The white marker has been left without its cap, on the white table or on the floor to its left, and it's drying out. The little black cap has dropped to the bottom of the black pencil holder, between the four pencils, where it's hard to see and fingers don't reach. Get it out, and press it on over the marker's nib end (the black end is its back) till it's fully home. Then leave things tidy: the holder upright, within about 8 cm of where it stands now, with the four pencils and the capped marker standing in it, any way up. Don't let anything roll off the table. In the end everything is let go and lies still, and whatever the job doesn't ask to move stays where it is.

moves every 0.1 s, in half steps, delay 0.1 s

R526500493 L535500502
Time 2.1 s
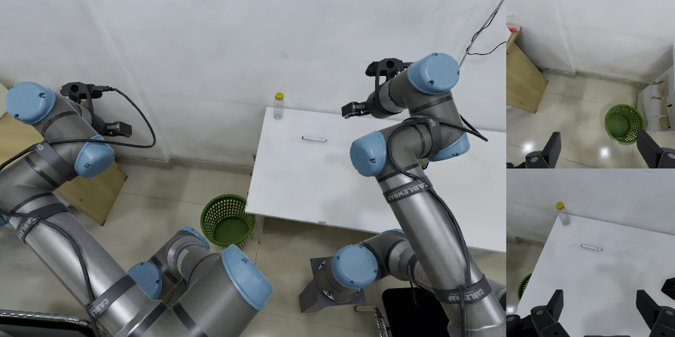C558 R576652392494586551600502507087 L394654378495587549600501507087

R553500484501504503500 L568500503502502501500
R593502471502508505500 L620500507504508505500
R609506466503510508500 L644500508505514507500
R626508461505510507500 L666500508506520510500
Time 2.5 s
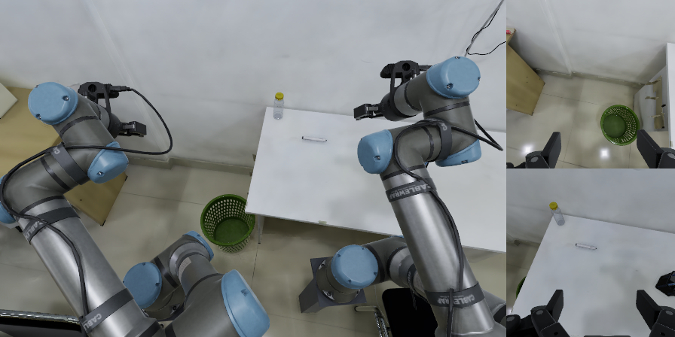C558 R586652389494585552600505504087 L408655379495586551600503504087

R626510463505510507500 L666500508508520511500
R627516462508512506500 L666502508511520510500
R626518463508510506500 L667504511512518508500
R626524461511510505500 L667506511511518505500
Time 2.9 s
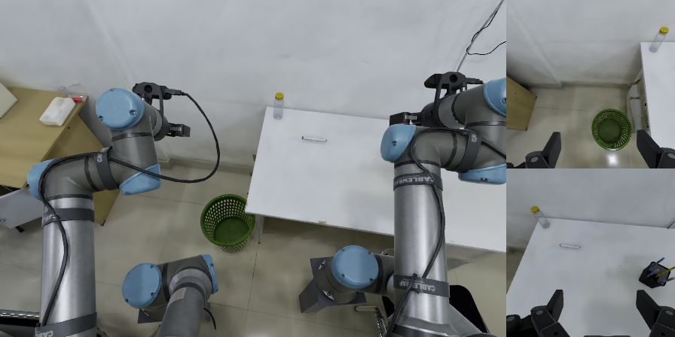C558 R609654382494583556600509498087 L438655380497583556599509492087

R626528463510510503500 L667506511511518505500
R625536462511510501500 L668506509512518504500
R622540463511510501500 L668504509513518505500
R619548464513510500500 L668506509513518502500
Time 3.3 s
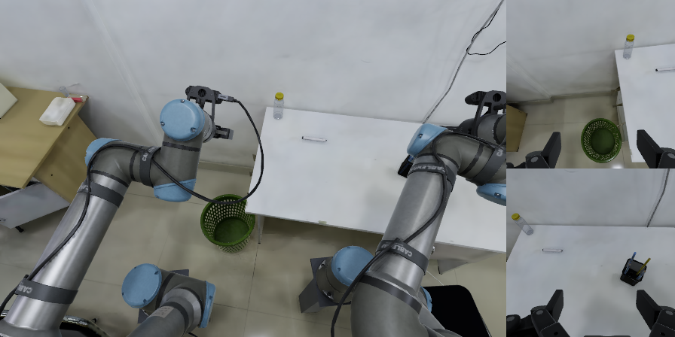C558 R634660374497578562599511492087 L471656382501578562597514481087

R617554465513510500500 L668506509513518502500
R614564466513510496500 L668508509513516500500
R609570466513510496500 L668510509513516500500
R601580469514512494500 L667512511513516500500
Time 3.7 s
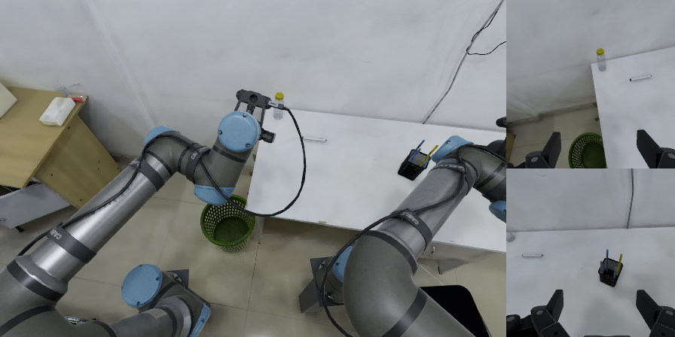C558 R653669369501573568599511487087 L498658384507574567595516473087

R596588470514512494500 L667514511513516497500
R587598475513512491500 L667516511513516497500
R579604477513510491500 L668518509513516496500
R566614480514510489500 L668520509513518496500
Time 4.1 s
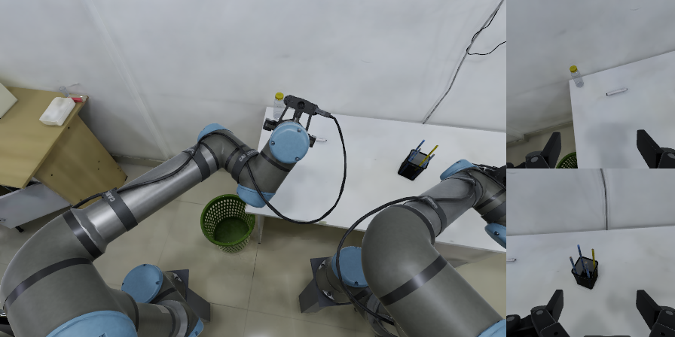C558 R670684364510566574598507480087 L528660386514568572592518465087

R558618483513510488500 L666522508514518494500
R546626485510510489500 L666524508513518493500
R537628490509508491500 L666526508513518493500
R524628492505506494500 L666532508512518490500
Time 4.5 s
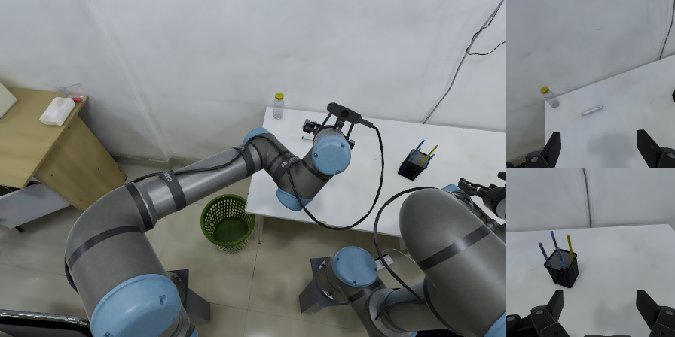C558 R680705361519559578597502475087 L557665387525561575588518456087

R517624493 L666536508512518490500
R509594496 L665540507513518488500
R505570496 L665542507514520487500
R500532500 L662550508513522484500
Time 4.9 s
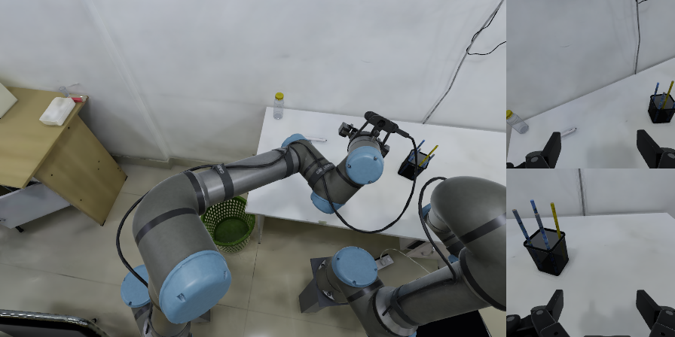C558 R683725360522558579596500473087 L587671389537553576584516448087

R498516499 L660556507511522483500
L656564507509524482500
L654572506510526480500
L645586506509528478500
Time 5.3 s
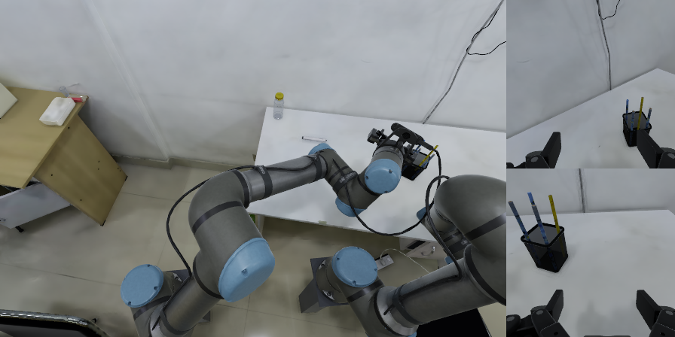C558 R683728360522558579596500473087 L615681390553543573577511437087

L640596504508528475500
L617614504504526475500
L602628503503524477500
L567626505501516485500
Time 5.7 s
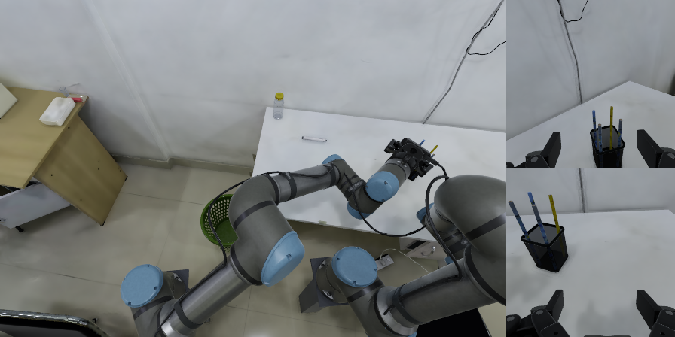C558 R683728360522558579596500473087 L639699391571531564566503425087

L547616504502510492500
L521574504
L510542503
L501510503
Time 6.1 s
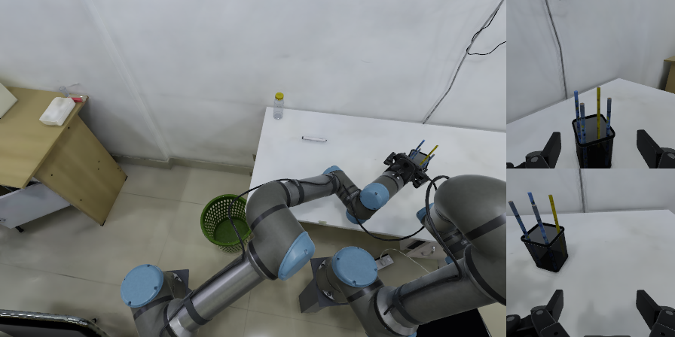C558 R683728360522558579596500473087 L647717391576527560562500421087

L499506502
L499502502
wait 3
L514506512
L528508521
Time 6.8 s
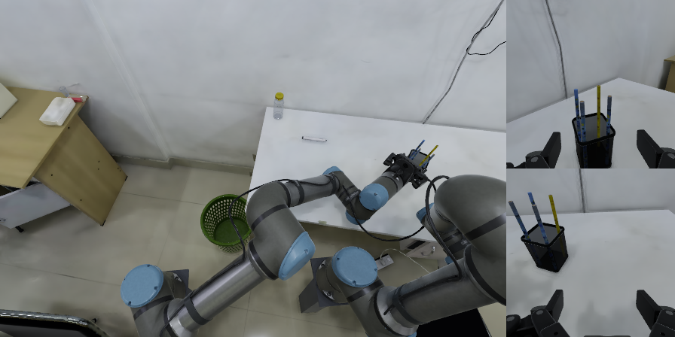C558 R683728360522558579596500473087 L647718392576526560562500421087

L547514535
L554518543
L558520545
L551520542
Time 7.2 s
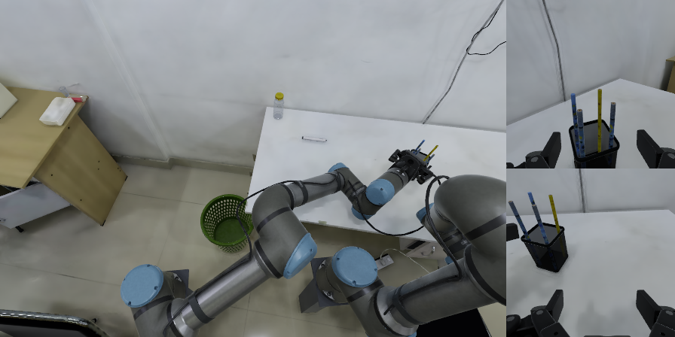C558 R683728360522558579596500473087 L655720398576526560562500421087

L540518532
L532514525
L522510518
L516506513
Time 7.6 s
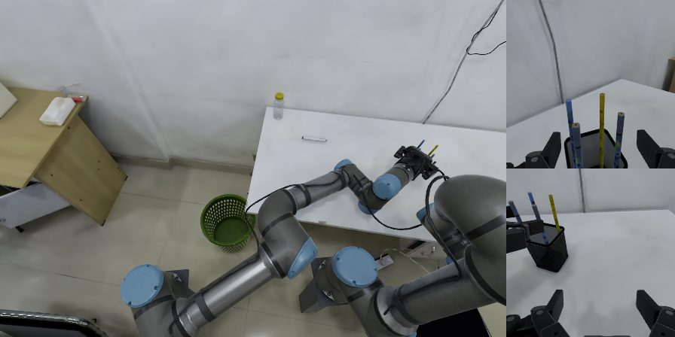C558 R683728360522558579596500473087 L662722403576526560562500421087

L507506508
L504504502
L500502500500500500460
L500500500500500500460
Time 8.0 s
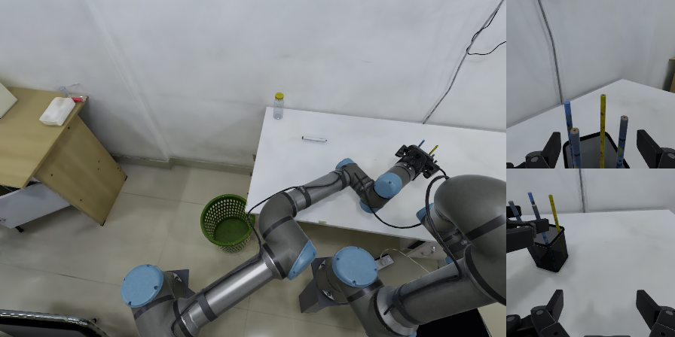C558 R683728360522558579596500473087 L664723405576526560562500421087

L500500500500500500460
L500498500500500500460
L500498500500500500460
L500498500500500500460
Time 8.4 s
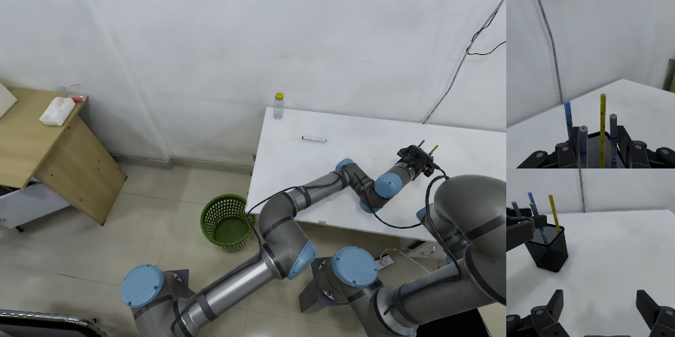C558 R683728360522558579596500473087 L664723405576526560562500421037

L500498500500500500463
L500498500500500500478
L500500500500500500490
L500500500498500499493
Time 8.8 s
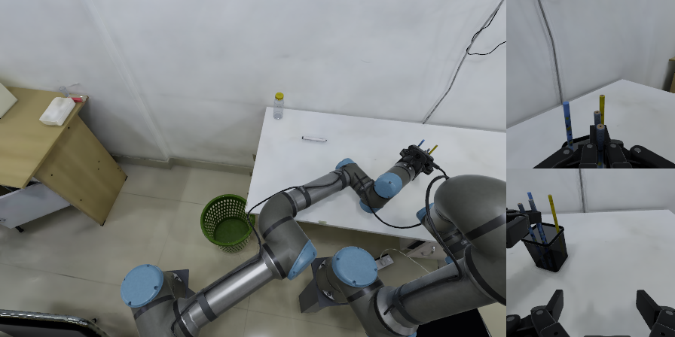C558 R683728360522558579596500473087 L664723405576526560562500421007

L500500500498500499493
L500500500500500500493
hold
hold
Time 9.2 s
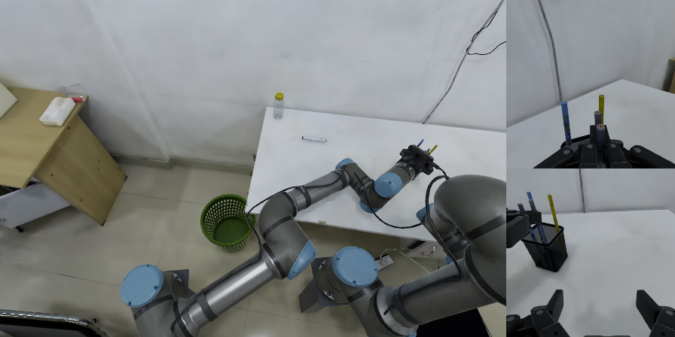C558 R683728360522558579596500473087 L664723405576526559562500421007

hold
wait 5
L500478500501500498493
L500454500502500496493
L498418499504500493493
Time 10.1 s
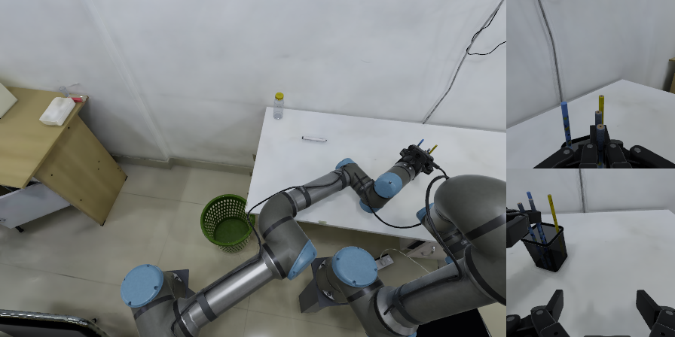C558 R683728360522558579596500473087 L664722405576526560562500421007

L496394498507500490493
L492382494507500490493
R499500502 L488380492507500490493
R486504522502504501500 L464386482505500494493
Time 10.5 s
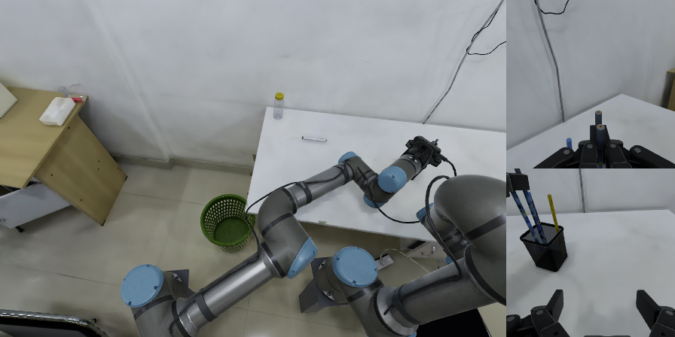C558 R683728360522558579596500473087 L663705404577520560562500421007

R473506540503508499500 L446392475
R451512569503514499500 L401416470499500502493
R439514581504518497500 L375432472496498503493
R428520593505520498500 L345462482495498504493
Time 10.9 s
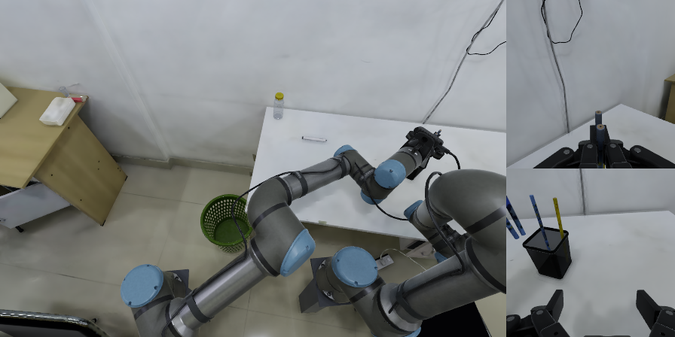C558 R677729368527556578595500468087 L652689400577518561562500421007

R425524590506522496500 L344470493495500504493
R422528584506524496500 L339486512
R417530579506528496500 L341488522498500504493
R429530560507526499500 L341496536498500504493
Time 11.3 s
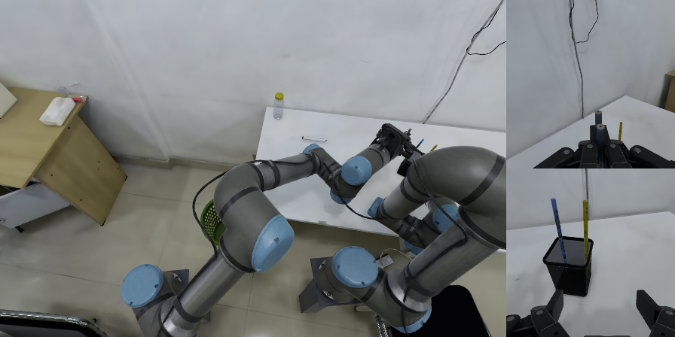C558 R663733384539553576589499455087 L624686399577522560562499421007

R440526548505522498500 L344496542
R468516524503512499500 L348500553
R482508513501506498500 L349500558499500502493
L358502562
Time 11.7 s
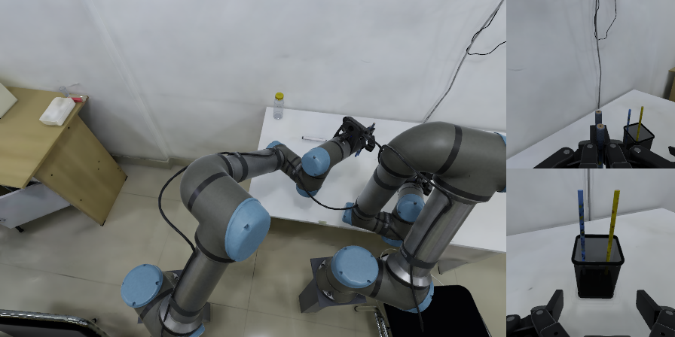C558 R654738391548550572583500444087 L596686407576524560562500421007

L364500563498500504493
L400500550
L430498536
L470498514
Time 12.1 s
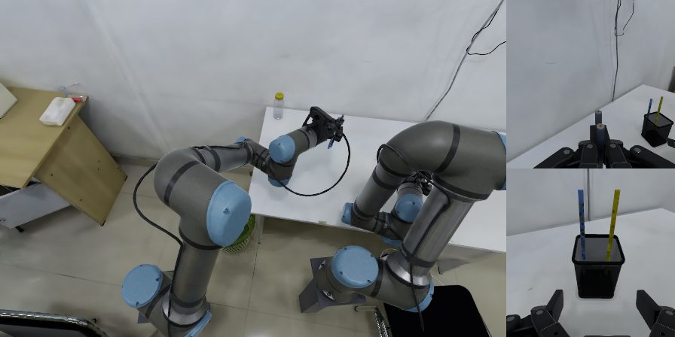C558 R653738392548550572583500444087 L574687418576526559562500421007

L486496506
L499496497
L499496497
L499496497
hold
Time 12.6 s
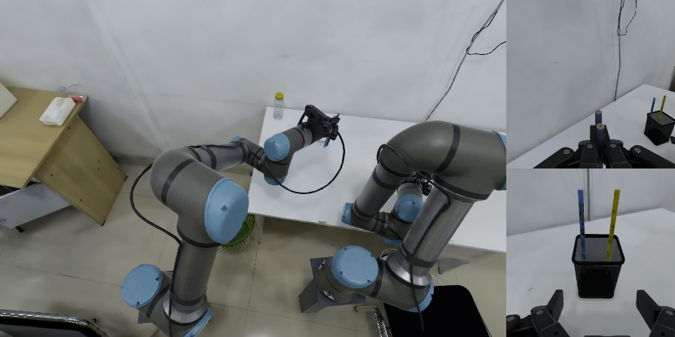C558 R653738392548550572583500444087 L572687419576526560562500421007

hold
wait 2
R509508513
R516518526
R530532547
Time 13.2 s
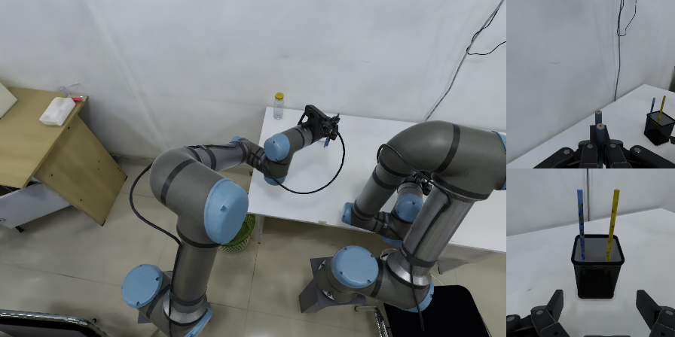C558 R655739393549550572583500444087 L572687419576526560562500421007

R535540554
R539542556
R533538550
R524528537
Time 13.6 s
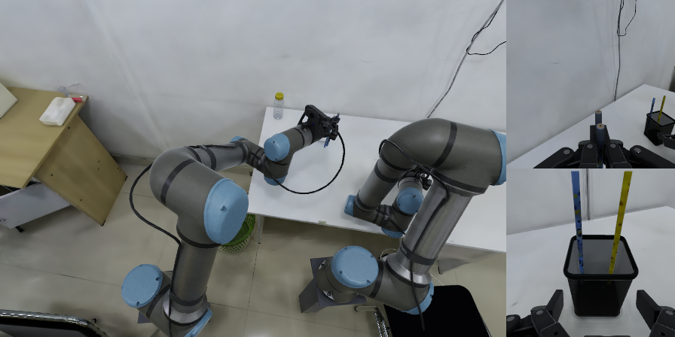C558 R660745401549550572583500444087 L572687419576526560562500421007

R518520527
R508510511500500500460
R502504505500500500460
R497502501500500500460
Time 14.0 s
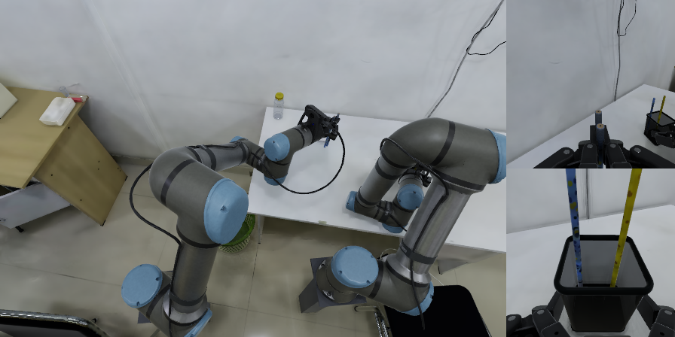C558 R663748406549550572583500444075 L572687419576526560562500421007

R499502502500500500460
R499502502500500500460
R499502502499500502460
R501490503493500505490
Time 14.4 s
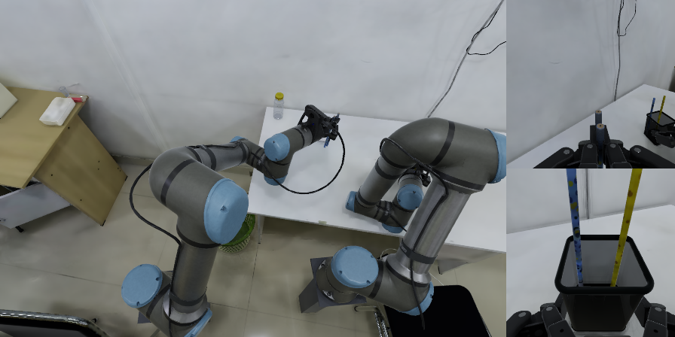C558 R663748406549550572583500444075 L572687419576526560562500421007

R502478505486500511490
R508466511472500519490
R512464517464500527490
R517466515458504530490
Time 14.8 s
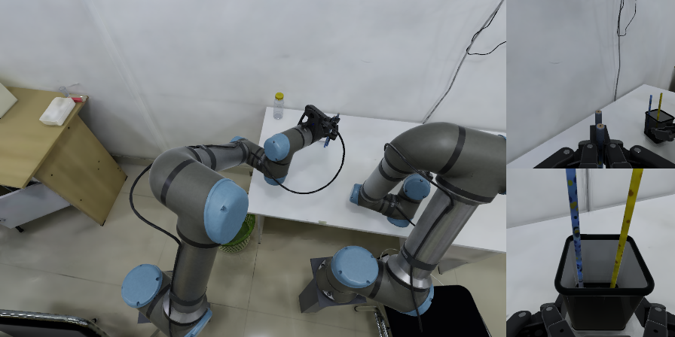C558 R664745407544562565583500444075 L572687419576526560562500421007

R516474508457506532490
R519480498460516531490
R517484493464524531490
R515490488469536529490
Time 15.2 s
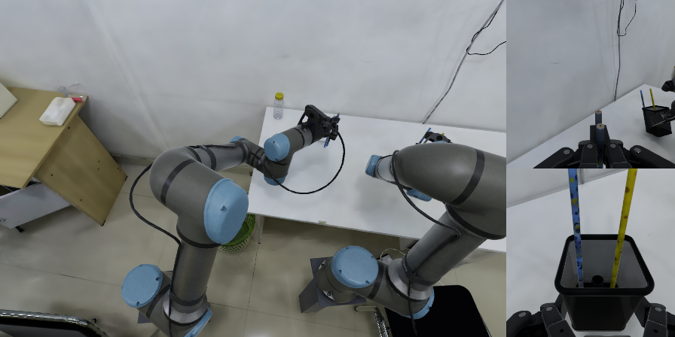C558 R667741408532585543579501439075 L572687419576526560562500421007

R514492485473540527490
R513494484476544526490
R512496486477544527490
R511498488481546528490
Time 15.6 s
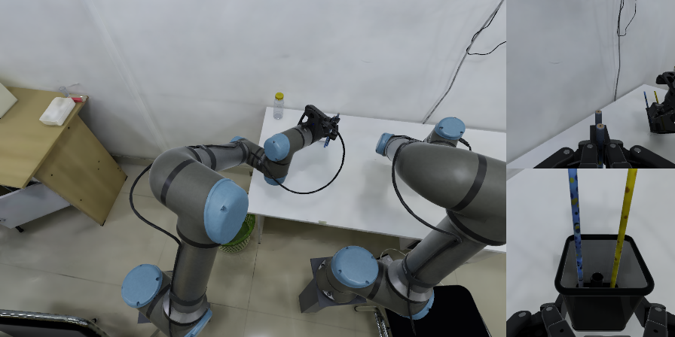C558 R669740405524595520561501421075 L572687419576526560562500421007

R509502487485548529490
R510502489487548529490
R509504491489548530490
R511506497490546533490
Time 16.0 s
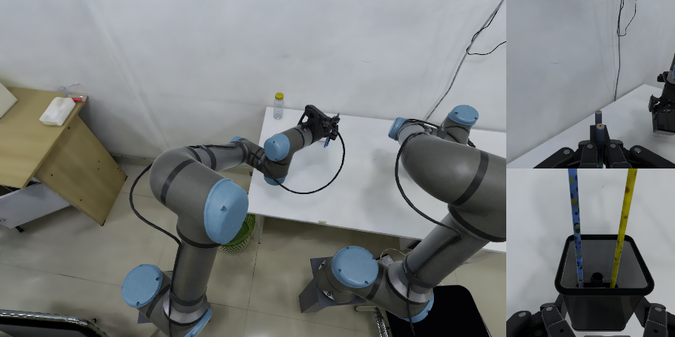C558 R670741402510599505535501406075 L572687419576526560562500421007

R511506497492546534490
R513508500495544536490
R514508498497542537490
R516512499500534540490
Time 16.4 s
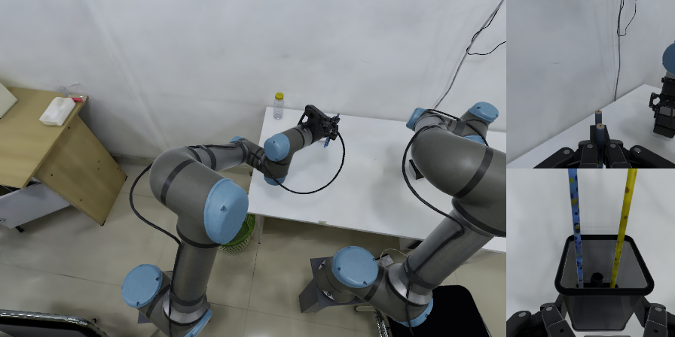C558 R672743402485599500504501400075 L572687419576526560562500421007

R519514498501528543490
R520514497502518544490
R520514492502512544490
R522506493504504545490
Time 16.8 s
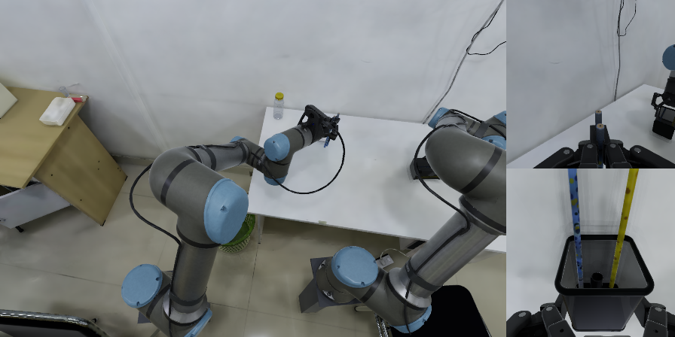C558 R675745401463593504491500400075 L572687419576526560562500421007

R525500495505502543490
R530490498506500541490
R533486497505500538490
R535484498503500538490
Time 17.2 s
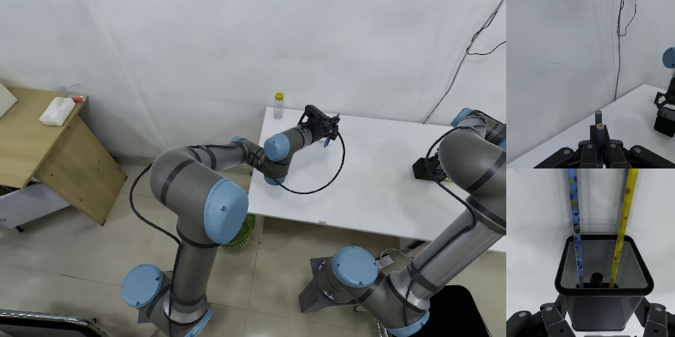C558 R679744400439579507489500401075 L572687419576526560562500421007

R535486498504500536490
R532490498503500529490
R529492497503500521490
R521496497501500512490
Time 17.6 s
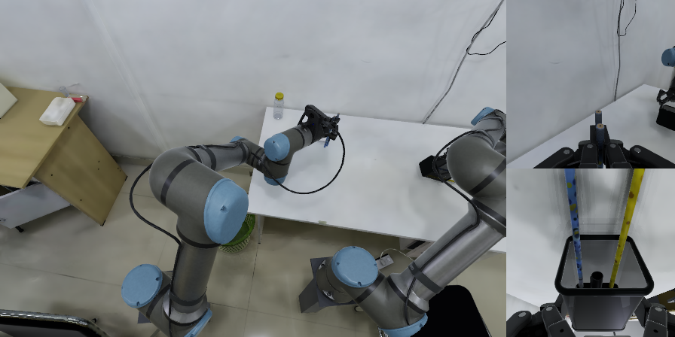C558 R685742399423564508490500401075 L572687419576526560562500421007

R519500498
R516502499
R516502499
R517502497
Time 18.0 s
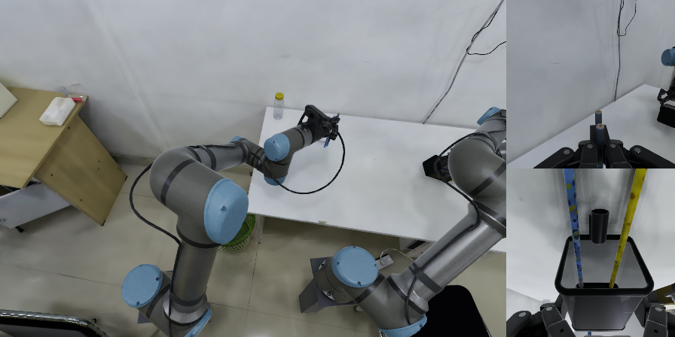C558 R688741399422562508489500401075 L572687419576526560562500421007

R514502498
R512500499
R507500499
R505500498
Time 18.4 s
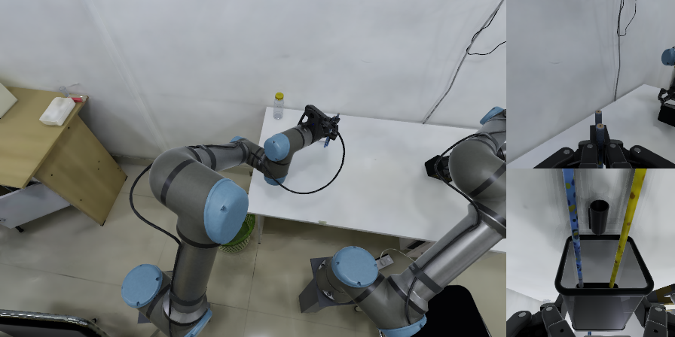C558 R690741399422562508489500401075 L572687419576526560562500421007

R503502499
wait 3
R497506501499500488490
R495510502499500479490
R486514502496500464490
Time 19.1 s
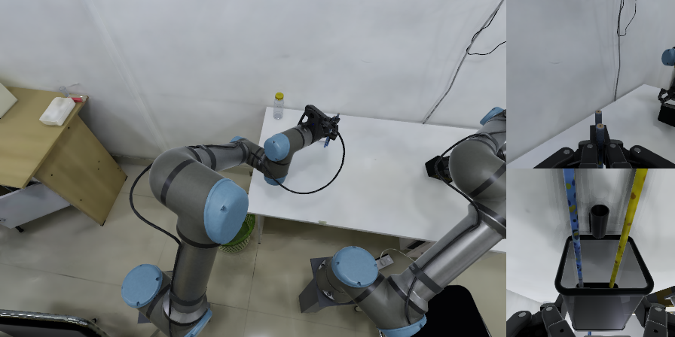C558 R690742399424565508489500401075 L572687419576526560562500421007

R483516503495500457490
R479518503495500448490
R479516503496500446490
R476502503494500441490
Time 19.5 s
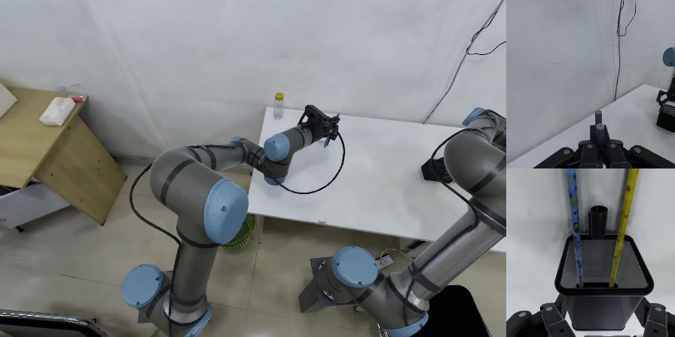C558 R687746399444583506490500401075 L572687419576526560562500421007

R473492504494500436490
R468480506493496434490
R464478509495492435490
R456476516499482436490
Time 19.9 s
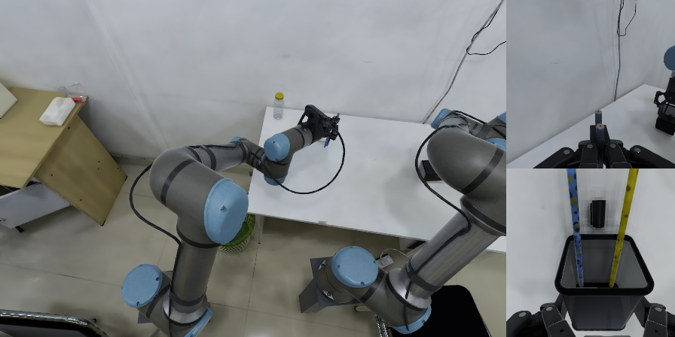C558 R683745400481598502491501400075 L572687419576526560562500421007

R453478521500472439490
R450482524502462443490
R450486524504458448490
R449492521509454451490
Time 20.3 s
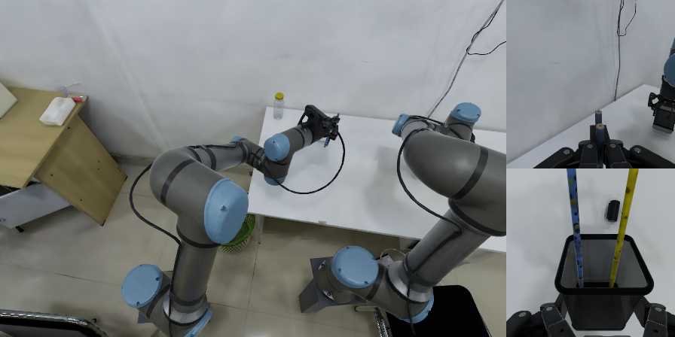C558 R675742404518598503509501400075 L572687419576526560562500421007

R449496521511452452490
R452502516516452452490
R452506511519452454490
R457512505523458455490
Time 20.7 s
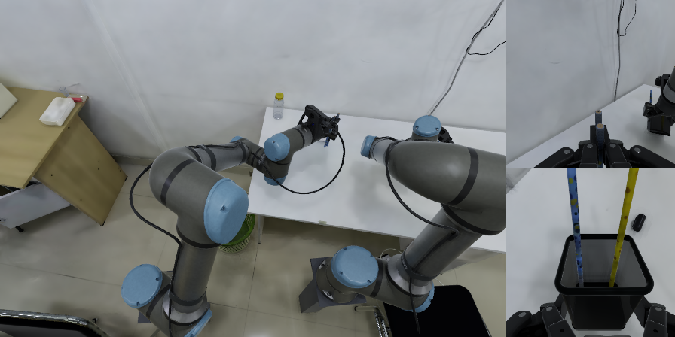C558 R666742407543588519538501408075 L572687419576526560562500421007

R461516502524464454490
R468522497524476456490
R474524494524482461490
R482522491521492468490
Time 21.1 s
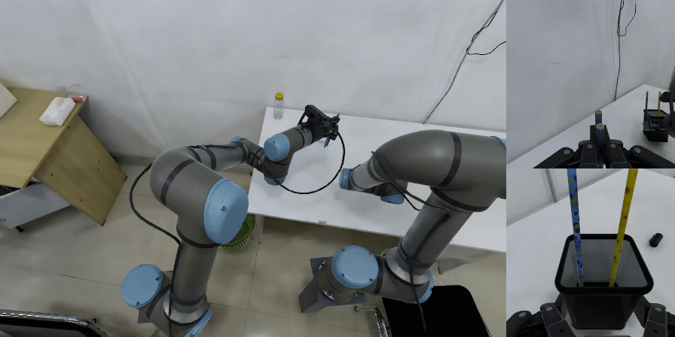C558 R660744408560568542557501418075 L572687419576526560562500421007

R487520491519496472490
R490514493515500479490
R492512494511500483490
R496506495504500493514
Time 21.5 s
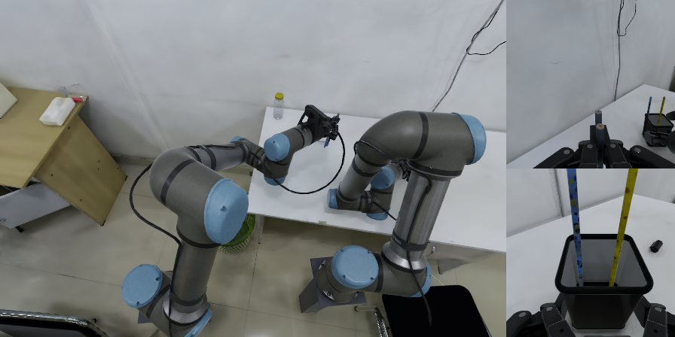C558 R657747407569552551559501419075 L572687419576526560562500421007

R497502496502500496512
R499502497499498502512
R498500499500500500507
hold
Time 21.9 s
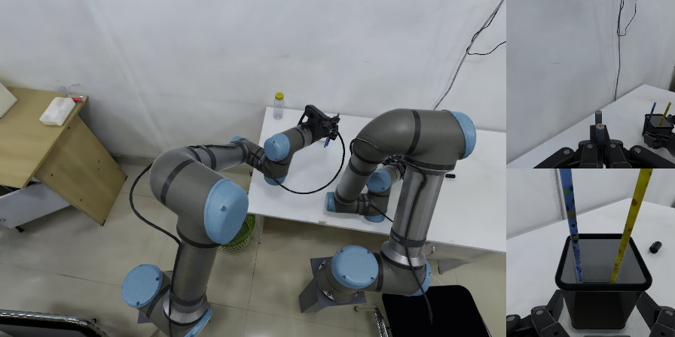C558 R657748406570550552559501419087 L572687419576526560562500421007

hold
hold
hold
hold
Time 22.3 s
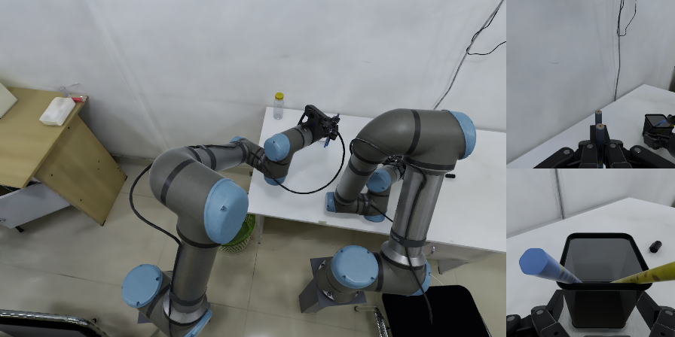C558 R657748406570550551559500419087 L572687419576526560562500421007

hold
R488490489
R472480479
R453462460
R447450450
R460436428496502507500
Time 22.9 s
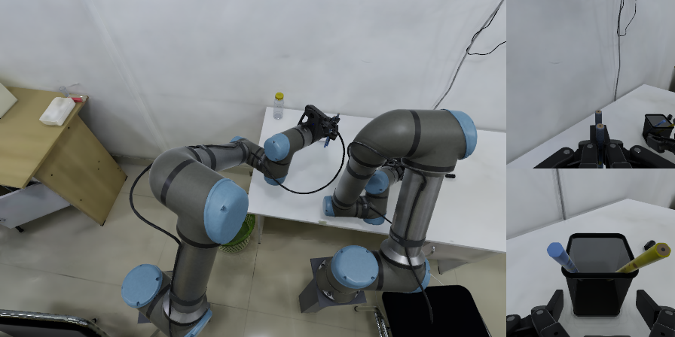C558 R651744402570550551559500419087 L572687419576526560562500421007

R480430416494504512500
R516428403487508525500 L502500501
R538434398485510530500 L503498499
R568440402483512534500 L527492491
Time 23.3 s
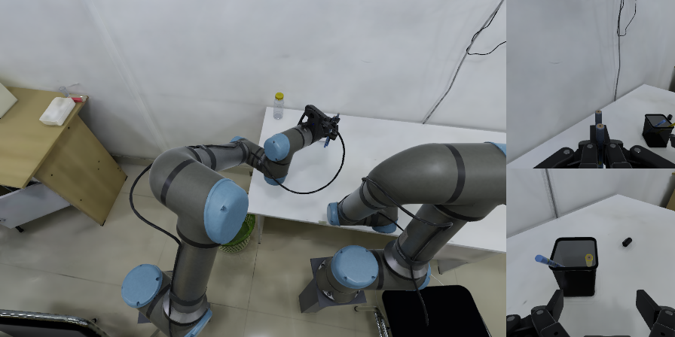C558 R649732386566560546557501418087 L572687419576526560562500421007

R579446410482510531500 L551488483
R598456422483510529500 L591478470
R606462428484508528500 L610476464
R617472443487508525500 L627472462
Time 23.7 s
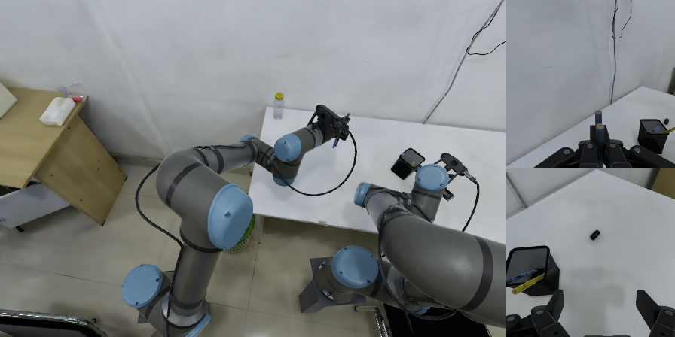C558 R664723370555576534551502414087 L582683415576526560562500421007

R623478453486508524500 L630474465500502500493
R627486466486508522500 L633476469
R631490472487508520500 L634478470500504500493
R633498482490506520500 L634482474
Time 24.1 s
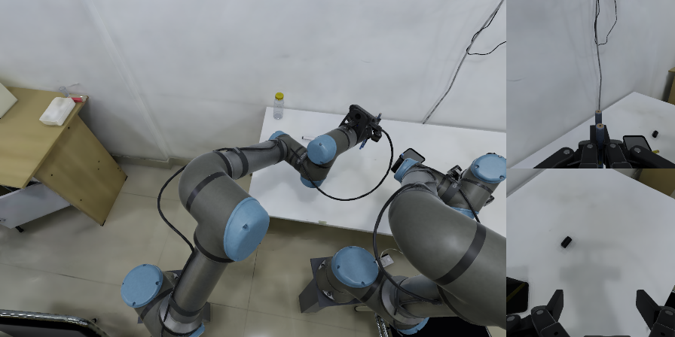C558 R686719362544586525546502411087 L606678409577526559561500421007

R635502490491506518500 L635488477
R633506498491504518500 L637496482500502500493
R631508504490504515500 L638502485
R605508506492504512500 L636520493500504500493
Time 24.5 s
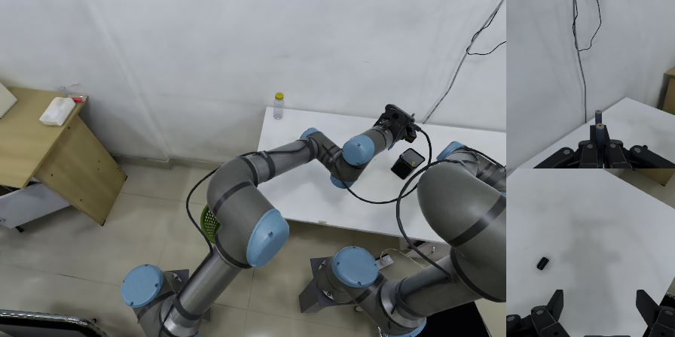C558 R713719360534592517542501409087 L633675405578525558559500420007

R580510507494504508500 L633532498500504500493
R538506504 L615560507500506500493
R517504502 L600576511
L564578510500504500493
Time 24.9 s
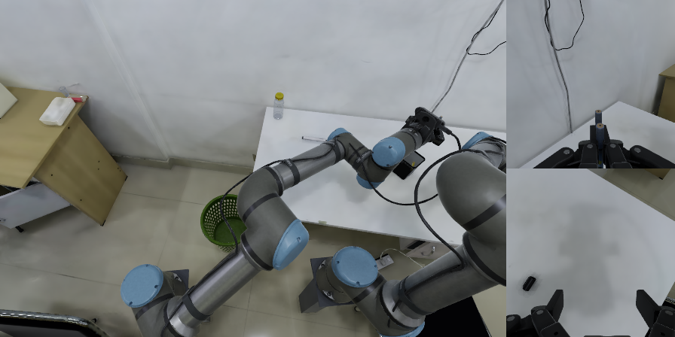C558 R723720361531594514541500409087 L653680405579525556557500418007

L541564507
L513538505
L507518504
L502506501
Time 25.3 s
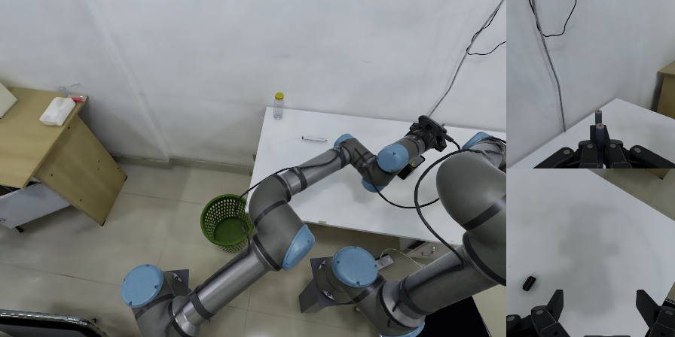C558 R723720361531594514541500409087 L660690406580524555556500417007

L502504501
L500506500
L500506500
L500504500
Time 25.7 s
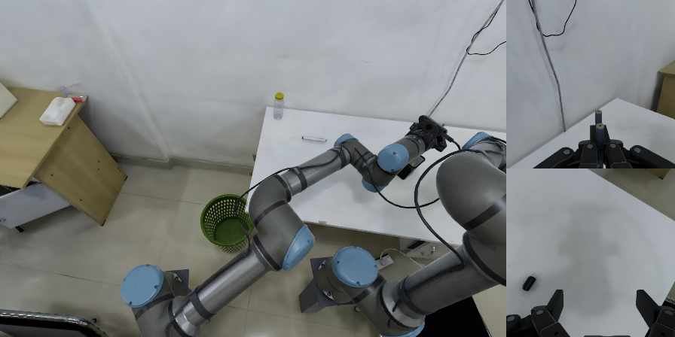C558 R723720361531594514541500409087 L660690406580525555556500417007

hold
hold
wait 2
L503522499
L506540501500500504493
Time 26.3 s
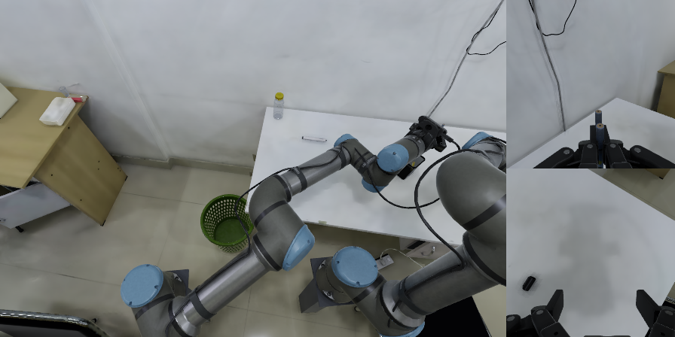C558 R723720361531594514541500409087 L660691406580525555556500417007

L510568498500500509493
L513580500498500513493
L514590498498500513493
L514586498500500513493
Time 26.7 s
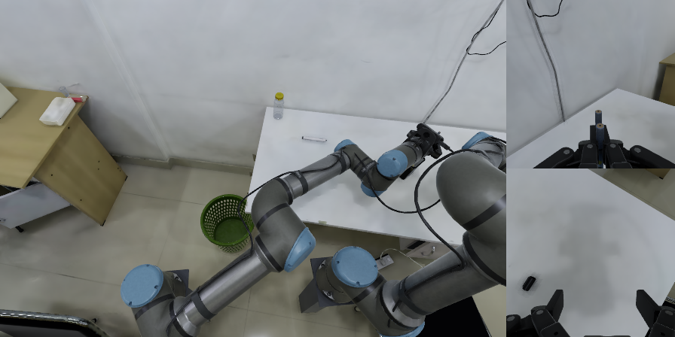C558 R723720361531594514541500409087 L662704406578530554556503417007

L511576497501500512493
L509564496501500512493
L508552497500500509493
L508546497500498509493
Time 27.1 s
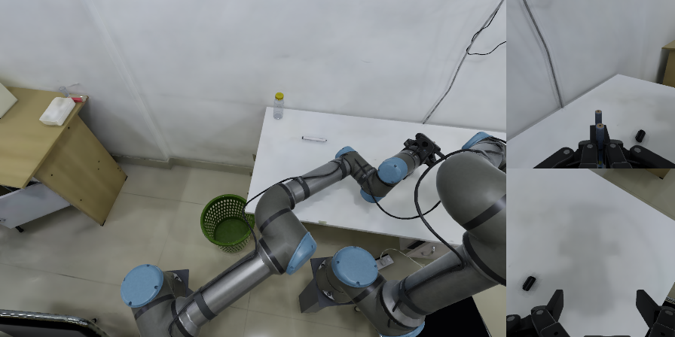C558 R723720361531594514541500409087 L663715406576535555556507417007

L505534498
L504524497
L501510498502500501519
L500504500502500501519
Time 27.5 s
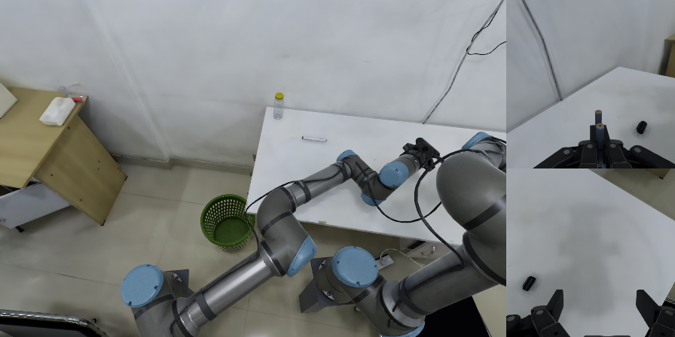C558 R723720361531594514541500409087 L664721405574537555556509418007

L496482498500500500519
L493468496500500500510
L481438488
L472420484
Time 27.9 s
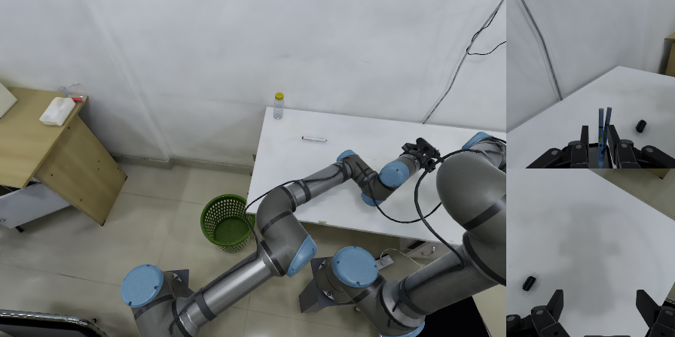C558 R723720361531594514541500409087 L664719405574538555556509418025

R496500507 L447418475501502503500
R494502512500502500500 L429426473500502504500
R482504536500510500500 L395448487502504523500
R473508553500516500500 L373460507502504535500
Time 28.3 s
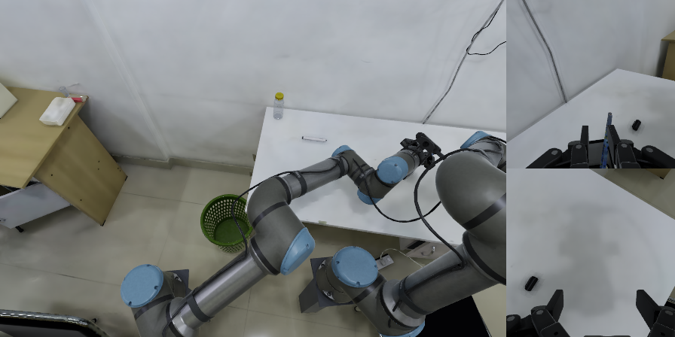C558 R722720363531594514540500408087 L654708400574540554555511417025

R461514572500520500486 L358482531501510550500
R457516575500522500486 L355488543500512554500
R454522577499524502475 L357500555498514553500
R454526577499526502488 L357504560496514547500
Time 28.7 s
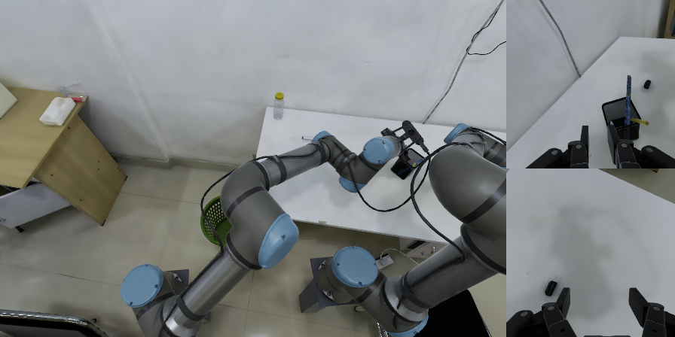C558 R716722375533594511529501404072 L629705405561561551544527414025

R454536573499528502474 L363510567493514541506
R457536572500530500486 L362512569491514540506
R457546566500532500479 L367518571489516539509
R457552563500532500492 L367522571486518536500
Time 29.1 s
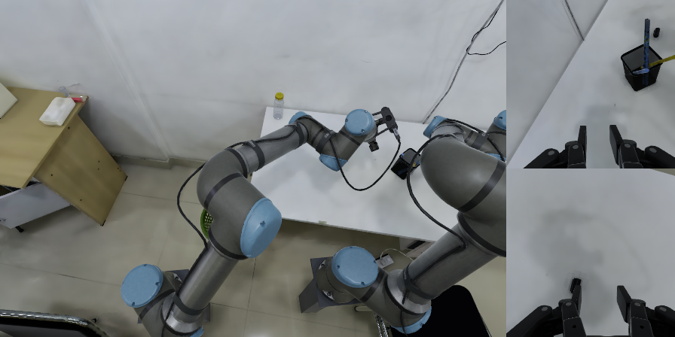C558 R707729390534594504509501400046 L602709418545580541526533409031

R463558551500532500493 L372528576483520534506
R467556542500530500500 L373528577482520531500
R480542526500520500500 L380536582480522530505
R487524516500512500500 L383548584477522531500
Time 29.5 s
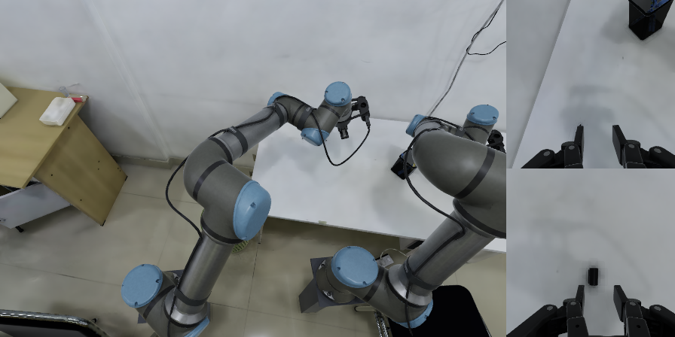C558 R700739398534594498490501400039 L579715431531591526507525404037

R495510504 L396562586472524528500
R499504502 L406572587468526527500
L432584580469524520500
L454588573474520516500
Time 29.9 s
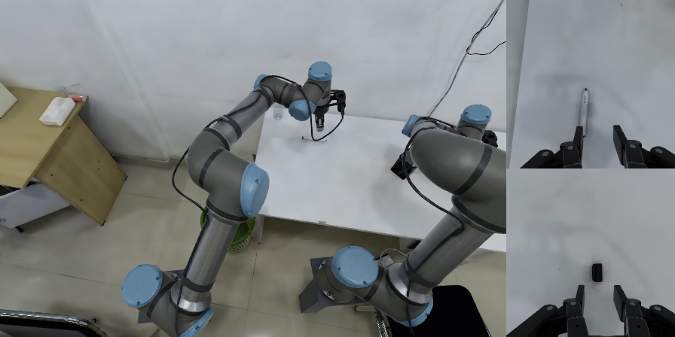C558 R700740399533594497489501401039 L562727447517598505489507401039

L480570548485510508500
L492546529494504504500
L499518511
L499506506
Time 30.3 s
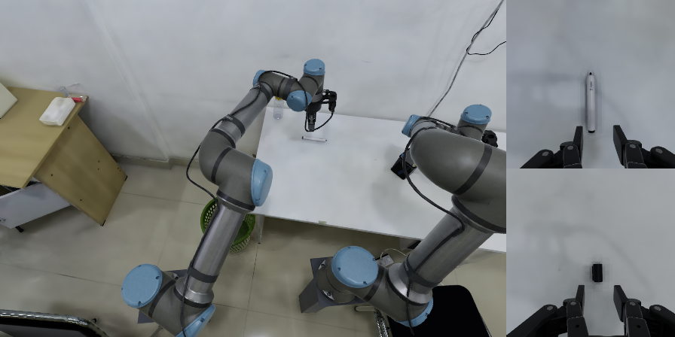C558 R700740399534594497489501401039 L560736453514599498484500401039

hold
hold
L498496504
L498496504
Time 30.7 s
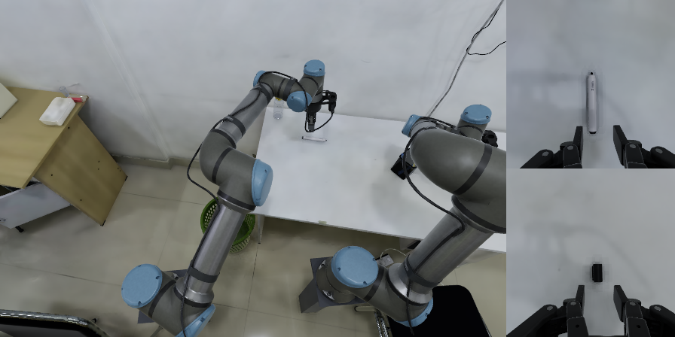C558 R700740399534594497489501401039 L560737453514599498484500401039

L498496504
hold
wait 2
R505518498500498500500 L509518500
R511536497500496500500 L516534499
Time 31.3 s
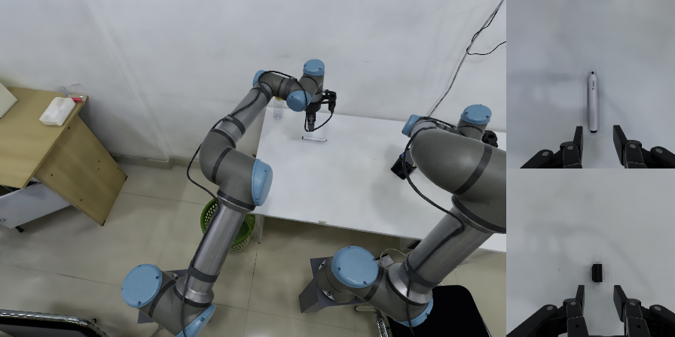C558 R700740399534594497489501401039 L560737453514599498484500401039

R519562494500494500500 L527564500
R522574493498494499500 L533578497
R521570495 L530584498
R517556497 L524576497
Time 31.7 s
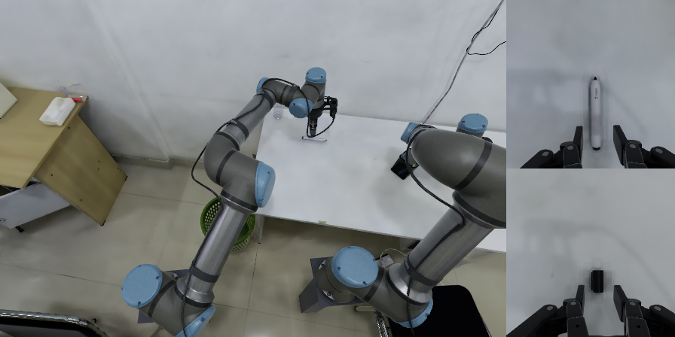C558 R703750398534594498492500400039 L564747454514599498484500401039

R510534498 L515556497
R507522499 L511544497
R504508502 L506526496
R502504501 L504518497
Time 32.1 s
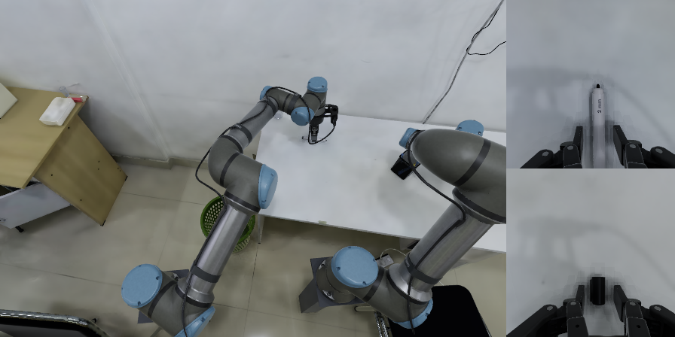C558 R705757398534594497492500400039 L567756454514599498484500401039

L504508497
L504506497
R501500503502498501461 L502506496498502499460
R501500503502498501461 L502504496498502499460
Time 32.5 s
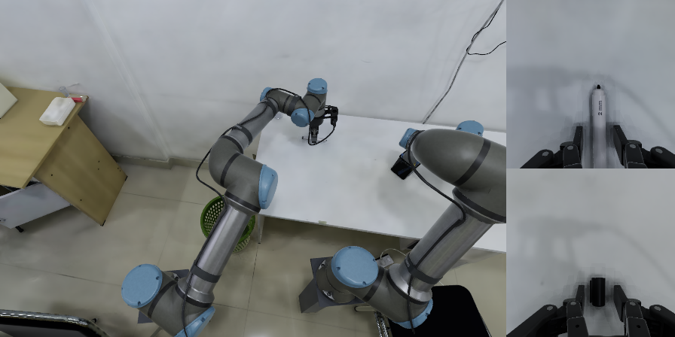C558 R705757398534594497492500400037 L567758453514599498484500401039

R502500501500500500462 L502502496498502499461
R500500500500500500479 L500502500499500502476
R500500500500500500483 L500502500500500500484
R497500501500500500483 L500502500500500500484
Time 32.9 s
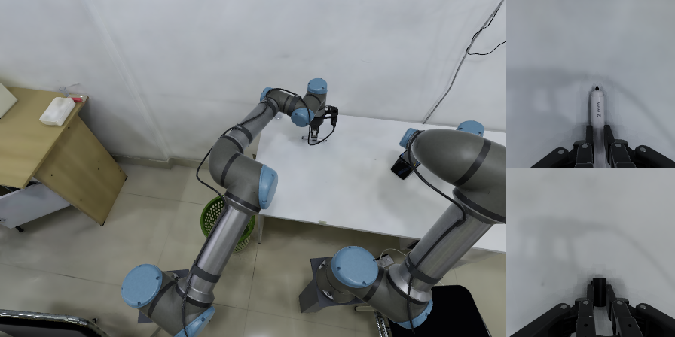C558 R706757398534594498493500400017 L567758453514599497483500401015

R498500499500500500483 L501502498500500500484
hold
hold
hold
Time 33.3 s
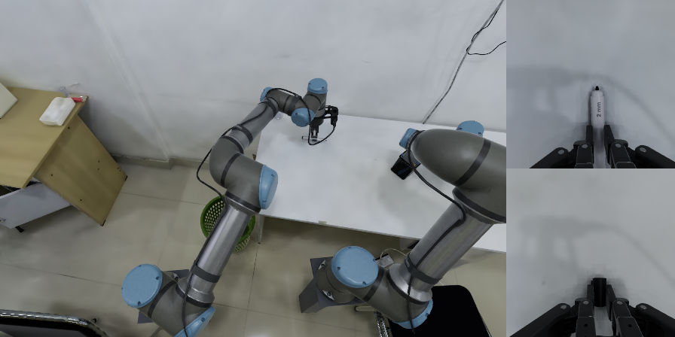C558 R706757398534594498493500400017 L567758453514599497483500401015

hold
R501480498 L501494498
R500460500 L501484498
R496416503499496502490 L499462497
R492384507498492504490 L501440498
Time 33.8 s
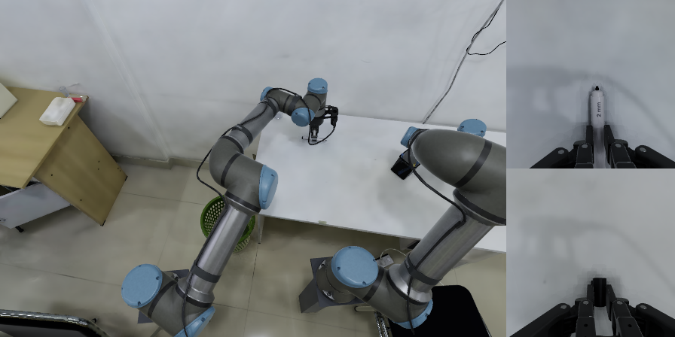C558 R705753397534594498493500400017 L567757453513599497483499401015

R479356510494472512490 L500414500504502497490
R469352513492456521490 L500404500
R452358518489438530490 L504396502508510493490
R444368521489432535490 L507398504511514488490
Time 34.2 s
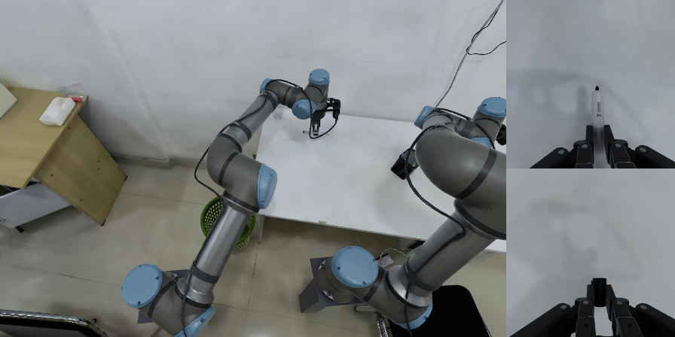C558 R701729399525597499512496401017 L567744453514599498482500402015

R429386525490426537490 L512400508516522481490
R421398527494426538490 L514404512520526479490
R406416531499428538490 L520414514524530479490
R396426537502428539490 L524420514525530477490
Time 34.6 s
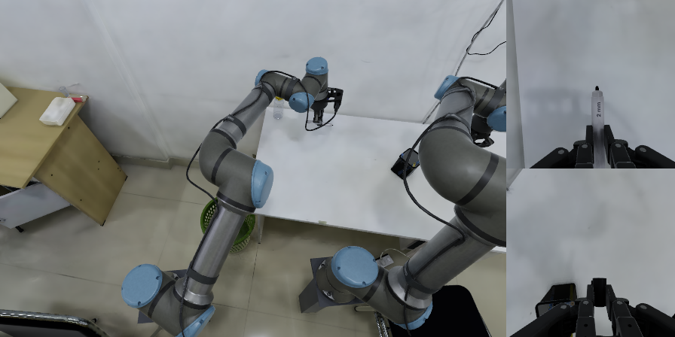C558 R688709403502600500555499416017 L569729454525597504469512406015

R383442539504428540490 L529432515527528478490
R380454542509428540490 L530440515526528480490
R370476544512428542490 L534452513528528481490
R364486547516430544490 L537458512527530482490
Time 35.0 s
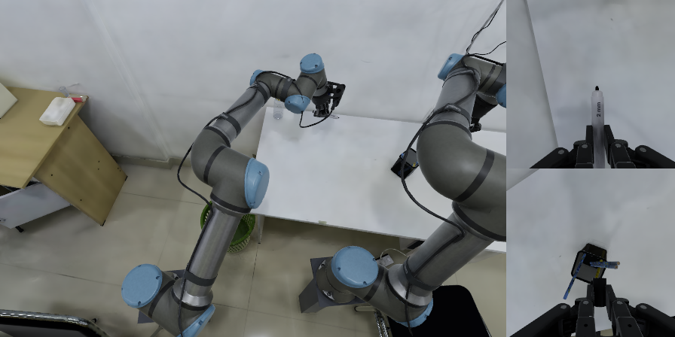C558 R665699411474596498586522453017 L575717456540590514454533417015

R354504549520432544490 L538468506530530481490
R351512550522436545490 L538472504529528483490
R350530547527438545490 L540480496531528484490
R352540548528442546490 L543482490531528484490
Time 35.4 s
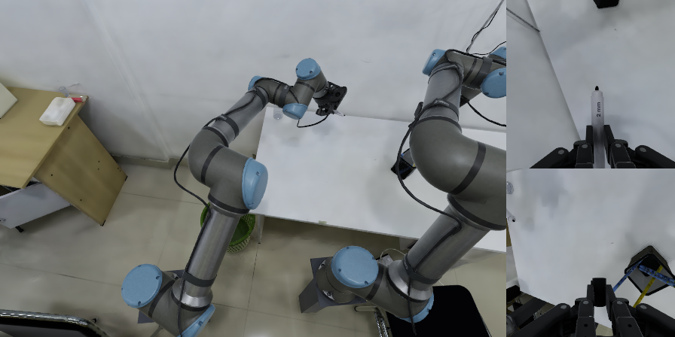C558 R642700419452588495588547490017 L581714457551583521446550432015

R355556547531448545490 L546490481532528485490
R357562546534452544490 L546492476531526484490
R384560538528462537490 L545496469526520489490
R409550530526470529490 L541498463521516490490
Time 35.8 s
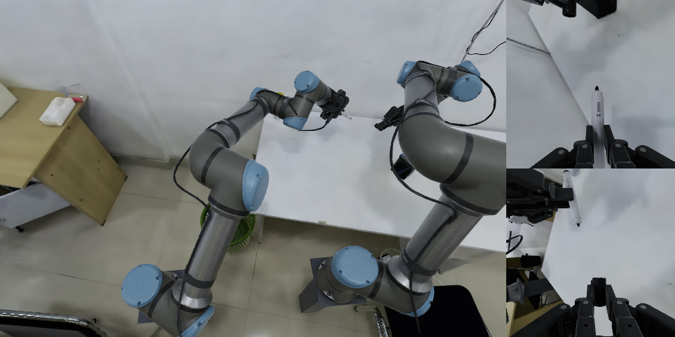C558 R616709427432573492569567527017 L589714454562574526442566452015

R452530516512484515490 L531500466511508497490
R474516507507492508490 L521496477505504498490
R496506503 L510492489
R499504502 L505490496
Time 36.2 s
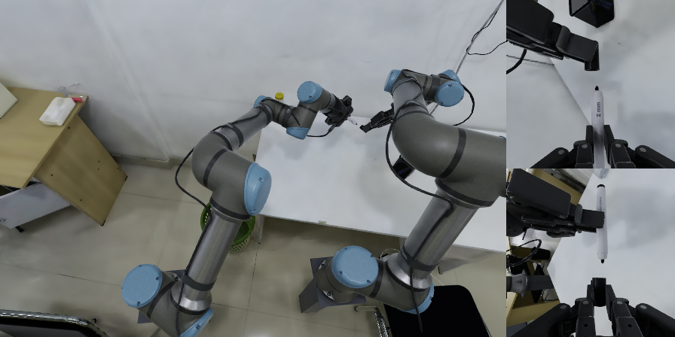C558 R607714430426566491558571540017 L594715449565571527441570459015

L504490497
L504490497
L504490497
L502492496
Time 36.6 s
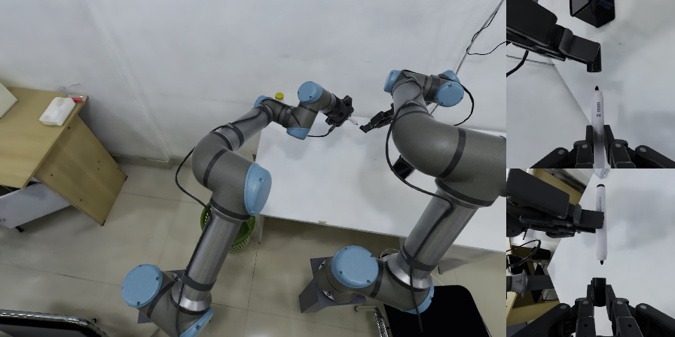C558 R607714430425566491558571539017 L594715449565571528441570459015

L501496498
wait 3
L502500496
L505500491
L510500485
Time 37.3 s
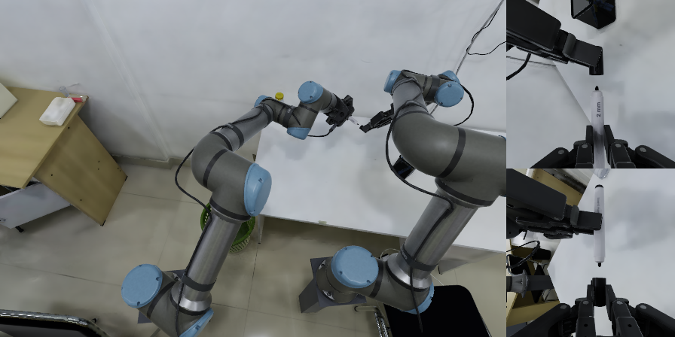C558 R607714430425566491558571540017 L595714448565570528441570460015

L513498480
L512498481
L511498483
L509498487
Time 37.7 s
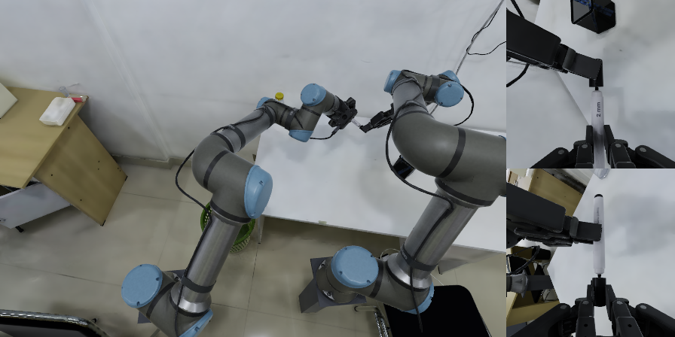C558 R607714430425566491558571540017 L597714445565570527441570460015

L509498487
L508498488
L507498490
L506498492
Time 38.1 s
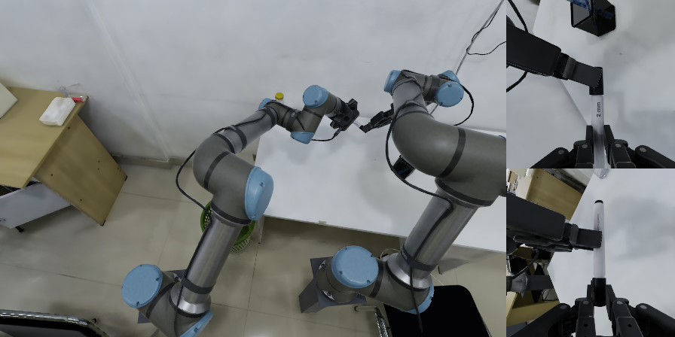C558 R607714430425566491558571540017 L598714443565571528441570459015

L506498492
L503498495
L502498496
L499498502
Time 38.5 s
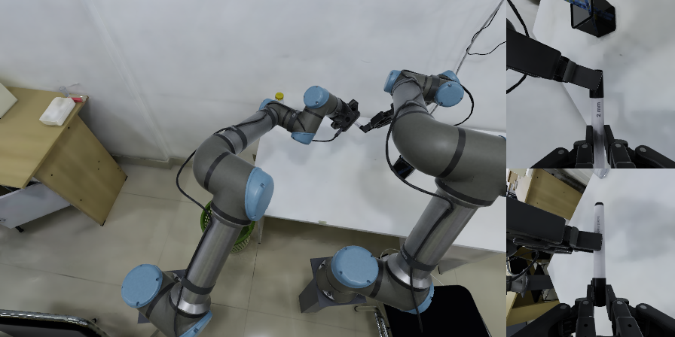C558 R607714430425566491558571540017 L598714442565571528441570460015

L498498504
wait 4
L499500502500500500524
L499500502500500500524
L487486495500500500524
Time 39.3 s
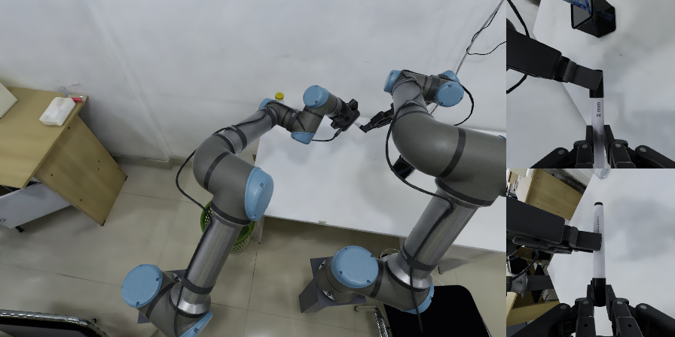C558 R607714430425566491558571540017 L598714443565570527441570460019

L472472488500500500517
R499494497 L443448475
R500488496 L423434470
R506462483491496491490 L390430460
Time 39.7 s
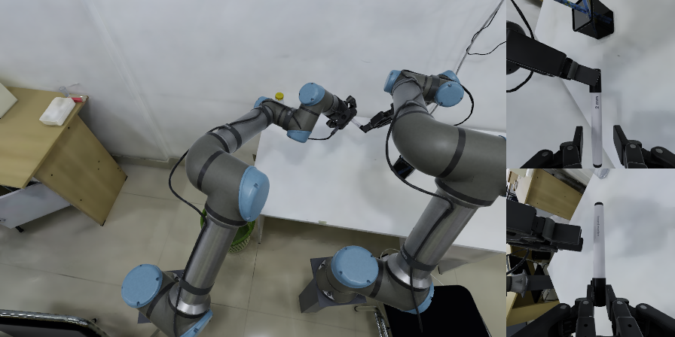C558 R607714430425566491558571539017 L592708440566570527441570460039

R514440473484490483490 L372436455
R529424461468482466490 L353448450
R540426457457476456490 L347454451
R560436457451470446490 L343464451
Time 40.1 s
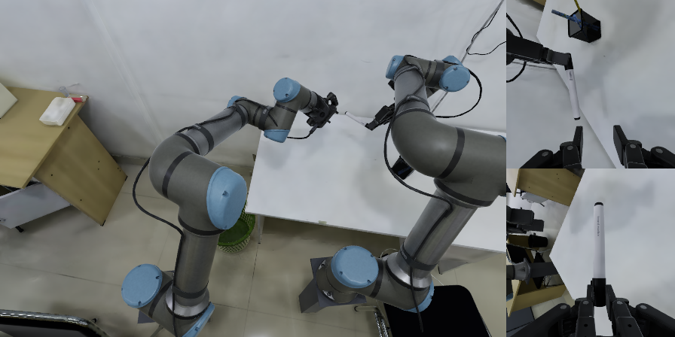C558 R610704424436573477565568535017 L569698432566570527441570460039

R571450458450468443490 L345468452
R586466459454464441490 L357476454
R593472462458464438490 L369478458
R603484465465460437490 L410488470
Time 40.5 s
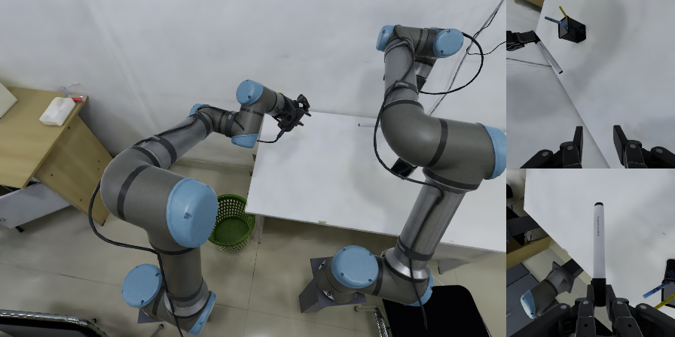C558 R626695416478577440581548533017 L539691423566570528442570460039

R606488469467460436490 L444492483
R608496472472456436490 L481500493
R609502475474454437490 L491500495
R607510480480450438490 L499502497
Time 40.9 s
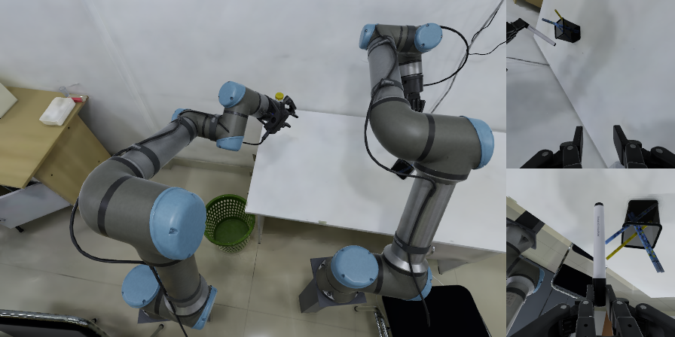C558 R643694411519567428585525546017 L532690422566570528442571460039

R602510485483448440490
R585510492491458453490
R570510495493466465490
R539506498497484483490
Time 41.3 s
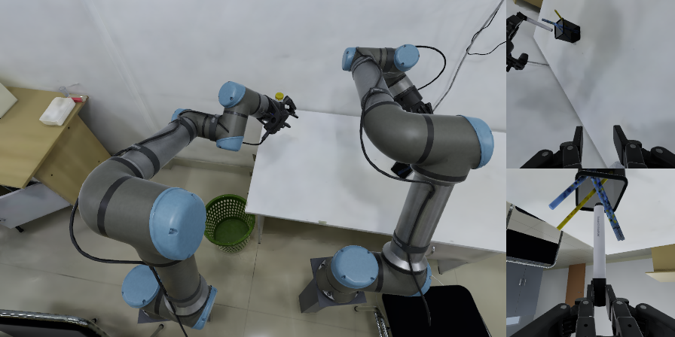C558 R660696409559546434573503568017 L532690421566570528442571460039

R520502497497492492490
hold
hold
hold
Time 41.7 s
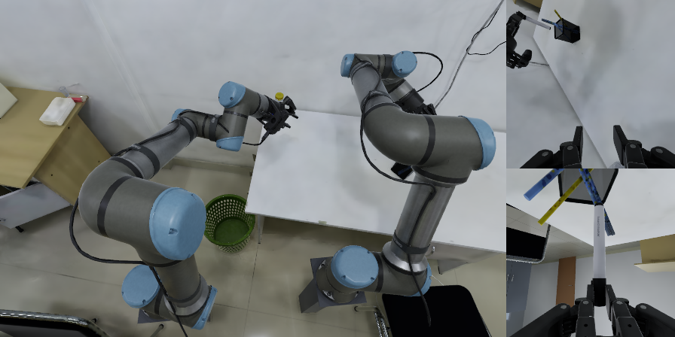C558 R664696409565542437570500572017 L532690421566570528441570460039

hold
R499514497
R497526496
R495552497
R494564499
R492582503
R493586505
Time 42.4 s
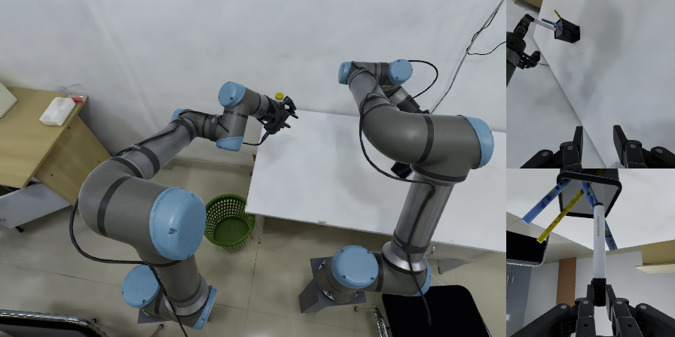C558 R663705408565542437570500572017 L532690421566570528441570460039

R493586505
R493580505
R494564504
R494552504
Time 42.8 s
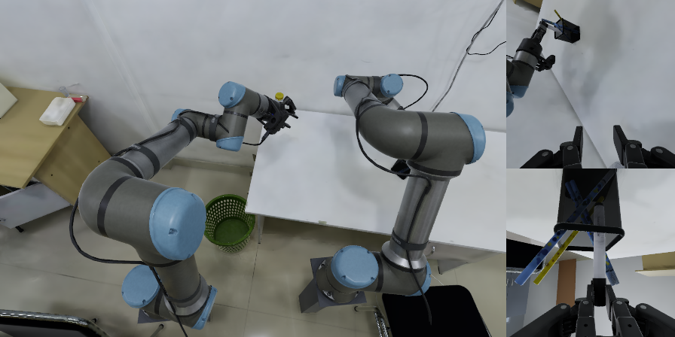C558 R662720409565542437570500572017 L532690421566570528441570460039

R497532501
R497522501
R498510499
R498506499
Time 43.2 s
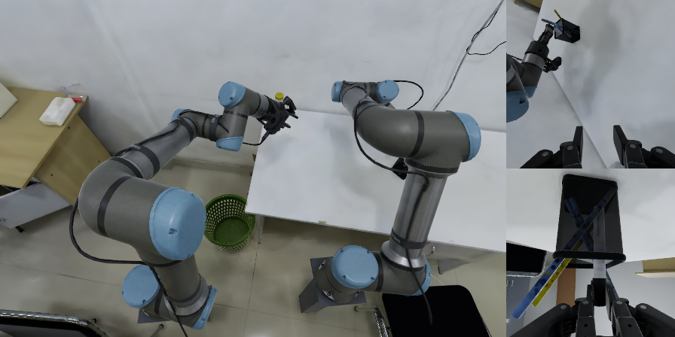C558 R662725410565542437570500572017 L532690421566570528441570460039

hold
hold
hold
R499500502502500501519
R499500502502500501519
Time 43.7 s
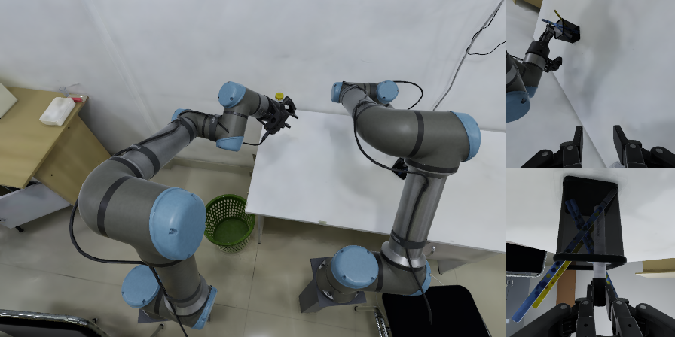C558 R662726410565542437570500572017 L532690421566570528441570460039

R495494504500500500519
R492488507500500500511
R477468524
R464456536
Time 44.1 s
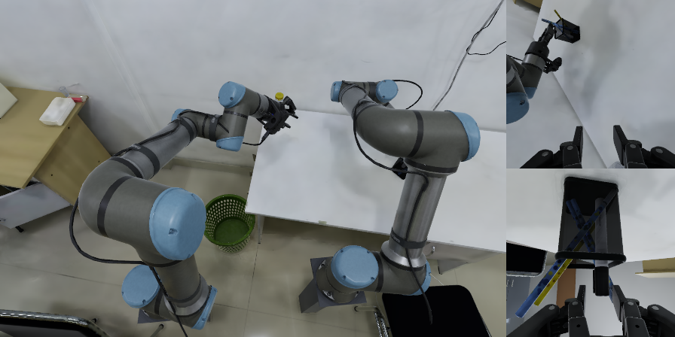C558 R661725410565542437570500572036 L532690421566570528441570460039

R450438549
R450438551
R454444546
R463454537
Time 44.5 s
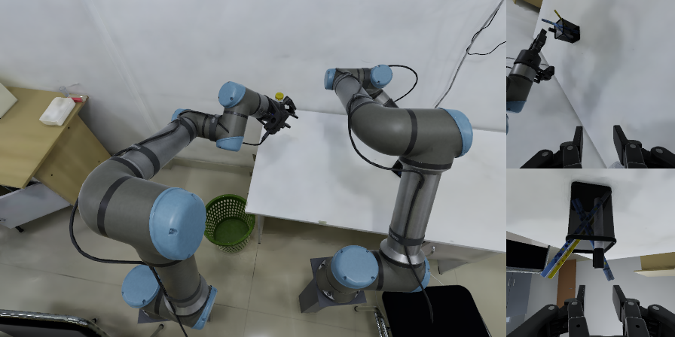C558 R652714418565542437570500572036 L532690421566570528441570460039

R478474520
R489486512
R498498504
hold
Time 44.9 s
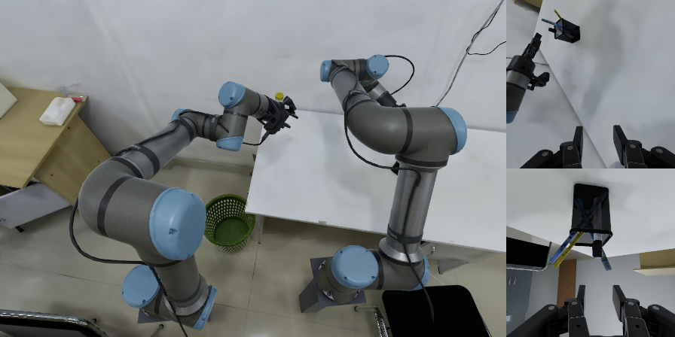C558 R649710422565542437570500572036 L532690421566570528441570460039

hold
hold
hold
hold
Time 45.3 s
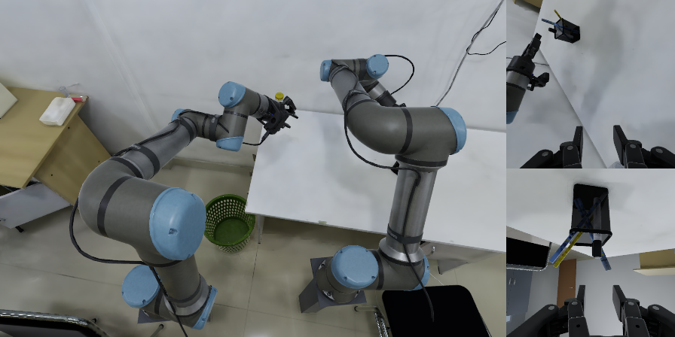C558 R649710422565542437570500572036 L532690421566570528441570460039

hold
hold
hold
hold
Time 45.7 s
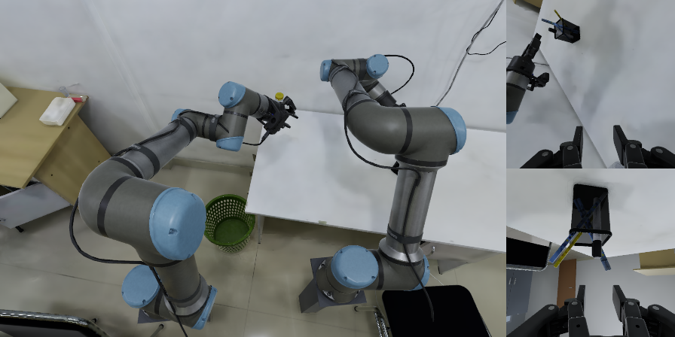C558 R649710422565542437570500572036 L532690421566570528441570460039

hold
hold
hold
hold
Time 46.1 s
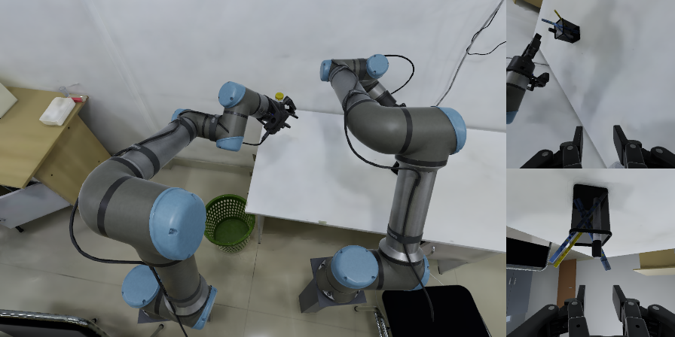C558 R649710422565542437570500572036 L532690421566570528441570460039

done
